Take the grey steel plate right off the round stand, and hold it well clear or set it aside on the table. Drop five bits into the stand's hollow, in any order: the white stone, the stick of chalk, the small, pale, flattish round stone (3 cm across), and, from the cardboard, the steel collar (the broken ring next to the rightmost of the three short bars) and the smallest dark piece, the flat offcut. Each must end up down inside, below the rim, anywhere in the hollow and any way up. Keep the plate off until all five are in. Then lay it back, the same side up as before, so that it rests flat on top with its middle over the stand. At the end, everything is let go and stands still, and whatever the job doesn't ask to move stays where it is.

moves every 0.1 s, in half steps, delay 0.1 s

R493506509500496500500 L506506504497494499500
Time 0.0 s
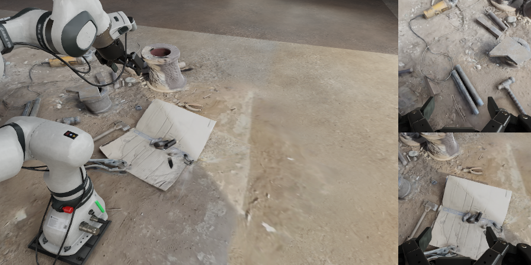C540 R437609460516587546595499470089e381563318 L265612515513589545596501471089e242559366

R486512515497492499500 L514514510497488497500
R471524533497486497500 L529528522494478494500
R463530545495482498500 L538536531491470493500
R458534550495480498500 L541540534489466491500
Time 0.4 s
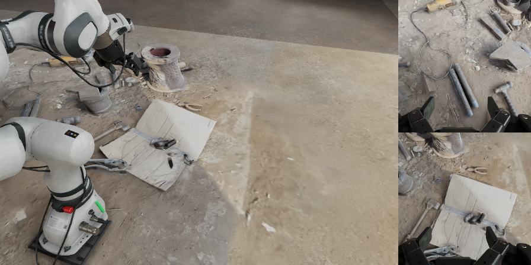C540 R433612464514588545597497477089e384560320 L269616517511590543598496483089e245555370

R460532550495478498500 L544536536489466491500
R459530548495478498500 L541536534490466491500
R458530549495478498500 L543538534490466491500
R460530550495478498500 L541538532490466491500
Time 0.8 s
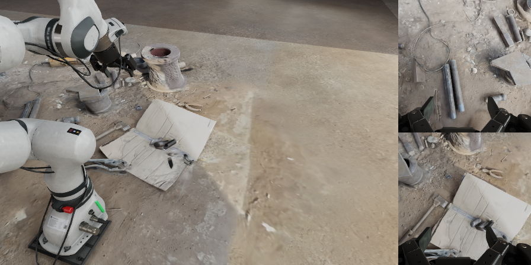C540 R424620473508590543600494494089e391552328 L278625523507592537599488509089e252545383

R460532550495480498500 L541536534489466491500
R460532550495480498500 L543536534489466491500
R458532550494478496500 L543538534489466491500
R458532549495478498500 L543540534490466491500
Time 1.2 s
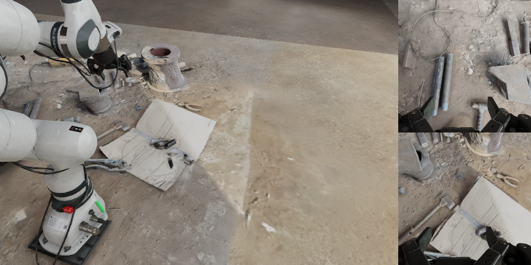C540 R415627483504591540599491510089e397544340 L287633530505595531592483536089e258538398

R459532548495480498500 L543538534490466491500
R459530548495480498500 L543538534490466491500
R460530550495478498500 L543538534489466491500
R458532550495478498495 L543538534489466491500
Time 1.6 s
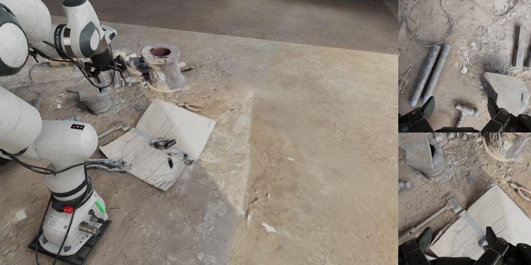C540 R406634493501593537596489526089e400538355 L296642536505597525578481559089e262534413

R460534550495480498495 L544538536489466491500
R460532550495480498500 L542538536490466491500
R460532550495478498500 L541540534491468493500
R460532550493478498500 L543540534491468493500
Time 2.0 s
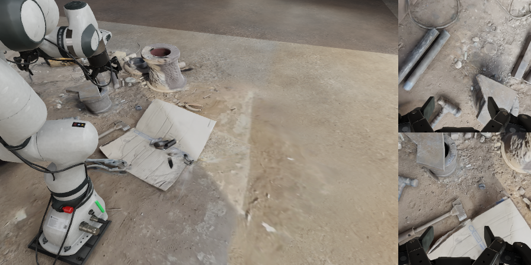C540 R399640501498594533591488540084e401535369 L304649541507598518561481577089e263534428

R460532550493480498500 L545538533489466491500
R458532550495480498500 L543538534489466491500
R459532548495478498500 L541540534490466491500
R459532548495478498500 L543538534490466491500
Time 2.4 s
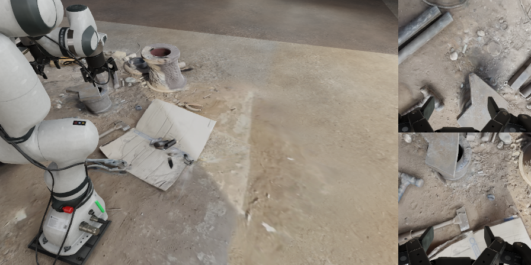C540 R389648512495596528582488556084e399535387 L314658548510599512535486593089e261536447

R461532552493480498500 L545538533490466491500
R460532550493480498500 L543538534489468491500
R458532549493478498500 L543540534490468491500
R458532549495478498500 L538536531490470491500
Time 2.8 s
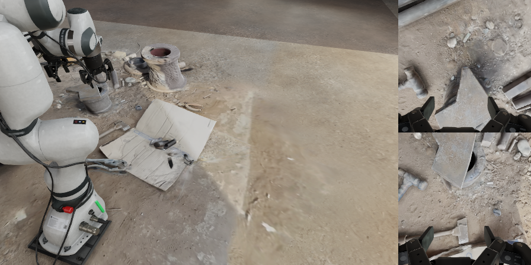C540 R381656522494597522571489569084e395538402 L323667555515599507510492599089e260542462

R459532548495480498500 L535532528491472493500
R459532548495480498500 L521516518495484498500
R464528542493482498500 L511506509
R474516530496488499500 L503498501500498500500
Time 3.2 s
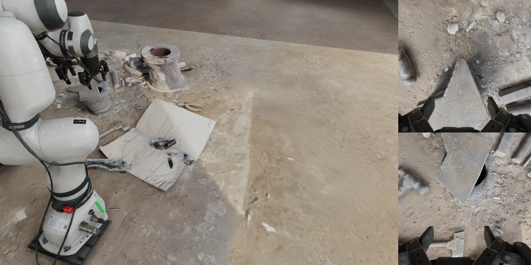C540 R373662530493598518561490579084e391542413 L329672559518598504494497600089e261547471

R481512524497490499500
R481512519497490499500
R482516521497490499500
R486514520497492499500
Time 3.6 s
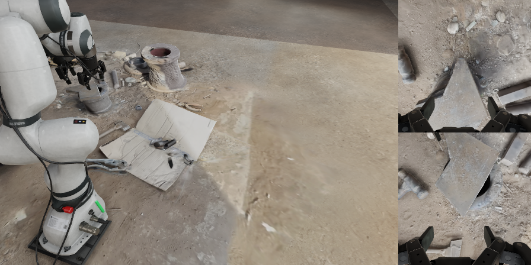C540 R368666536492599515553491584084e389546420 L329672559518598504493497600089e261547471

R492508513
R493504509497496499500
R494504508
R493506511497496499500
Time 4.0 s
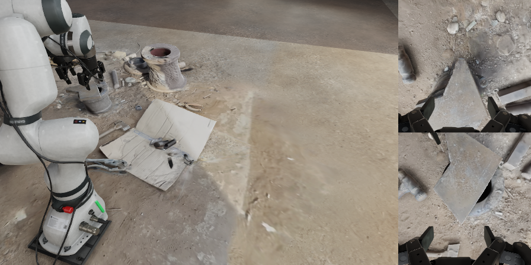C540 R366668538493599513550492586084e388549424 L329672559518598504493497600089e261547471

R491506511499496498500
R491508511499494498500
R494504506
R499502504
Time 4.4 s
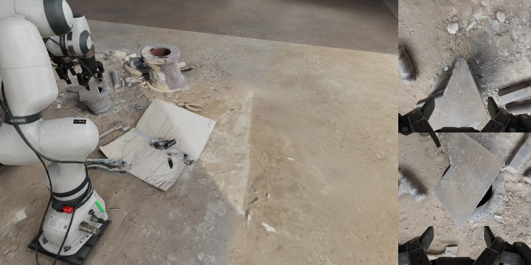C540 R364669540493599512547492588084e387550426 L329672559518598504493497600089e261547471

hold
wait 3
R497510503 L500512500
R495522504499500503500 L500522500
R490546508 L503548503499498503500
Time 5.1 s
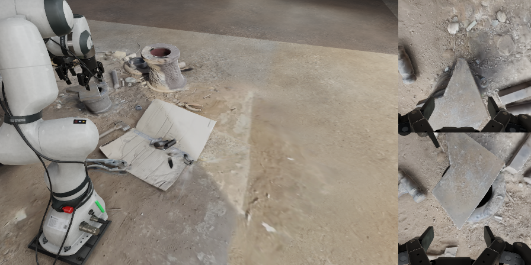C540 R364670540493599512547493588084e387552427 L329673559518598504493497600089e261548472

R489562510499498503500 L505564507
R489558510 L509560507
R493544509 L507546508
R496524506 L505528507
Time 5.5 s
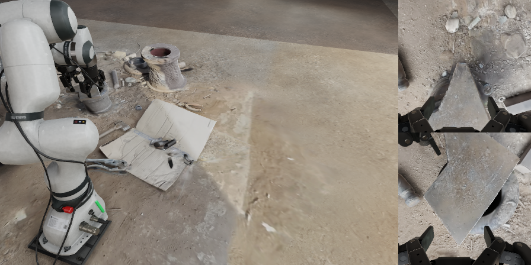C540 R362682542492599511546494589084e386557433 L330685559518598504492498600089e263552477

R497522503 L506522504
R495512504501500502460 L503514503500498500460
R497504503501500502460 L501506504500498500460
R497496503501500502460 L503500503500500500460
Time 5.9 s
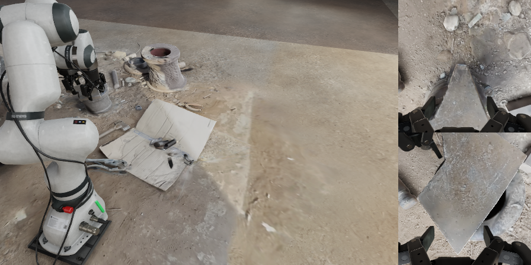C540 R362686542492599511546494589082e385559435 L331688559518598504492498600087e264554480

R496498501500500500460 L504500501500500500460
R493500505500500500460 L508500499500500500460
R491500505500500500460 L510500499500500500460
R487500506501502502460 L512498498
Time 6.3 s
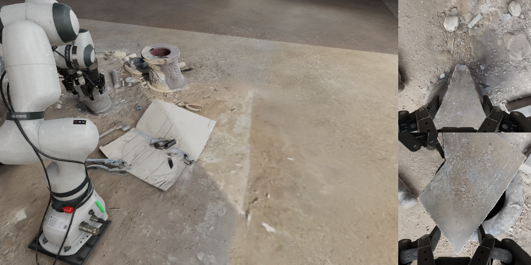C540 R362686542492599510545494589064e385559435 L331688559517598504492498600076e264554480

R486500509 L515498495
R484498510 L517496494
R481496513 L519494493
R481492513 L521490493
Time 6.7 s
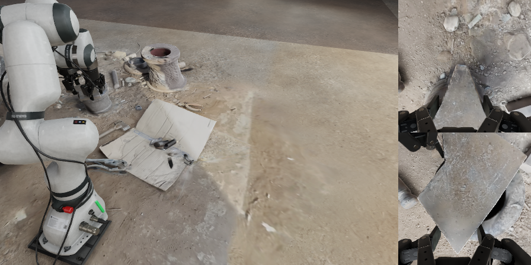C540 R362686542492599510546495589064e385559435 L330688559517598504492498600076e264554479

R479490514 L521486493
R479484514 L521482493
R479480514 L521478493
R479468514 L523466492
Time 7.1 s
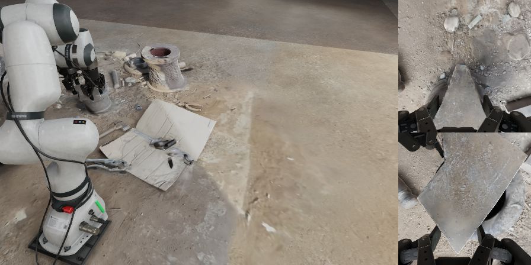C540 R362685542493599509546495589064e385559435 L330688559517599504492498600076e264554479

R481458511 L522456490
R481458511 L524458490
R481464511 L524466490
R481480511 L525482492
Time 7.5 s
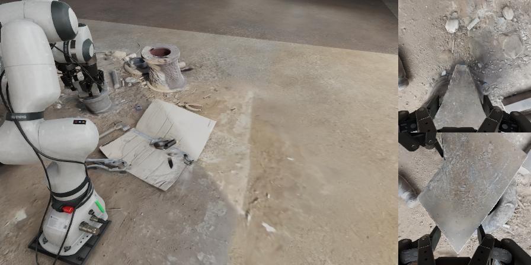C540 R362680542493599509546496589064e386557433 L330682560516599504491497600076e264551476

R481486513 L523488492
R479486514 L523488492
R479486514 L523488492
R479486514 L523488492
R479486514 L523488492
R479486514 L523488492
R479486514 L523488492
R479486514 L523488492
R479486514 L523488492
R479486514 L523488492
R479486514 L523488492
R479486514 L523488492
R477486506 L521488486499504498490
R472486499505504502490 L519488481
R463486479505510502490 L512488466499512498490
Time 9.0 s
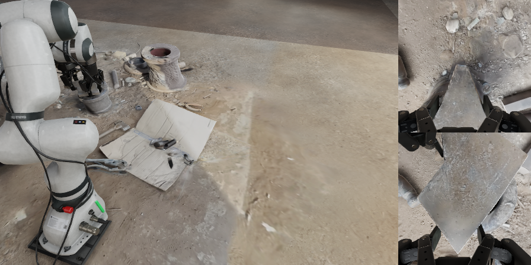C540 R361680541493599509547496588064e386556432 L330682559516599504492497600076e263551475

R457486466506514504490 L506486458499516498490
R451486456506518504490 L503488448499518498490
R450486454508518504490 L504488444499520498490
R449486452508520504490 L503488442498520501490
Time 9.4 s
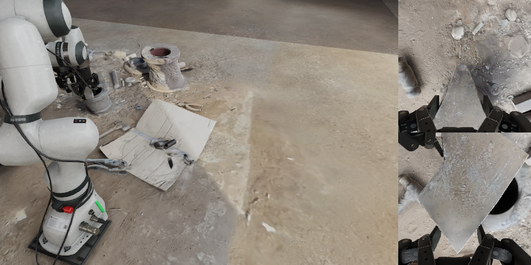C540 R356680531493599509556497583063e384552427 L327681552515599502503497600076e262548472

R450484454508520504490 L503488442498520501490
R451484456508520504490 L503488442498520501490
R451484458508520504490 L502490440497520499490
R450486458508518504490 L502490438497520499490
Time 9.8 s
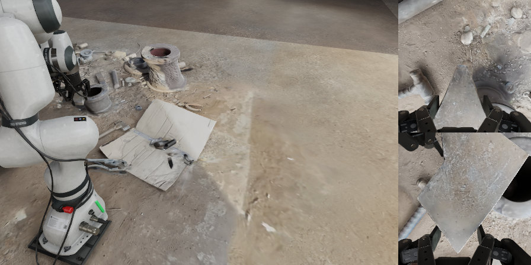C540 R349680518494599510568497573063e383546419 L323681543514599500518497598076e261544465

R452486459508518504490 L502490438497520499490
R451486462508520504490 L502492438498520501490
R451488462508520504490 L499494437498520501490
R450492465508520504490 L497498437496520501490
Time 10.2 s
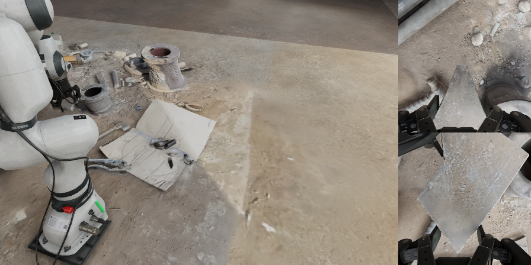C540 R341680504495599510578498563063e382543412 L319681533513599498532497595076e261540459

R448494467508520506490 L497500437496520501490
R447498470508520506490 L496504438496520501490
R448500471508520506490 L493508437496522501490
R446504472508520504490 L491512437496522501490
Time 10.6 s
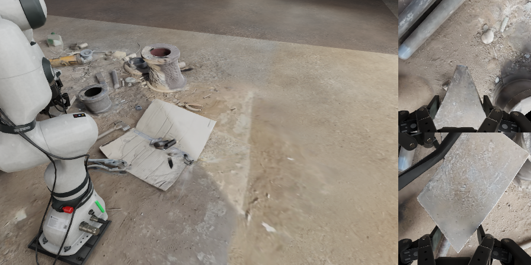C540 R332682492495599511586499551063e380541407 L315682524512599497546497589076e262538452

R447504476508520504490 L489514438497520503490
R448506478508520504490 L489516438495520504490
R446506478508520506490 L487518437495520504490
R447508480508520506490 L487518437494522502490
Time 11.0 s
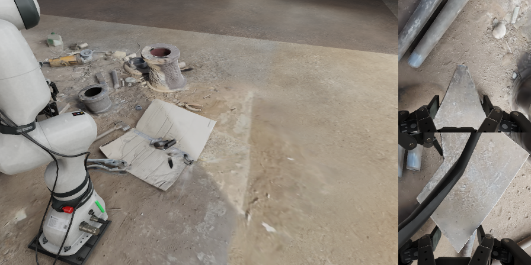C540 R323686481496599512593499537063e377541405 L310686515510599496559498581076e262536448

R447508480508520506490 L484518436495522504490
R447508482508520504490 L484518436495522504490
R449508482506520504490 L483520434495522504490
R450508483506520504490 L483522434495522504490
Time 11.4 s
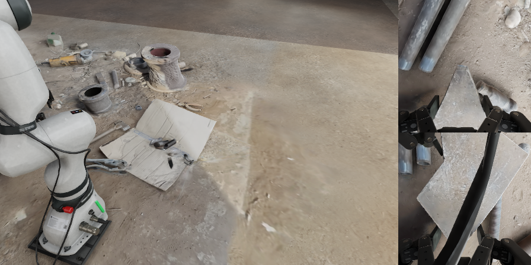C540 R313690470497599514597500522063e372543404 L305690506508600494570499571076e263536445

R450508483506520504490 L481522433495522504490
R458522494506516504490 L484536440495518504490
R466536501505514502490 L486548448495514504490
R483544519505508502490 L496558465495508504490
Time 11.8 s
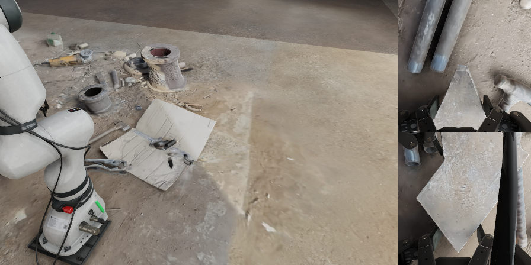C540 R304695462498599514599501510063e367544403 L301694498506600493579500562076e264535443

R495540529507502502490 L500556475494502502490
R500520536505500502490 L502540480494500502490
R498508532 L501526478
R496500531 L498520477495502504490
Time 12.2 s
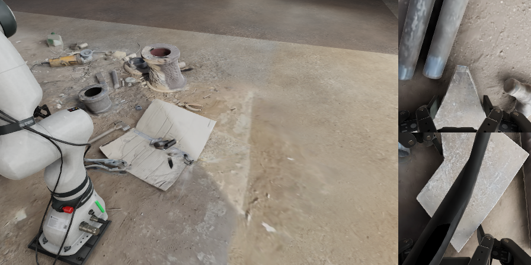C540 R303706460498599515600501507062e359550407 L301705497506600493580499560076e261540458

R498500530 L500518477495502504490
R498500530 L500518477495502504490
R498496532 L500514477
R498496530 L500514477
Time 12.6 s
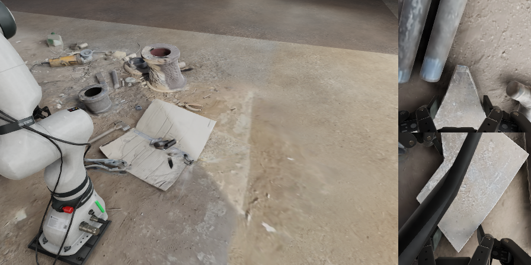C540 R302708460498599514600501507062e357551408 L301707497505600493580500559076e262542461

R499496528 L501514478
R498496526 L500514481
R499498522505500502514 L499512485496502501514
R499498515 L499512492
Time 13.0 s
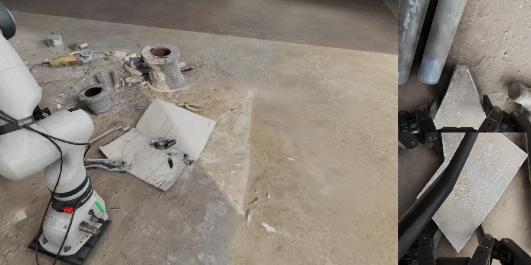C540 R302709460498599515600501507062e357552408 L301709497505600492580501560076e263543463

R498498513 L500508494
R501502502503500501496 L501506502498500501494
R499504490500500500487 L501506510500500500486
R499504492500502500487 L502506506500500500488
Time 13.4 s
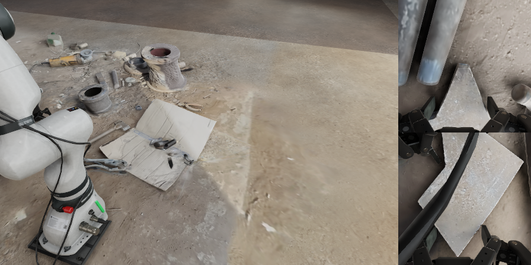C540 R302709462497599516600501508076e356552408 L300710496504600491581501559087e263543464

L503504501
R501500502501500502510 L501502497498500501514
R501502502501500502510 L501502497498500501513
R501502502501500502509 L502502499498500501511
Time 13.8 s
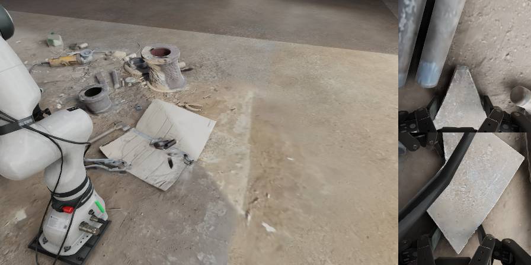C540 R302709461497599516600502507069e356552408 L300710497504600491581502559082e263544465

hold
hold
hold
hold
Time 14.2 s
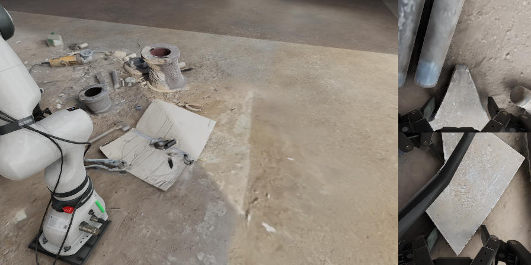C540 R302709461497599517600502507074e356552408 L301710497504599491581502559089e263544465

R501488497 L501488502
R501476496 L499476503
R506450492 L495452510
R508436487 L494436513
R531444491 L493448534503498501494
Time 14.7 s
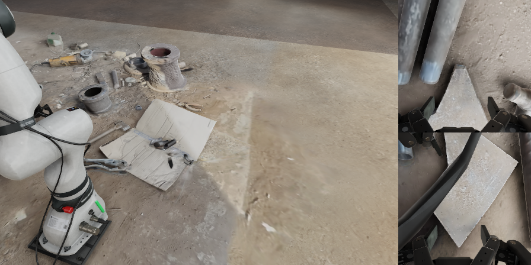C540 R302705461496598517600502507074e359550406 L301706498504599491581502559089e262541461

R554464496497500499500 L495470553503496501494
R570488506497498499500 L496492567501494502489
R568494508 L495496572501494502494
R568498506498498501500 L497494571503494503489
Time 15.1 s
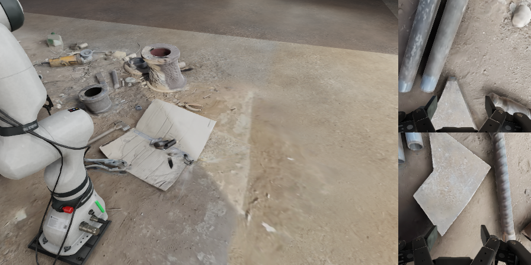C540 R314696460497599516600501508074e370543402 L299698510504600493578502562079e260539457

R570496507497496499500 L498494566503494501494
R571494509497496499494 L496496567503496501489
R568494508498498501494 L494496570503496501494
R570496507498498501494 L496496569501494504489
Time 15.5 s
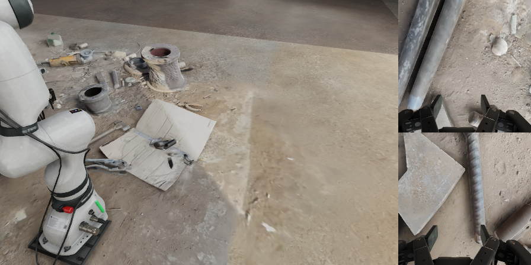C540 R328695462498599514599501510070e377540401 L299697525503600495576501565067e259542463

R570496507 L499494570501494504494
R568496508498498501500 L497494571503494503489
R568496508 L494494570503494501495
R571496509498498501500 L494496570503494501489
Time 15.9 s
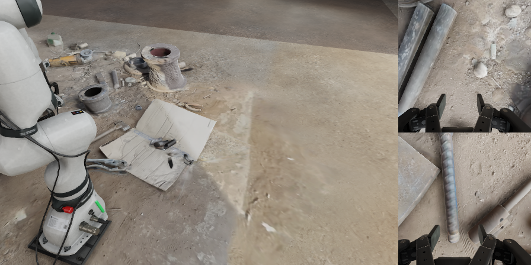C540 R343694464498599513599501512067e384538399 L298695539502600497572500569054e258546469

R568494508497498499500 L497494571501496502494
R568496508497498499500 L497496571501496504488
R568496508497496499500 L497494571503494503492
R573496509498496501494 L497494565503494503490
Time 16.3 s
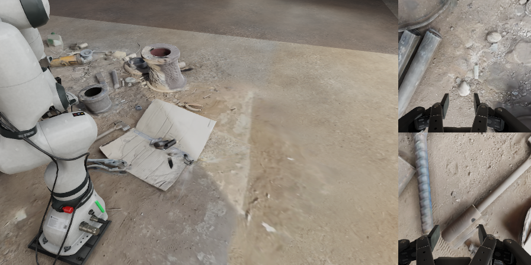C540 R357694466498599512599500513067e389537397 L297694554501600499570500572043e258550475

R570494507498498501494 L497496554
R570494506498498501494 L499498534
R570496506497498499500 L500500517501498502500
R572496505
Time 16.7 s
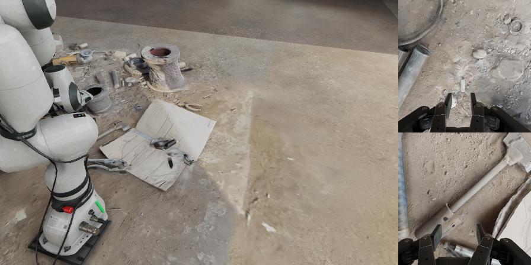C540 R372693468498599511599500515061e394536396 L296693564500600500568500574036e259553479

R571496503497498499500
R570496499496496499500
R571496499
R571496497
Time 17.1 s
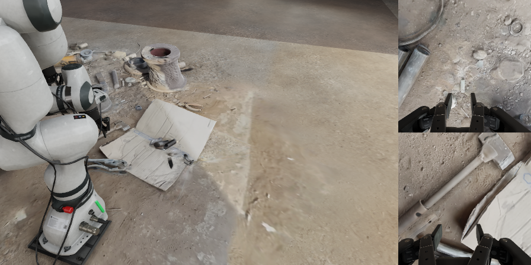C540 R387692468499600508599500517060e398536394 L296694564500600500567500574036e259554480

R570498495498498501500
R568498489497496499495
R569496491497496499495
R570496488497496499494
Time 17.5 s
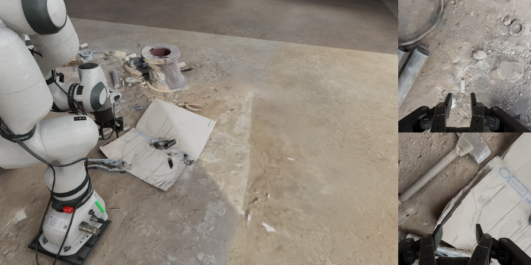C540 R402692467499600507598500518057e402535392 L296693564500600500567500574036e259553479

R571496484
R570498482
R569498480498498501500
R566498477496496499500
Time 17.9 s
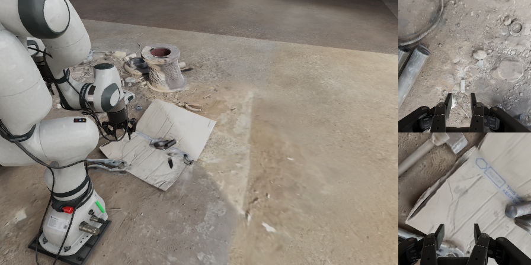C540 R414692464499600506598500520053e406535390 L296693564499600500567500574036e259553479

R566498477
R566498475497496499500
R566500471
R565498469498498501495
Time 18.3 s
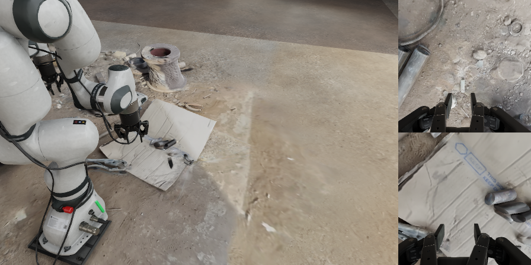C540 R430692459499600504597500522053e409535387 L296693564499600500567500574036e259553479

R565498469498498501495
R563498468497498499494
R563500468497496499500
R562500466
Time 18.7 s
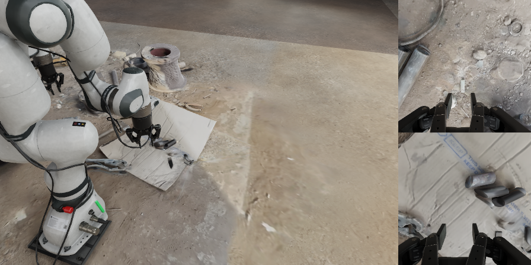C540 R442691453499600503597500523048e411536385 L296693564499600500567500574036e259553479

R567500466
R563500468497498499500
R556502472
R536500481
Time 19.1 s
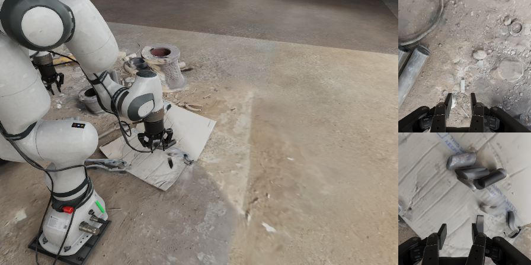C540 R455691446500600502597500525046e413536384 L296693564499600500567500574036e259553479

R528500484498498501500
R526500485
R531500485
R523502488
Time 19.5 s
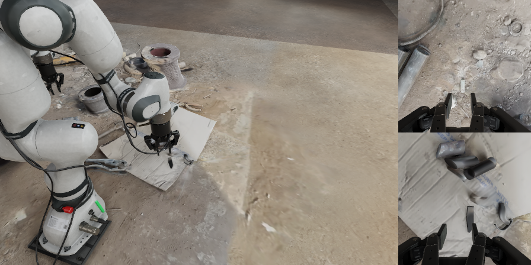C540 R462691442500600501596500526046e413536385 L296693564499600500567500574036e259553479

R516502492
R513500494
R513500495
R513500494498498501500
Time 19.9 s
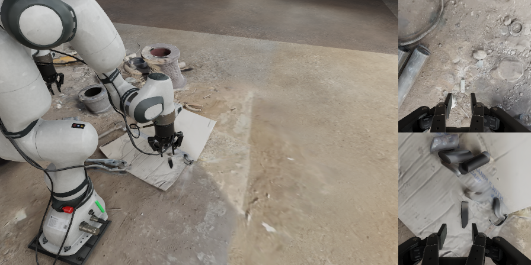C540 R466691440500600501596500526046e414536386 L296693564499600500567500574036e259553479

R516500492
R514500493
R509500495
R503502497
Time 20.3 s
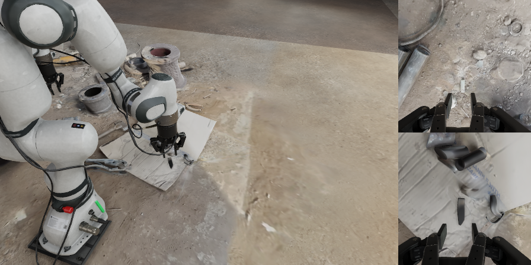C540 R468691439500600500596500527046e414536387 L296693564499600500567500574036e259553479

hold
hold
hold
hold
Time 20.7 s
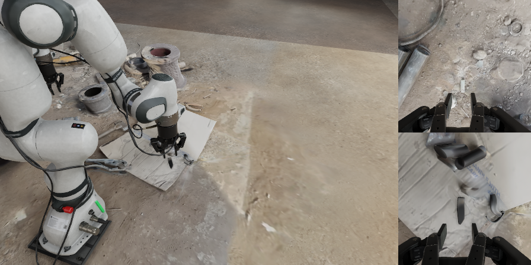C540 R469692439500600500596500527046e414536388 L296693564499600500567500574036e259553479

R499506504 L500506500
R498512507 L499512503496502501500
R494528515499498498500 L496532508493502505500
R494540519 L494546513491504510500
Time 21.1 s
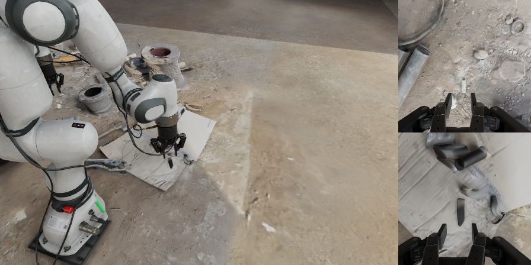C540 R468693440500600500596500528046e413537393 L296695564499600499568502574036e259555481

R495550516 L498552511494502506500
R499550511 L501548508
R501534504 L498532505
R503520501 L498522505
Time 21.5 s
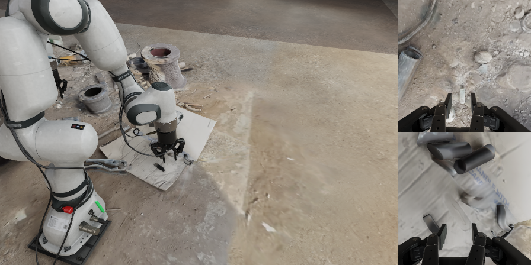C540 R467703442501600499596500528046e411542410 L295705565496600495568507573036e261561486

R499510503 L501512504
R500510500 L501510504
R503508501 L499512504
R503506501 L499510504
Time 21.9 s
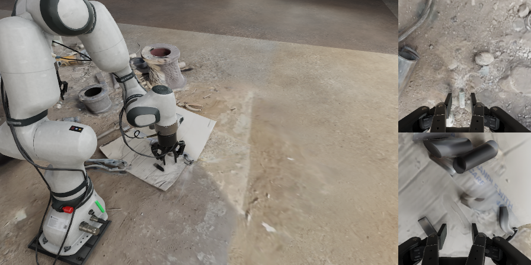C540 R467705442500600500596500528046e412544413 L295707565496600495568507573036e262562488

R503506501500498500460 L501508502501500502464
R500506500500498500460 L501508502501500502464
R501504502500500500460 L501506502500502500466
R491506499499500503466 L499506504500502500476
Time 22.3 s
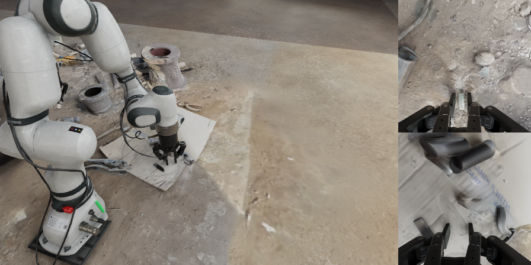C540 R469706443502600500596498529030e413544414 L295708565495600495568507573019e262563488

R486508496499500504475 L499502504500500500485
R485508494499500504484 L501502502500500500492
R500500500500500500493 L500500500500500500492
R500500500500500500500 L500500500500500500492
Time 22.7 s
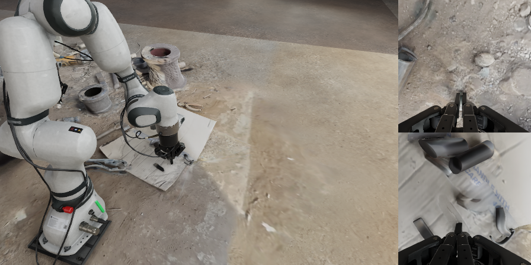C540 R469706443501600501596499529000e413544414 L295708565495600495568507573008e262563488

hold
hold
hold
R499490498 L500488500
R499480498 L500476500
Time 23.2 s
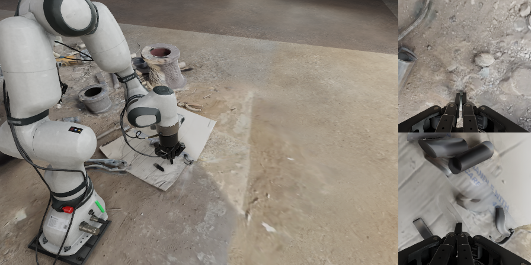C540 R469706443501600500596499529000e413544413 L295708565495600495568507573008e262563488

R492464496500492500514 L500452500
R487458492501484502500 L501436497
R480464484501476502512 L501446497
R480474479500468500500 L499466496
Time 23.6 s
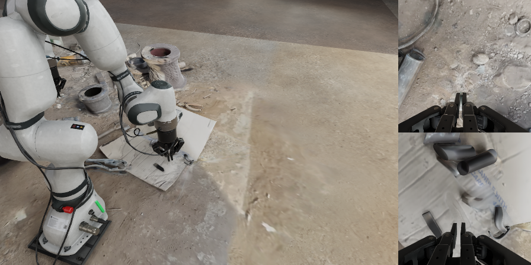C540 R468700442501600500594499535011e411540406 L295700566495600496568507573008e261559485

R478480478500466500509 L499492498
R476480481500468500509
R487486487500482500507
R490488489500484500510
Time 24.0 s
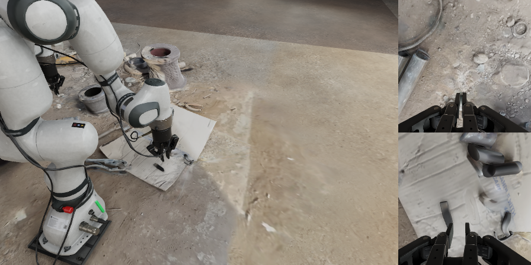C540 R463696439501600500582499557024e413537391 L295696566495600495568507573008e261557483

R490490491498480501510
R485488488501480502508
R492490490503488501500
R491494493500488500507
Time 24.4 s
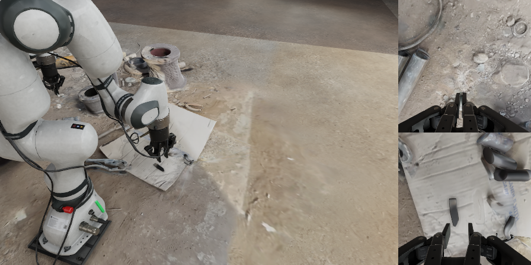C540 R461693436500600500574500568034e414536382 L295696565495600495568507573008e261557483

R492494494500486500507
R489490493500486500506
R493490492500488500500
R494494494500492500500
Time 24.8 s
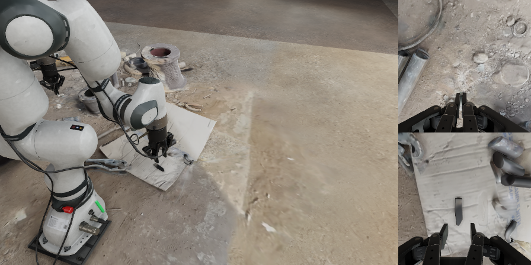C540 R459692435500600500567500574041e414536378 L295696565495600495568507573008e261557483

R497496499
hold
hold
hold
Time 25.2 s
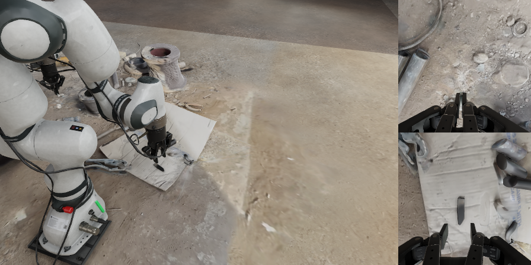C540 R458692434500600500565500576041e414536375 L295696565495600495568507573008e261557483

hold
hold
hold
hold
hold
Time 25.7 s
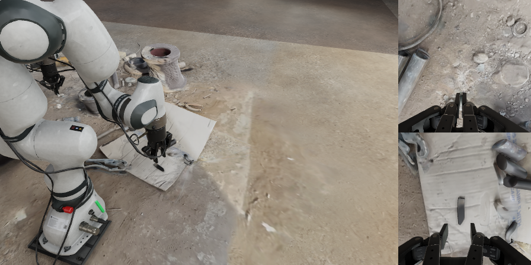C540 R458691434500600500565500576041e414536375 L295696565495600495568507573008e261557483

hold
R496506501 L509494497
R495514504 L518488496
R491532510 L536472494500502500492
R487544513 L548464492
R491552510 L556458489502502499492
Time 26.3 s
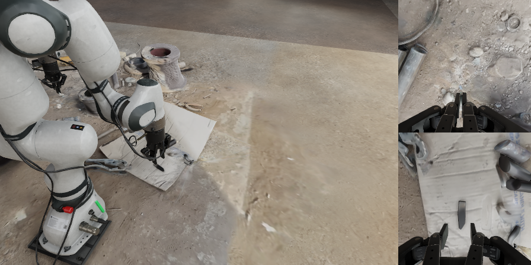C540 R456695435500600500565500576041e414536382 L301692565496600495569506572008e262555481

R496550508 L554460490
R503540503e472522609 L549462489501500497492
R503534501e483522586 L552464491502500499492
R502528499e493518560 L554466490502502499492
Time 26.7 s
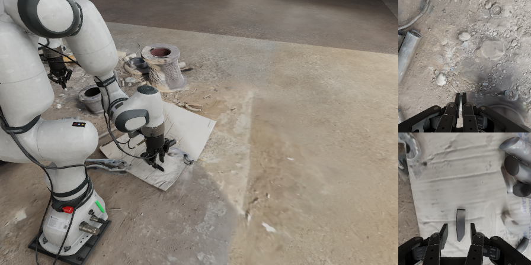C540 R455703436499600500565500576041e410538400 L312683563497600496570505571008e265553477

R504516501 L558468490
R505504502 L559474492502500499492
R504506499 L561482492502500499492
R502508499500500500460 L564494490501502497492
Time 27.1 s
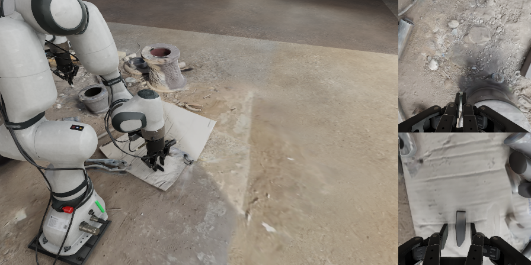C540 R455706436499600500565500576041e410541408 L325677561498600498571503570008e269552475

R504508499499500498460 L567500492
R504504501499500498461 L566504496502500499492
R501504496499500498471 L566502494502502499492
R500504494498500501480 L566502494
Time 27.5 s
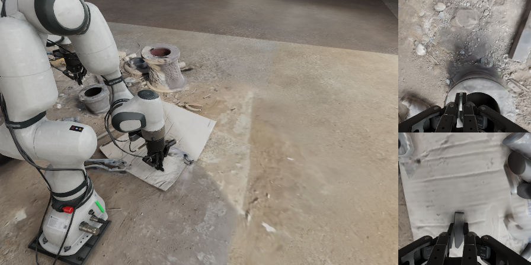C540 R456706437500600501565500576018e410541409 L339676558499600499572501569008e274554476

R500504494498500501483 L564506495502500499492
R500504494498500501483 L548526498
R500504494498500501483 L532544500
R500492494 L510546505
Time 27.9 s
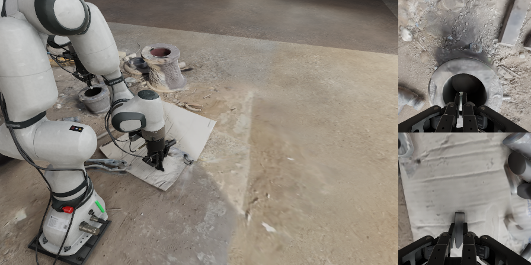C540 R456707436500600501565500576017e410541408 L350679556500600499573501568008e278558478

R500480494 L502534506
R499454496 L499510504503500501520
R499432504 L499500503503500501520
R496438501e545478326 L501500502503500501520
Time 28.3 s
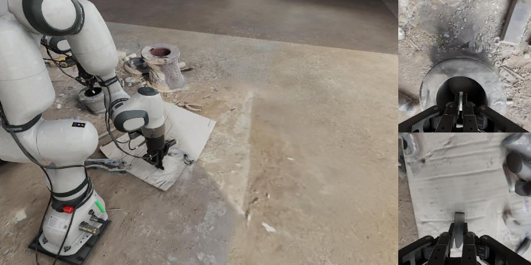C540 R456702436500600500565501576017e410539400 L351684557500600499573500568012e280560480

R501444496e538488341 L498500501502500499511
R502460495e525496383 L498490501
R504474494e515500427 L498478501
R504492499 L480464498501502502500
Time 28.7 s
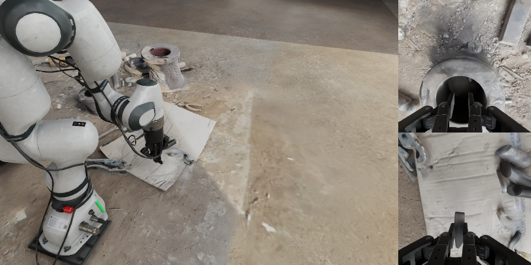C540 R455694436499600500565501576017e415536381 L351683557500600500573500568028e279559479

R501502504 L462460494
R503500508 L442476491500502500505
R504496505 L435494489499502498505
R503496503 L434508487499502498508
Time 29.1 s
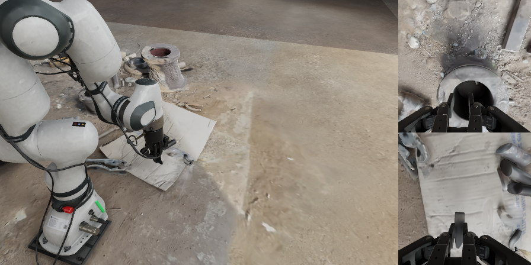C540 R455694435499600499565501576017e416536379 L344676557499600500574501567028e276554476

L435504489
L435500489502502499507
L433504491502504499500
L435516491499504498506
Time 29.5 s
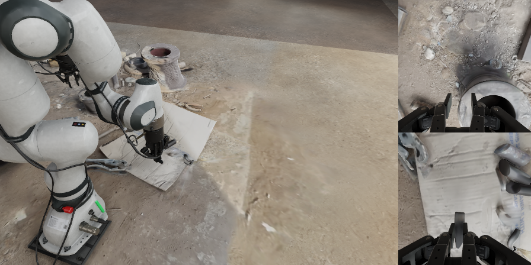C540 R456694436499600500565501576017e416536378 L330677555499600500575500567037e270549471

L438522492
L440528493502502499507
L443530494
L447534495500502500506
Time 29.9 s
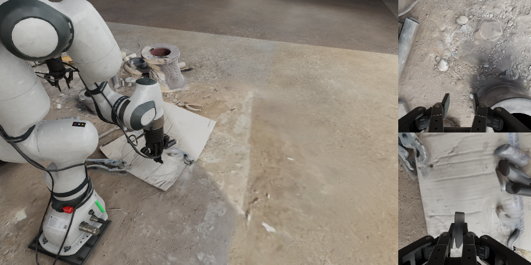C540 R456694436499600500565500576017e416536378 L316681553500600500576500565044e266547470

L453534497
L468524500
L478522499
L478518499502502499500
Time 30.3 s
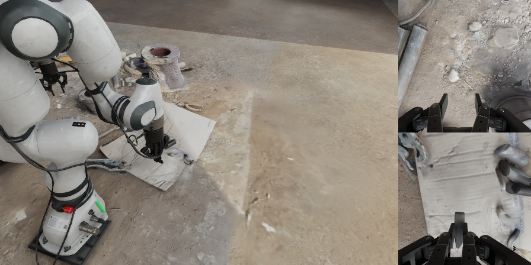C540 R456694436499600500565500576017e416536378 L306688552500600499576500565050e264547471

L477520500
L481516500
L487512500
L492508501
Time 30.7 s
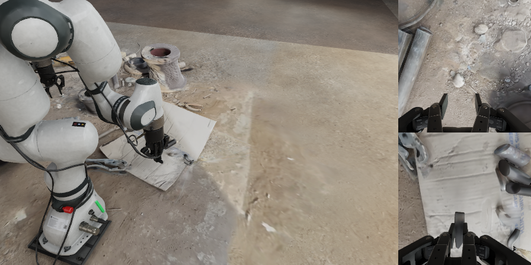C540 R456694436499600500565500576017e416536378 L302691551500600500577500564050e263548471

L490510501500502500505
L488510502500502500505
L488512502
L490510501
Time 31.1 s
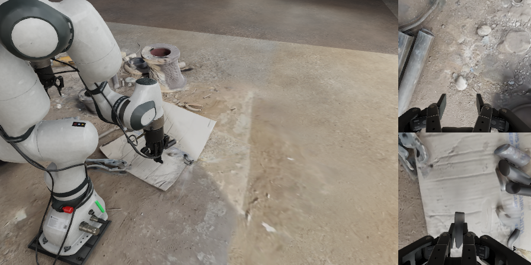C540 R456694436499600500565500576017e416536378 L300692551500600499577500564055e262548472

Re508502493 L496506499
Re508502493
hold
hold
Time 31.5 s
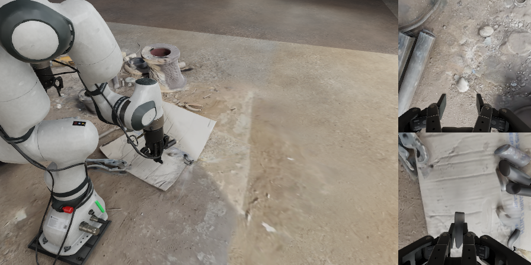C540 R455694436499600500565500576017e416536377 L299693551500600499577500564055e262548472

hold
hold
hold
hold
R493500509 L501508502
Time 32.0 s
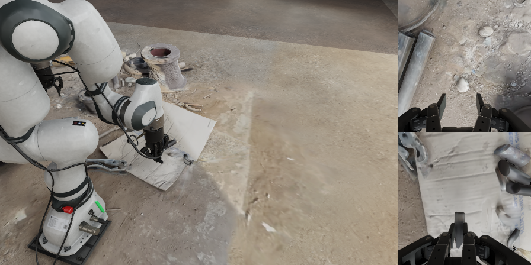C540 R456694436499600500565500576017e416536377 L299693551500600500577500564055e262548472

R485498518 L501514502500498500500
R469494538500502500490 L499534504500494500500
R459490548 L500546506501490502500
R453488554499504498490 L502554506
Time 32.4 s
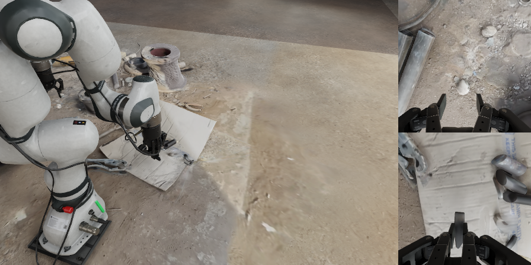C540 R451693441500600500565500576017e416536378 L298698551500600500575500566055e263550475

R454490552 L504550505
R454490552 L501534504
R455490554500504500490 L499520504
R457490553 L501512504500500500460
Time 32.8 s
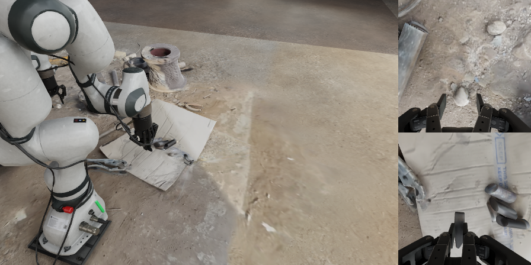C540 R442691452500600500566500575017e414536382 L299707552500600500574500567055e264555480

R454490552 L501512502500500500460
R454490552498504501490 L501510502500500500460
R455490554 L501506502500500500460
R457492553 L503500503500500500467
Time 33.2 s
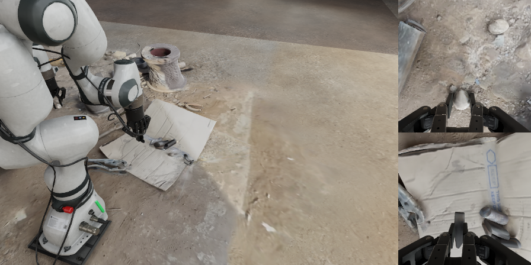C540 R433689462500600500568500574017e411536387 L298709552500600500574500567033e265556482

R456492551500504500490 L501500502500500500469
R456490551 L501500502500500500469
R454490552 L501500502500500500469
R454490552500504500490 L501490502
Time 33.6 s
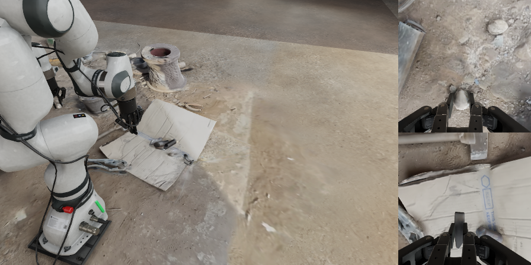C540 R423687474500600500569500573017e406536394 L299708552500600500574500567030e265556481

R455492554 L500478500
R457490553 L501452497
R457490553498504501490 L501432496
R456490551 L500442494
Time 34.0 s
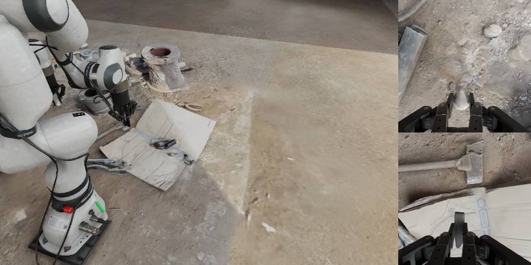C540 R413685485500600501570499571017e399537401 L299702553500600500574500567030e264554479

R454490552 L498464494
R454492552500504500490 L501490496
R457492553
R457490553
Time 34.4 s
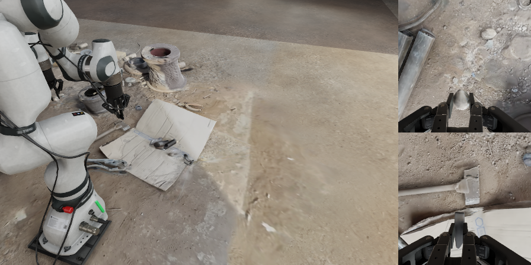C540 R405683495500600500571500570017e393539406 L299696552500600500574500567030e263550474

R456490551498504501490
R454490552
R457492553
R457490553500504500490
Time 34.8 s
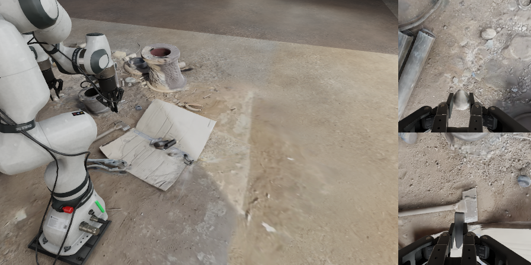C540 R394681507500600500572500569017e386543413 L299696552500600500574500567030e263550474

R457490553
R457490553
R457490553500504500490
R457490553
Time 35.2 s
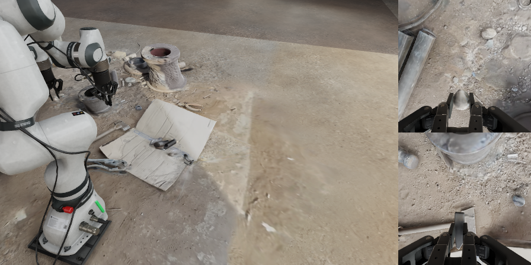C540 R385679518500600500574500568017e380547418 L299696552500600500574500567030e263549474

R457490553498504501490
R457492553
R458496555e489528536
R458496555500504500490e491530535
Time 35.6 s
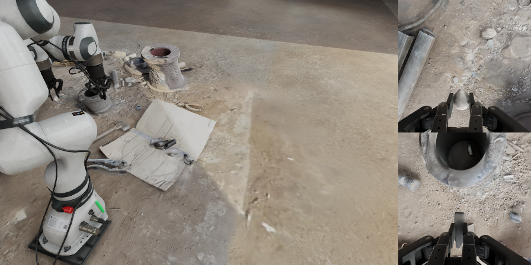C540 R377677528500600500575500567017e376552424 L299696552500600500574500567030e263549474

R459496554
R459496554499504498490
R455498554
R458500555
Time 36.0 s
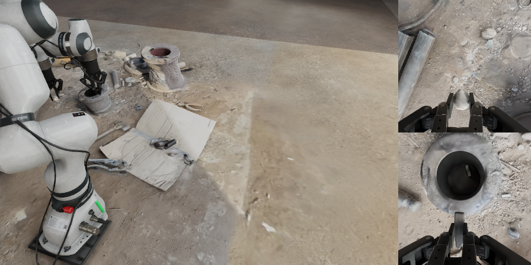C540 R366677540500600500576500565017e372559431 L299696552500600500574500567030e263549474

R458498555498504501490
R461500554
R466502548
R476502536500504500490
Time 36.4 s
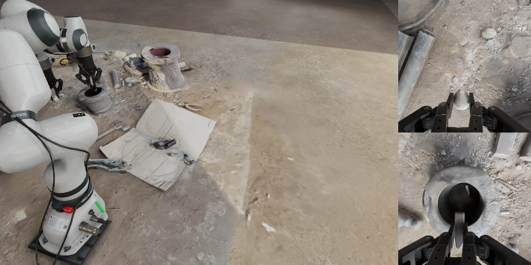C540 R357677551500600500577500564017e369569438 L299696552500600500574500567030e263549474

R486512522
R492518513
R495522510
R496516512
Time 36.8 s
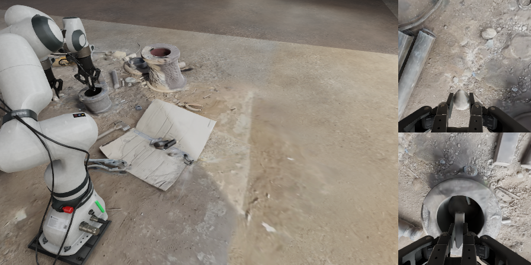C540 R353680555501600500577500563017e367574442 L299696552500600500574500567030e263549474

R497510510
R500510506
R503512503
R503512501
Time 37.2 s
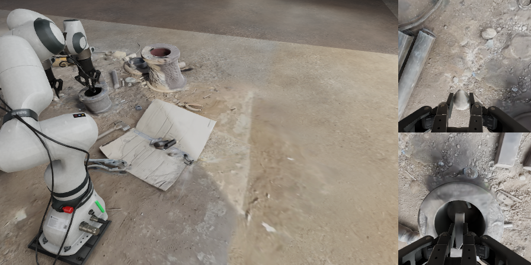C540 R352683556501600500578500563017e367577443 L299696552500600500574500567030e263549474

R501512502
R501508502
R503502503
R503498503
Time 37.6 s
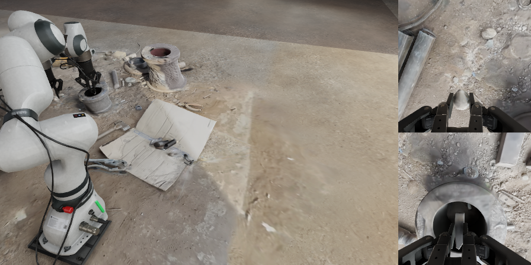C540 R352685556501600500578500563017e367578444 L299696552500600500574500567030e263549474

R503496501
hold
hold
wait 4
R500500500500500500520
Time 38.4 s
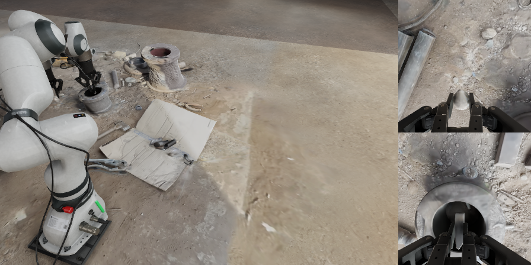C540 R353685556500600500578500563017e367578444 L299696552500600500574500567030e263549474

R500500500500500500520
R501498502500500500520
R501498502500500500512
R500486500
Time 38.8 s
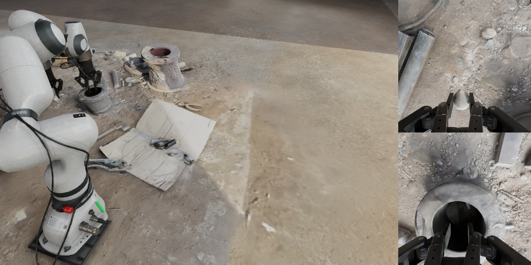C540 R353685556500600500578500563035e367577444 L299696552500600500574500567030e263549474

R499476498
R516462486500502500500 L509494501500504500490
R533460474 L518486502500508500490
R551478459500502500500 L535470503500514500490
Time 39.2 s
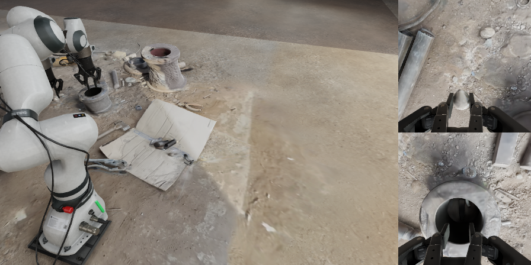C540 R355679555500600500578500562037e368574442 L300695552500600500576500565030e263549473

R552494455 L546458503500518500490
R555508451502502499500 L554454503500520500490
R554502454 L552456503498522501490
R554498454500502500500 L551458506498522501490
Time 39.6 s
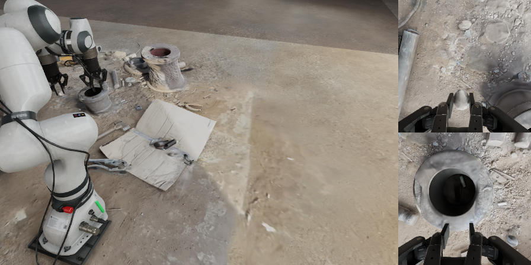C540 R366678546500600500579500561037e372564436 L310686553501600501584499554030e265547470

R556498455 L553458505498520501490
R556502455502502499500 L558464503500520500490
R554504454 L561470504500522500490
R554504454500502500500 L563484506499522503490
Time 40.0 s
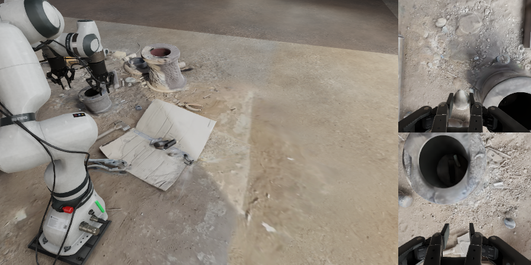C540 R377678536500600500580500559037e376556430 L321678553501600500592499539030e267547469

R555504456 L565494509499522503490
R557506457e533474478 L569502510500522500490
R556506455502502499500e534474476 L568502508500520500490
R556506455 L566500507499520503490
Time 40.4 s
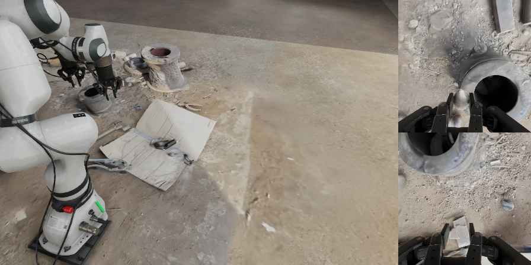C540 R388679527500600499581500558037e381551425 L335676554501600500597499524030e272550473

R553506456 L571500509499522503490
R553508456500502500500 L563512510501520502490
R557508457 L554524509500518500490
R557506457502502499500 L532540506500510500490
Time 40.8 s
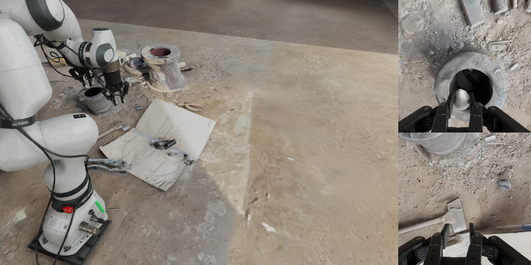C540 R400680517500600499582500557037e386547420 L349677555500600500600500508030e277556477

R555506456 L513546508
R554506454500502500505 L498532507
R556506455500504500505 L501514504
R557506457 L501500502501500502520
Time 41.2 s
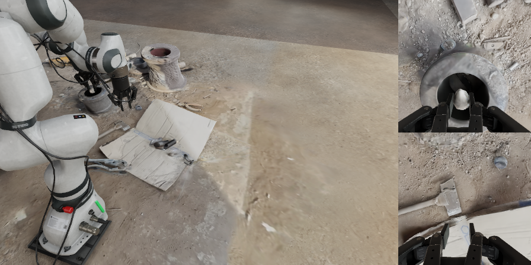C540 R411682508500600499583500556040e391544416 L352684556501600499600499505030e279560481

R556506455 L501500502501500502520
R556506455500502500500 L499500503501500502520
R557506457 L499500503501500502514
R555506458 L499490503501502502505
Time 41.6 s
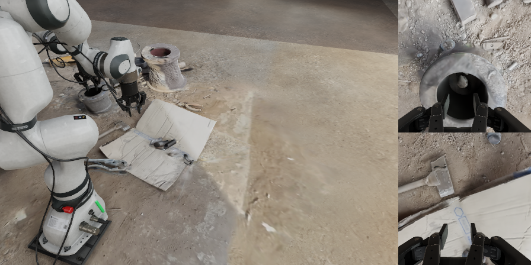C540 R423683499500600499584500554042e395541412 L352684556501600499600499505048e279560480

R555506456502502499500 L499478503501504502500
R556506455 L482464508500512500500
R556506455501502502500 L464458512500520500500
R556506455 L444476521499518498500
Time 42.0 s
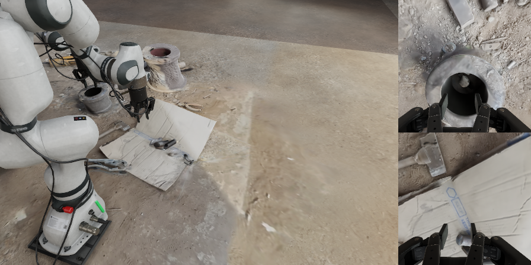C540 R434685489500600500585500553042e399540408 L350679557500600500600500498050e278558479

R557506457500504500500 L438494522499516498500
R553506456 L440506523499516498500
R555506456 L441502525500516500500
R556506455502502499500 L441498525500518500500
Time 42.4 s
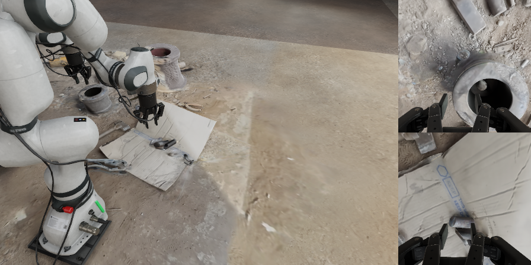C540 R444686481500600499586500552042e403539406 L338677562500600500599500487050e273556479

R558506454 L439502525500518500500
R555506456500502500500 L439508525500516500500
R555506458 L439512525500516500500
R557506457501502502500 L441518525500518500500
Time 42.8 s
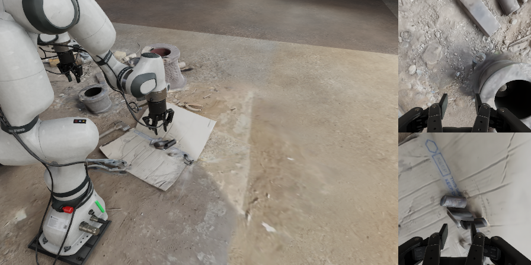C540 R457688471500600500586500551042e406539404 L324678568500600500596500473050e267555480

R556510455 L443524526499518498500
R556510455500502500500 L443530526499516498500
R555508458499504498500e520504502 L445530525500516500500
R555508458502504499505e520504502 L446528527500516500500
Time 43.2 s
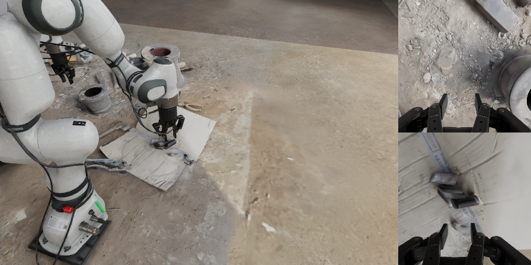C540 R467689462500600500587500550042e409539404 L313682573500600499593499463050e263556482

R558506454502502499505 L448528527500516500500
R555508458 L446528527502516499500
R547508465 L452526525502514499500
R536506475 L469518515500510500500
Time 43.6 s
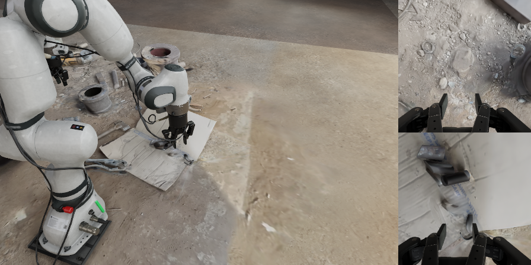C540 R479691452500600500588500548047e413540404 L300689579500600500587500451050e259560486

R526502483500502500500 L475514513500508500500
R523502486 L479512514500508500500
R522504484 L475512513500508500500
R519504487 L481512511500506500500
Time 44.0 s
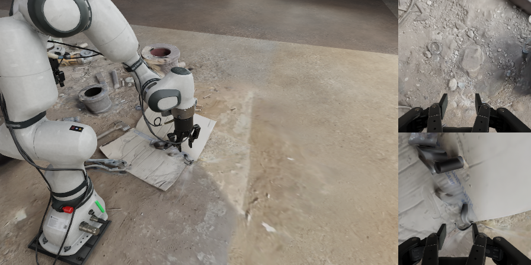C540 R484691448501600500588500548047e414541406 L294691581500600500584500446050e257561487

R514502491 L488508508
R511502494 L492506507500504500500
R507502495 L490506508
R506500498 L487508506500504500500
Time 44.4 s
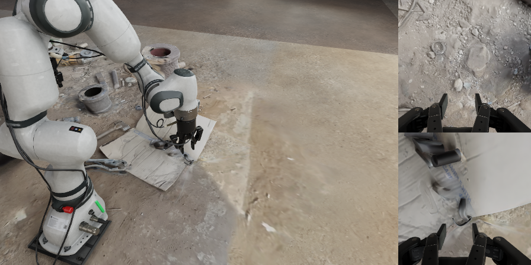C540 R486692446500600500588500548047e415541407 L291693583500600500582500443050e255563489

R506500498 L487508506
R506500498 L490506508500504500500
R506502498 L496504506
R504502499
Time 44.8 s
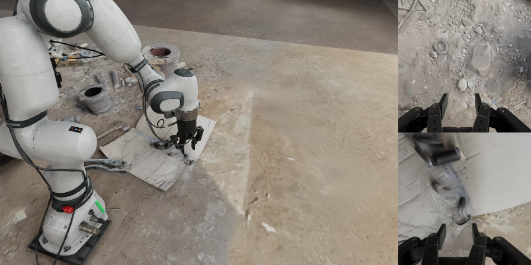C540 R487691446500600500588500548047e415541407 L289694584500600499581500442050e255563489

hold
hold
hold
hold
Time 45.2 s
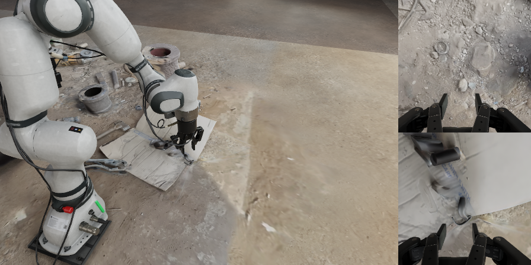C540 R487692446500600500588500548047e415541407 L289694584500600499581500441050e254564489

hold
hold
hold
R498506505498500505500 L500508500499500496500
R497512510496496508500 L500514500495500493500
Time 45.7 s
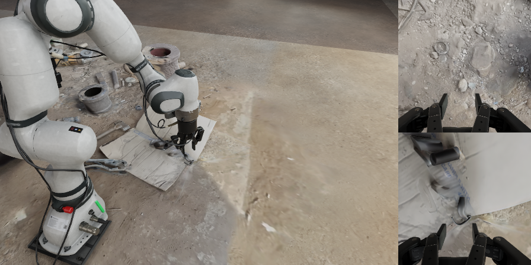C540 R487692446500600500588500547047e415542408 L289694584500600499581499441050e254564490

R493530522492490513494 L503530501490500484500
R488542525488486519494 L503542503486500479500
R491550524491490516494 L503548503490500484500
R500550519495494510500 L503548503496500495500
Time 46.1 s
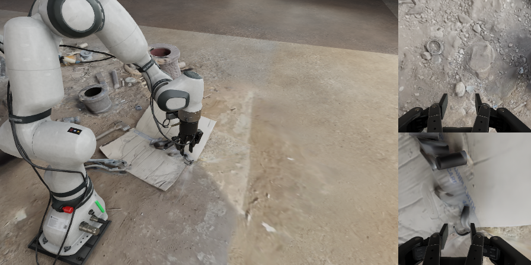C540 R484699450489599493584513553041e417547417 L289701584510599493580487442050e251569494

R499536503 L508530499
R501524502 L504518501
R501512504 L495510504
R501510502 L496510501
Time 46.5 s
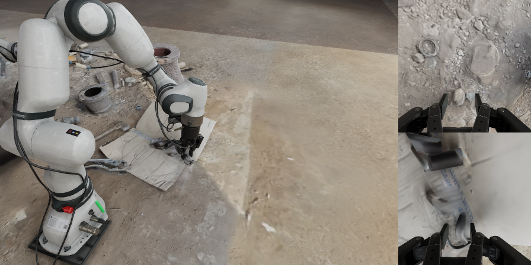C540 R484706451486599491582517555040e420552424 L290707584511599491580486442050e250574496

R502510499 L501510502
R501506502 L501508502
R501506502501502497460 L499506503500500500460
R501506502501502497460 L498504501500500500460
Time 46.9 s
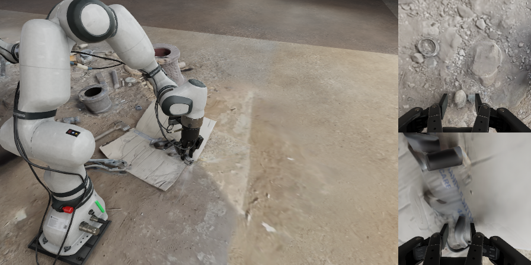C540 R484707451486599491582516555038e421553425 L289709584511599491580486442049e250575497

R500506500500500500463 L498504501500500500460
R499502498500500500472 L500502500500500500462
R502502499499498498479 L499504498500500500471
R502502499499500498479 L499504498500500500478
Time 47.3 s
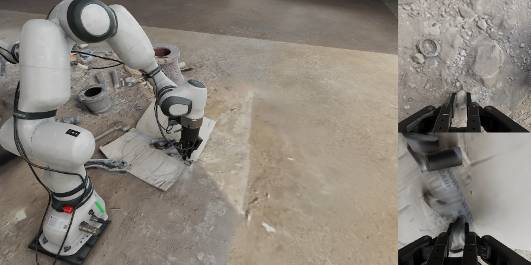C540 R484707451486599492582516554021e421553425 L289709584511599491580486442021e250575497

R502502499499500498479 L499504498500500500478
L499502498500500500478
R502490499 L499492498
R502478499 L499480498
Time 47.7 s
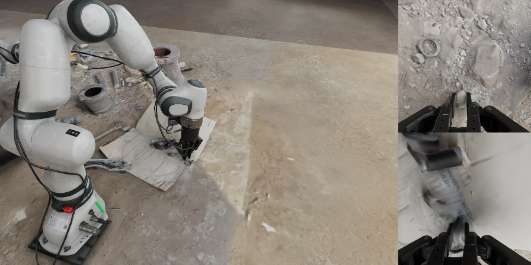C540 R484707451487599491582516554021e421553425 L289709584511599491580486442021e250575497

R502450499 L499452498
R497430497 L500428500
R497440497 L501436497
R494462496 L499460496
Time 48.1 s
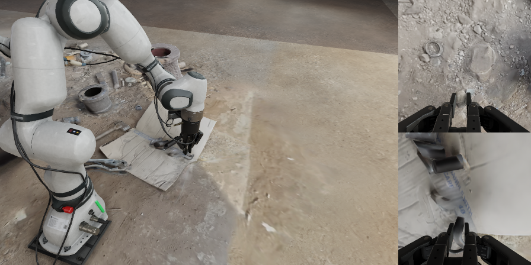C540 R485700451487599492582515555021e419549420 L289702585511599492580486442021e251571495

R496488495 L499490496
R497494497 L499494498
R499496496 L502494499
R499496496 L502494499
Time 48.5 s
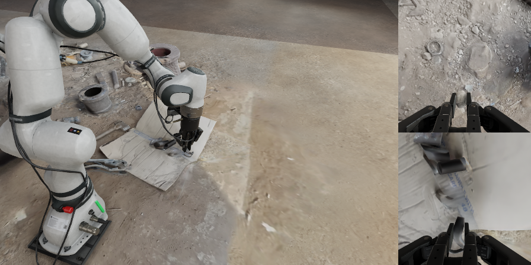C540 R484695451487599491582515555021e417547417 L289698584511599491580486442021e250568493

R497496499 L500494500
R497496499 L500494500
R497496499 L500496500
hold
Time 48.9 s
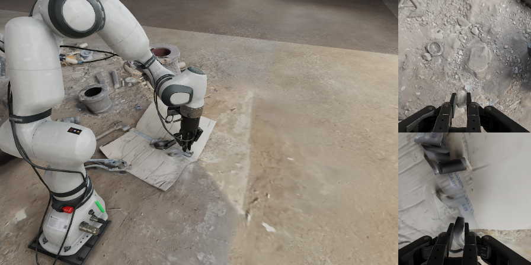C540 R484695451487599491582515555021e417546417 L289697584511599492580486442021e250568493

hold
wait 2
L509494495500498500490
L518490492500494500490
R492498507 L536478483501490504490
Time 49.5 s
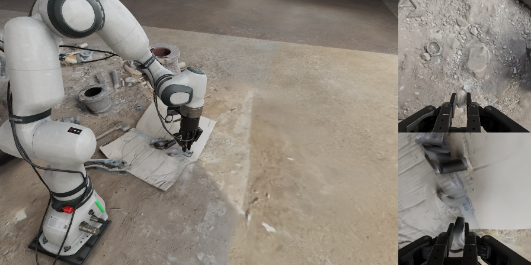C540 R484695451487599491582516554021e417546416 L290696584512599491581485443021e251567492

R484498514 L550472479501486504490
R464494529500502500490 L557468474502484506490
R452492538501504497490 L551468476502484506490
R444490545 L549470477504484505490
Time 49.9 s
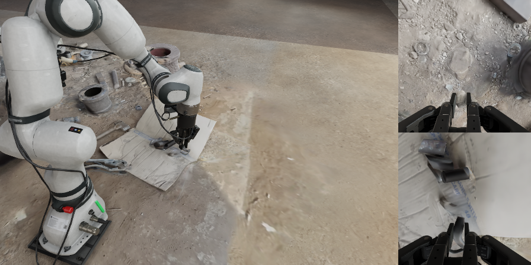C540 R481694454487599491583516554021e416546416 L300691580510599493586487450021e255563489

R447492542501502497490 L552470478503482503490
R450492540501504497490 L551470476501482504490
R449492543 L552470478501484504490
R445492544501504497490 L551470476501484504490
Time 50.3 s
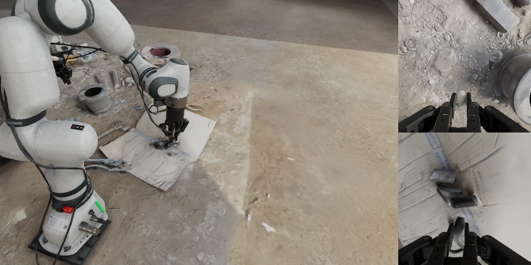C540 R469692463488599492584514552021e411544414 L311684574509600495592490461021e260558484

R447492544 L553472475501484504490
R449492543 L553476475502484506490
R449492543502504499490 L557480476502482506490
R449490543 L559488473502482506490
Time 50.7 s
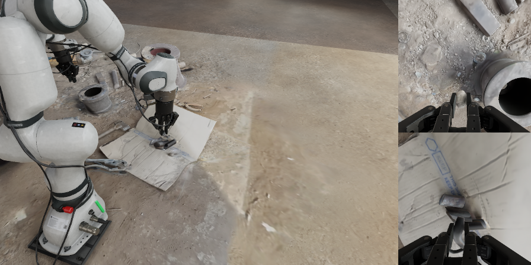C540 R457690474489599493586513550021e407542413 L324678568506600497596493474021e266555480

R447490544501504497490 L557494476502484506490
R447490544 L555500477502484506490
R447492544499502498490 L558500478501484504490
R450492545501504497490 L560502477501484504490
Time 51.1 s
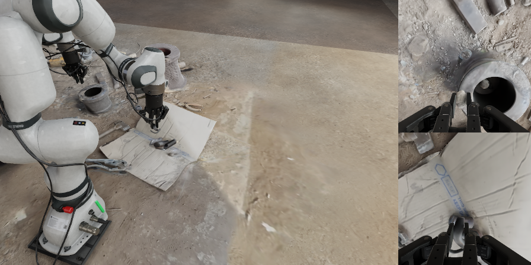C540 R445688483491599494587511548021e403542412 L337676562504600498599496486021e272555477

R450492545 L560502479502484506490
R449494543501502497490 L555512481502484506490
R450494545499504498490 L551522482502484506490
R450492545 L525538493503492501490
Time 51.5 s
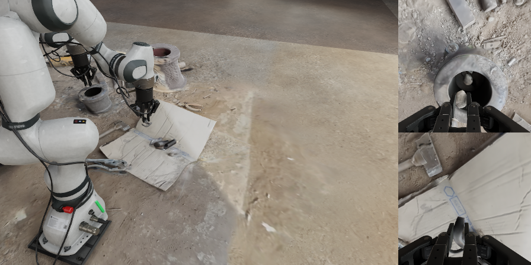C540 R434686492492600495588509546021e400542413 L349677556501600499600499498021e278556477

R448492545499504498490e493506511 L511546502
R447492544e493504511 L498532507
R451494542501502497490 L499516504
R450492545502504499490 L503498503501500502520
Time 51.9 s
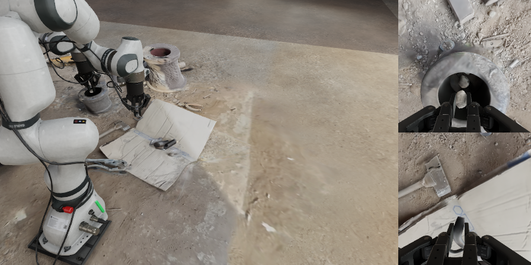C540 R424684500493600495589508545021e398543415 L351685555501600500600499500021e281560479

R446494546 L501496502501500502520
R446494546500504500490 L499498504501500502520
R448494545 L499500504501500502513
R446494546501502497490 L501488502500498500505
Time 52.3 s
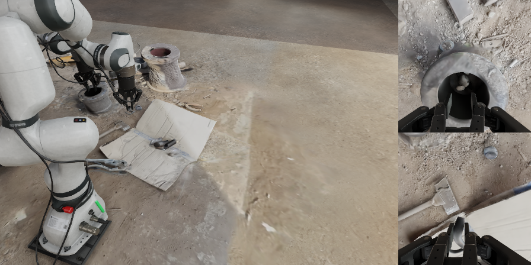C540 R412682510494600496590507542021e394545418 L352684556500600499600500500039e281559479

R446494546501504497490 L501478502500494500500
R446494546 L487464486498488501500
R450494545500502500490 L473460471498484501500
R450492545500504500490 L462474456498484501507
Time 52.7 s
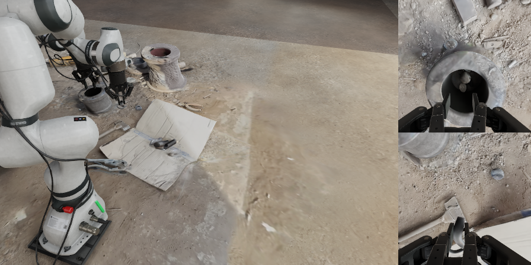C540 R401680519495600497591505541021e390547422 L350679554500600498600500506042e280557476

R445492544 L455494450500486500507
R444494545499504498490 L455506448499486498509
R446496546 L455504448499486498500
R446496546499502498490 L455500448497486499508
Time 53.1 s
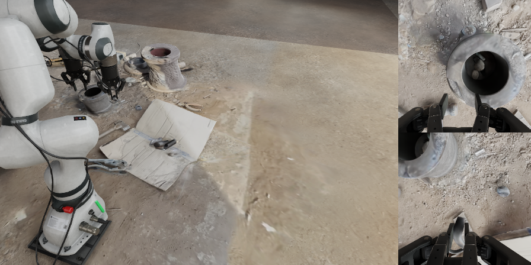C540 R391678527496600498592504538021e386550426 L342677545500600497599500515049e276549469

R448494545500504500490 L456502447498486501505
R448496545502504499490 L455508450499486498508
R446498546 L456510452499486498500
R444500547499502498490 L456516452499486498508
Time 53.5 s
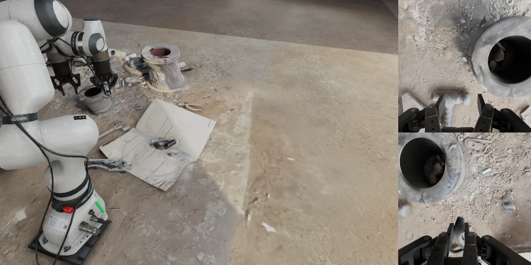C540 R379676538498600499593503536021e381556431 L331678533501600495596500527060e271543460

R444500547499504498490 L458518451500486500505
R444502547e490536533 L458522453500486500508
R445504544500504500490e492538532 L456522454500486500500
R451504547 L457524456499486498507
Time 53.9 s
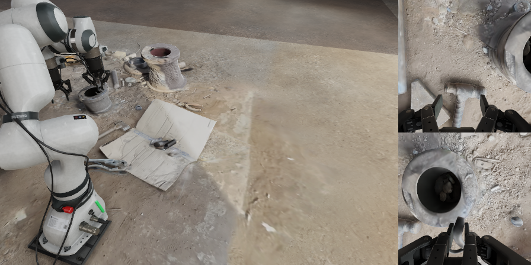C540 R368676546499600499594501535021e377561436 L323682523501600494593501535067e268540454

R449504547500502500490 L458524453499486498500
R444510545500504500490 L458524453497486499508
R445514544499504498490 L459524455498486501500
R466530529 L460522457500486500508
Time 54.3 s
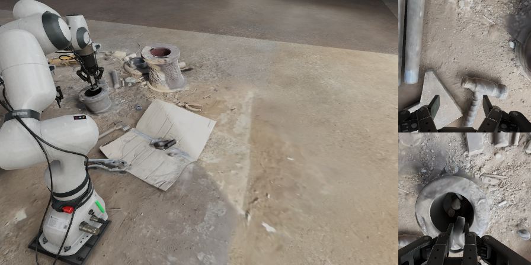C540 R356677556500600500595500532021e374571442 L313688512502600492589502546077e266537449

R484538516 L464520462500488500500
R498532505 L476512472499492498500
R495514504 L481510483499494498500
R494504502 L483510482500494500500
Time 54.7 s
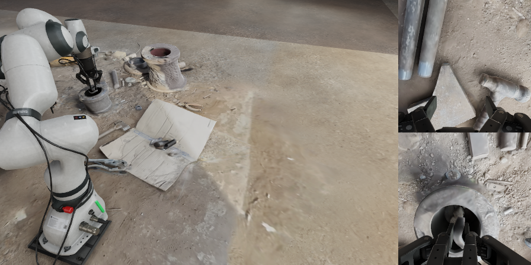C540 R353683559502600500595499531021e372578446 L306691504503600491585502553083e265536446

R496504501 L481510481500494500500
R498506501 L487506486
R498506501 L490504491502498499500
R498506501 L494504494
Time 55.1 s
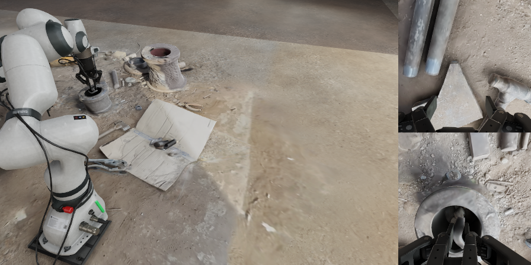C540 R353683559501600500595499532021e372578446 L303693501503600491583502556083e264536445

R496504501501500502518 L494504494500496500505
R496504501501500502518 L494504494499496498505
R498504501501500502518 L491504493500496500505
R500502500501500502512 L491504493
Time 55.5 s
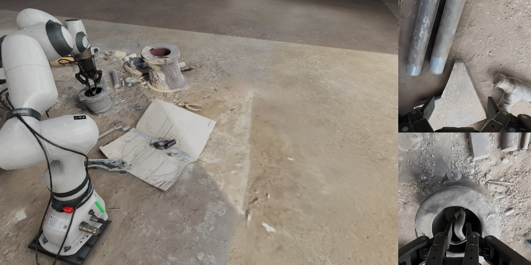C540 R353683559501600500595499531032e372578446 L301695499504599491582502558088e264536445

L497500497
hold
hold
hold
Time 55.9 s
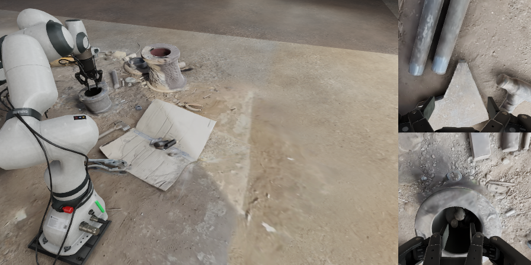C540 R353683559500600500595500531040e372578446 L300695498504600491581502558088e264536444

hold
hold
hold
R500498500
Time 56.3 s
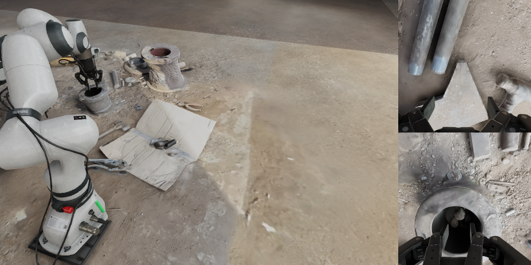C540 R353683559500600500595500531040e372578446 L301695498504600491581502558088e264536444

R499486498
R499476498
R493470475502504499500
R490470453503506501500
R485484433504506501500
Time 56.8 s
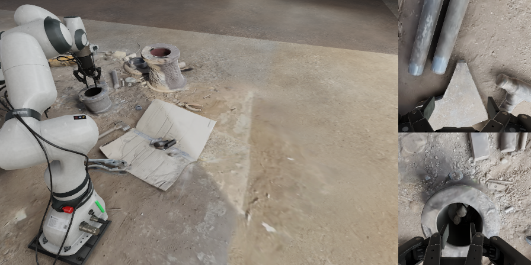C540 R352679556499600501595500530040e372574443 L301695498504600491581502558088e264536444

R487494431504506499500
R489506432504506499507
R485504433504506499507
R488498434504506501507
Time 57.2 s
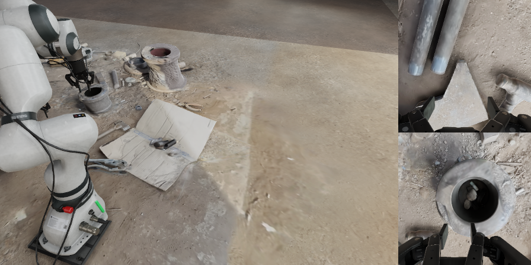C540 R348677542499600503597500526044e371561433 L301695498504600491581502558088e264536444

R488498434504504501500
R485502433504504501500
R485504433504506499500
R485504433504506499505
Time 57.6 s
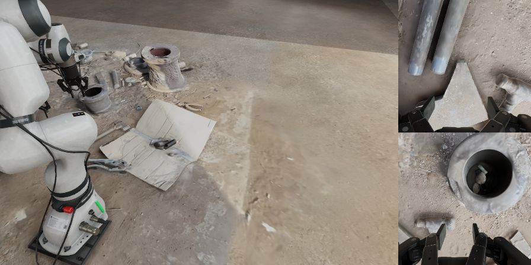C540 R344677528498600506597501522048e372553423 L301695498504600491581502558088e264536444

R486506435504506499505
R486508435504506501507
R486508435504504501500
R486508435504504501500
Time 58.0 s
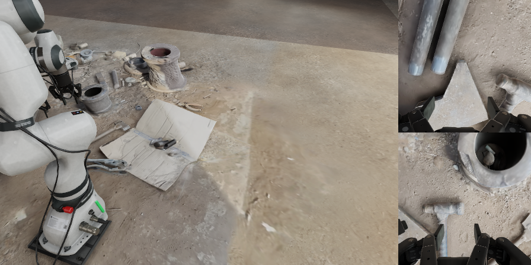C540 R341679516498600507598501519054e373547416 L301695498504600491581502558088e264536444

R486506435504506499500
R484508436504506499500
R484508436504506501500
R487508437504506501507
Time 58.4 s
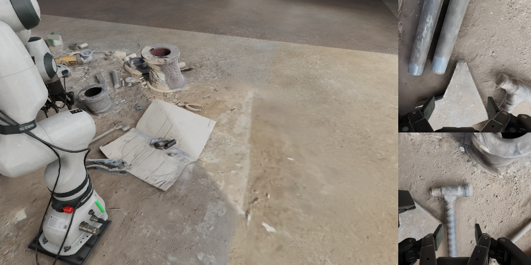C540 R337681500498599510599501515056e376543408 L301695498504600491581502558088e264536444

R487508437504504501507
R485506438504504501508
R485508438504506501500
R483508438504506501500
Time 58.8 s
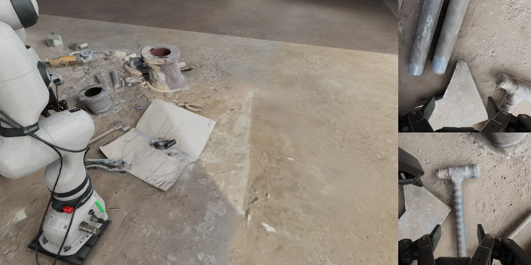C540 R333683486497599513599502511064e379540402 L301695498504600491581502558088e264536444

R480508437504506501500
R473510441504506501505
R470512445504506501505
R458514453504504499506
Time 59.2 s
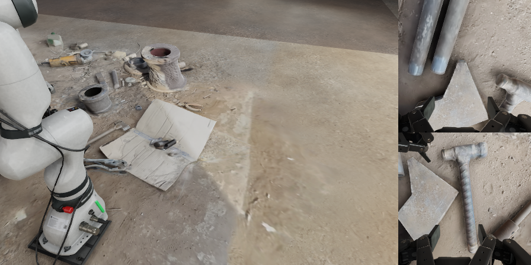C540 R329685473497599515600502507069e381538397 L301695498504600491581502558088e264536444

R453516455
R444518466
R443522475
R465514491
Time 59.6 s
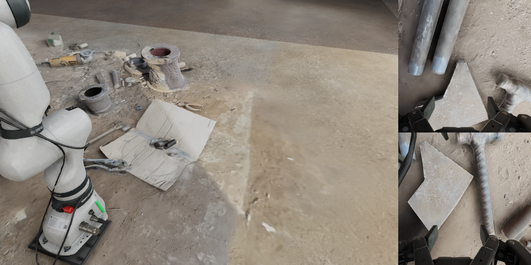C540 R318688463497599516600502506073e377539397 L301695498504600491581502558088e264536444

R468510494500500500505
R468508494501500502505
R458514489
R472512493
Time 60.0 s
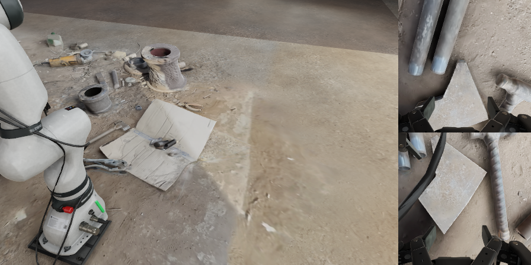C540 R311690461497599517600502507078e372541397 L301695498504600491581502558088e264536444

R480506498
R482504498
R479508495e491506511
R482508498e491506511
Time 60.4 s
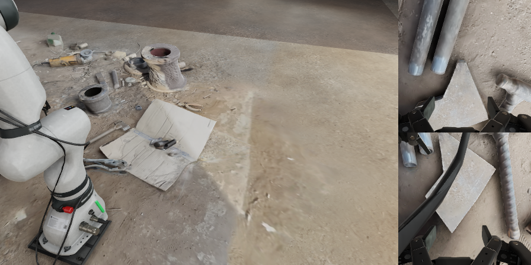C540 R307692459496599517600502507078e369542398 L301695498504600491581502558088e264536444

R489504504
R487504500
R486504496
R489504499
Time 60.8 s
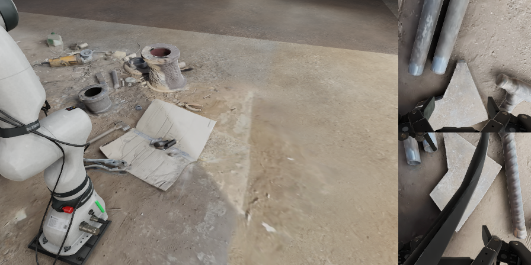C540 R305693459496598517600502507078e368543399 L301695498504600491581502558088e264536444

R494502500
R496502499
R496502501
R497502503
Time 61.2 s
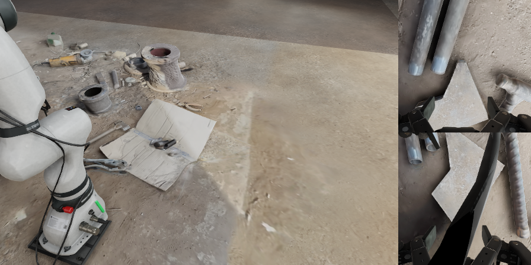C540 R303693458497599517600502507078e367543399 L301695498504600491581502558088e264536444

R497502503
hold
hold
hold
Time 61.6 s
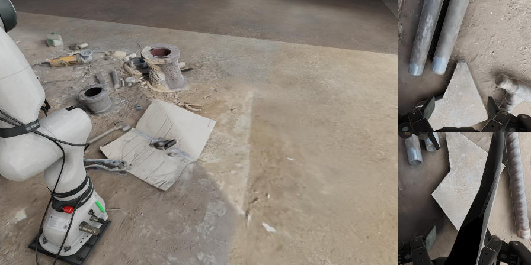C540 R303693458497599517600502506078e366544400 L301695498504600491581502558088e264536445

R501510502 L499512498
R499522503 L499522498
R496546508499500503500 L501548496499498503500
R493560511498500505500 L502562495
R496556512 L504558499
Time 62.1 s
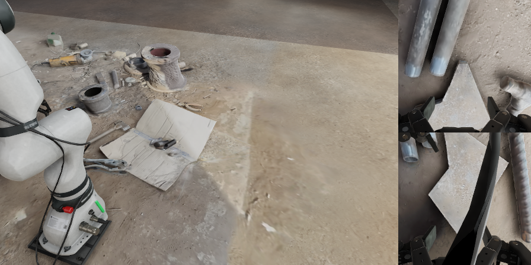C540 R303700459496599516600503506078e363546402 L301701497503600490581504559088e266538450

R495542510 L502546499
R495524504 L500528500
R497520503 L502524499
R499512504500500500460 L502514499500500500460
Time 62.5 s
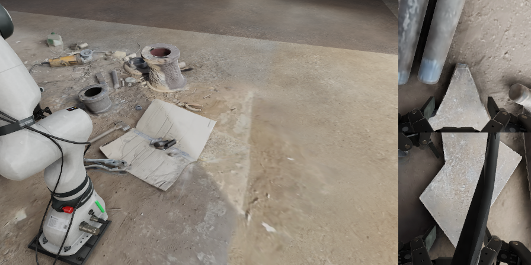C540 R302708460495599515600504506078e357551407 L301709497502600490581504559088e269542460

R499504504500498500460 L502506499500500500460
R497498503501498502460 L501500497500500500460
R499500504500500500460 L501500497500500500460
R500500506500500500460 L502500493500500500460
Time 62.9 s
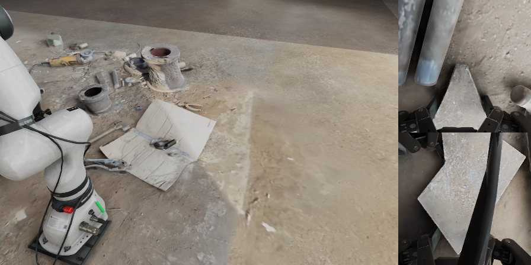C540 R302709461495599515600504507065e356552408 L301710496502600490581504559077e270543462

R499500511500500500460 L501500491500500500460
R500500513 L501498489
R499498515 L501498485
R500498517 L500496483
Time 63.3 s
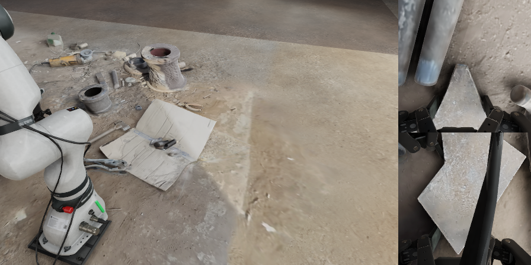C540 R302709461496599515600503507065e356552408 L301710496502600491581503559077e270543462

R499496522 L502494480
R499492522 L501492478
R500488523 L503488478
R500484523 L500486477
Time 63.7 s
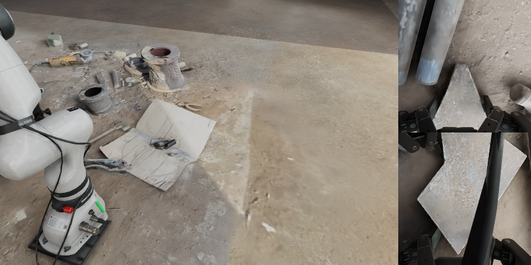C540 R302709461496599514600503507065e356552408 L301710496503600492581502559077e270543461

R500480523 L500484477
R498464524 L500472477
R500450523 L500460477494500502490
R500434523 L500442477
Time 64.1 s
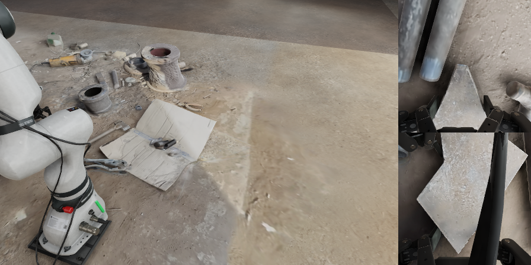C540 R302706461496599514600503506064e359550407 L301706497503600493581502559077e268540456

R499428522 L500436475
R497444522 L500452475
R500462523 L500472477
R498484524 L500494477494500502490
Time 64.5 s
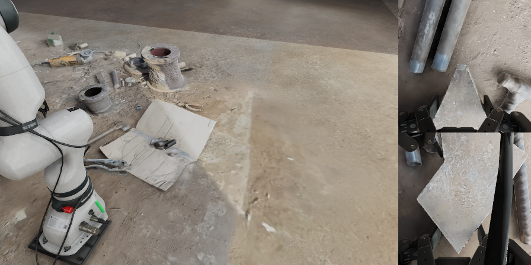C540 R302695461496599514600503506064e366545402 L301695497503600493581502559077e264536443

R500490523 L500498477494500502490
R500490523 L503498478494500502490
R500490525 L503498478
R498490526 L501498478
R498488526 L501498478
R498488526 L501498478
R498488526 L501498478
R498488526 L501498478
R498488524 L501498478
R498488526 L501498478
R498488526 L501498478
R498490526 L501498478
R504486530505498502490 L505496484
R510484535505496502490 L506494487494496502490
R523476549505488502490 L515488501494490502490
R534470560504484501490 L519484512496486499490
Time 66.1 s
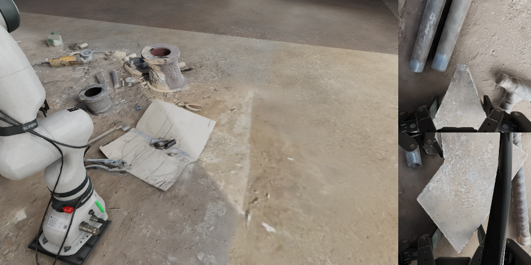C540 R304694462496599514600503509064e367544402 L302694498503600493579502561077e264535443

R541466570504482501490 L526482521496484499490
R541464570504482501490 L527482522494482500490
R540462573504480501490 L527484522494482500490
R540460573505480502490 L529482524494482500490
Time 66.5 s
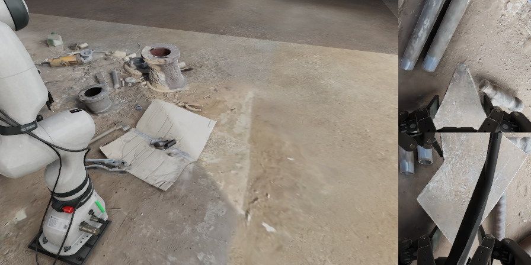C540 R312691470496599514598501520064e372543403 L305690505506600494571500570077e264536444

R538462574505480502490 L529480524496482499490
R536462572505482502490 L531480523496482499490
R534460575505482502490 L531480523497484497490
R534460573505482502490 L532480525495482498490
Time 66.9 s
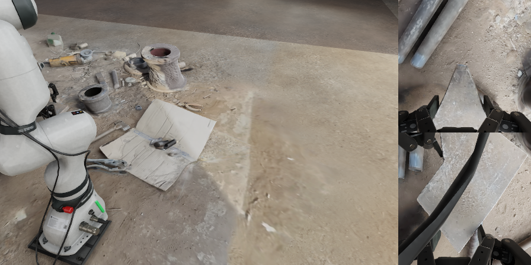C540 R323686481496599513593500536064e377541404 L311686515508600494559500581077e265537447

R534460575505480502490 L534480524497482497490
R534462575505480502490 L536482526497482499490
R532464576505482502490 L536484526497484499490
R531466576508482504490 L537488527497484499490
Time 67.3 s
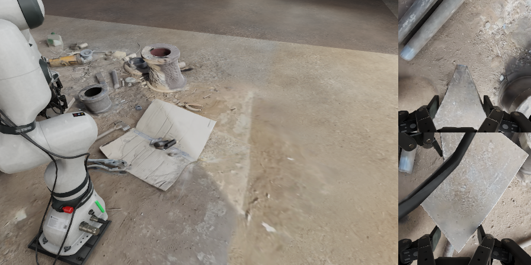C540 R333682492495599511587499549064e380541406 L316682524510599496547499588077e265538451

R529470579507482502490 L538492529497482497490
R531474578507482502490 L538492529497482497490
R529476577505482502490 L540494531497484497490
R529478577507482502490 L540496531499484496490
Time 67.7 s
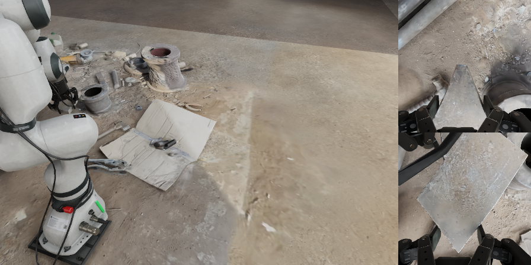C540 R342680503494599511579498561064e382542410 L321680532512599497534499594077e267540456

R529480577505482502490 L542498530499484498490
R527482577505482502490 L541498532499482498490
R527480577505482502490 L543498534499482496490
R526480576507482502490 L543496534499484496490
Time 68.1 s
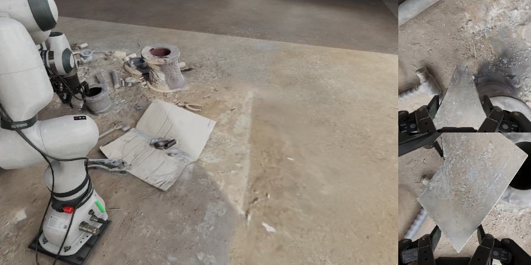C540 R350680514494599510571498570063e383545416 L325680540513599499523498597077e269542461

R524480574505482502490 L543498532499484496490
R524480574505482502490 L545496533499482496490
R524482574504482501490 L545496533499482496490
R521482573504482501490 L546496535501484496490
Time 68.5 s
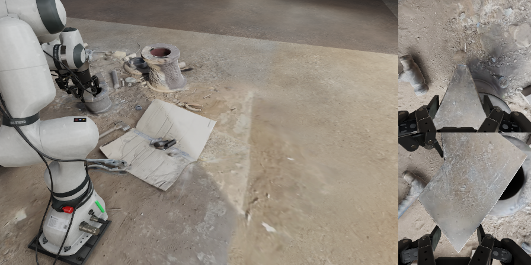C540 R360679528493599510560496580063e385549423 L332681550515599501507498600077e272547467

R519482574504482501490 L546496535501484496490
R521482573505482502490 L547494537501484496490
R512496559503486503490e518524534 L541506526499486498490
R503508546503490503490 L536520517499490498490
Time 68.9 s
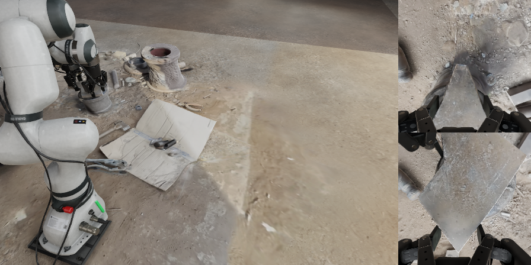C540 R368679540493599510549495587063e387554431 L337681558516599503495497600077e275551471

R491512529503496503490 L527524505
R483504519 L523516500
R481492511 L520504495
R481490511 L520500495
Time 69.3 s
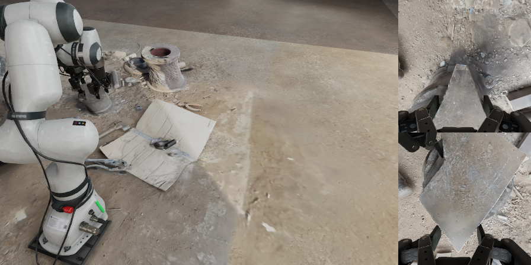C540 R370684543493599509546496589063e388558435 L339687560516599503491498600077e278554475

R482494510 L518502496
R484496510 L516504497
R489498506503500503514 L510504499501500496514
R496500501 L505508502
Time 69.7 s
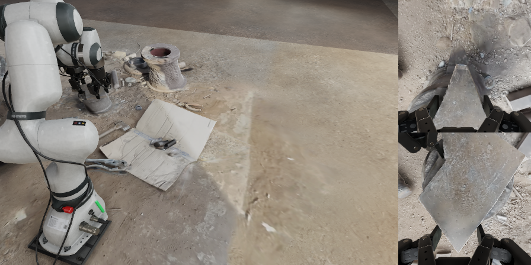C540 R370684543493599509546495588063e388558435 L339687560516599504492497600077e278555475

R497502499 L501508504
R505504496502498499496 L497510503500502500494
R509504497502500499487 L497504503500500500487
R506502498502500499487 L501500502500500500489
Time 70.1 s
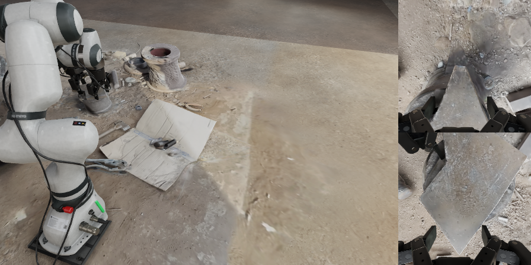C540 R369685543491599510546495588072e389558435 L338688561517599504492497600082e278555476

R504502499500500500506 L501502504499500498512
R501504497500498500511 L501502504499500498513
R502492499500500500510 L499492503499500498511
R502480499 L499482498
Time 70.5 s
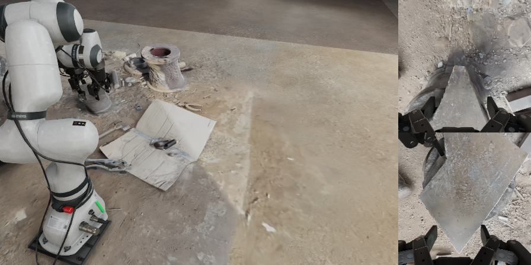C540 R370685542491599510546495589074e389558435 L338688561517598504492497600087e277555476

R507456495500500500505 L493458498
R511440490 L487442498
R520434485499500498507 L477438502
R525440481 L474442505
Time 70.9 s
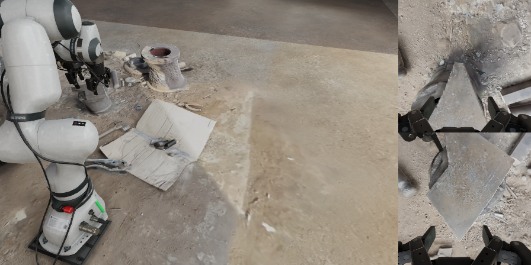C540 R371676542491599511547495588079e390554431 L336678562517598504491497600089e275551472

R527444480502498499508 L475446508
R528444482502498499505 L475444508
R522458484500500500505 L483458506
R513474489 L489476504
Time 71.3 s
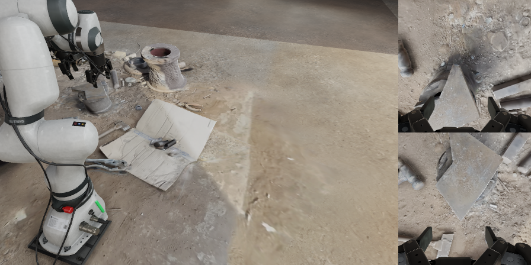C540 R376664538491599511546494588088e392548423 L331666564517598504491497600089e271547467

R507494495 L498496501
R506498498
hold
hold
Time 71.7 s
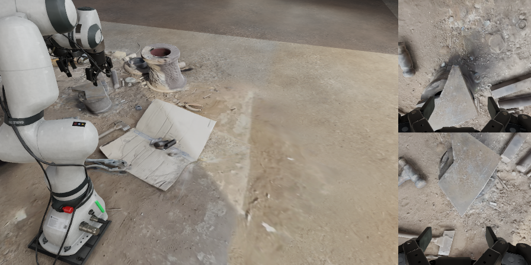C540 R377662538491599511546494588088e393547422 L330664564517598504491497600089e271546466

hold
hold
hold
hold
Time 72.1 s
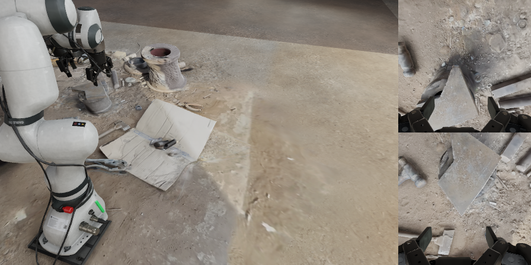C540 R377662537491599511546494588088e393547421 L330664564517598504492498600089e271546466

hold
hold
hold
hold
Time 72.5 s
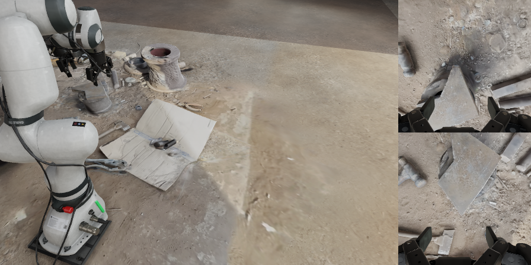C540 R377662537491599511546494588088e393547421 L330665564517598504492498600089e271546466

hold
hold
hold
hold
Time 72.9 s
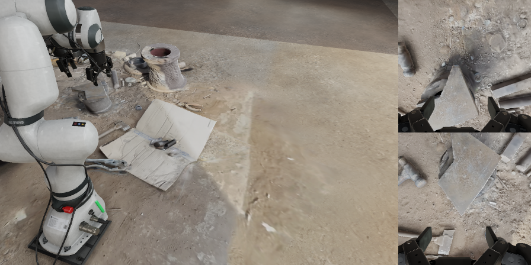C540 R377662537491599511546494588088e393547421 L330665564517598504492498600089e271546466

hold
hold
hold
hold
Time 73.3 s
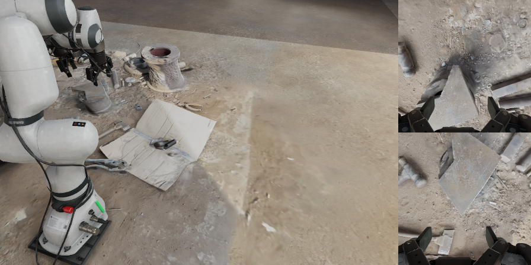C540 R377662537491599511546494588088e393547421 L330665564517598504492498600089e271546466

done
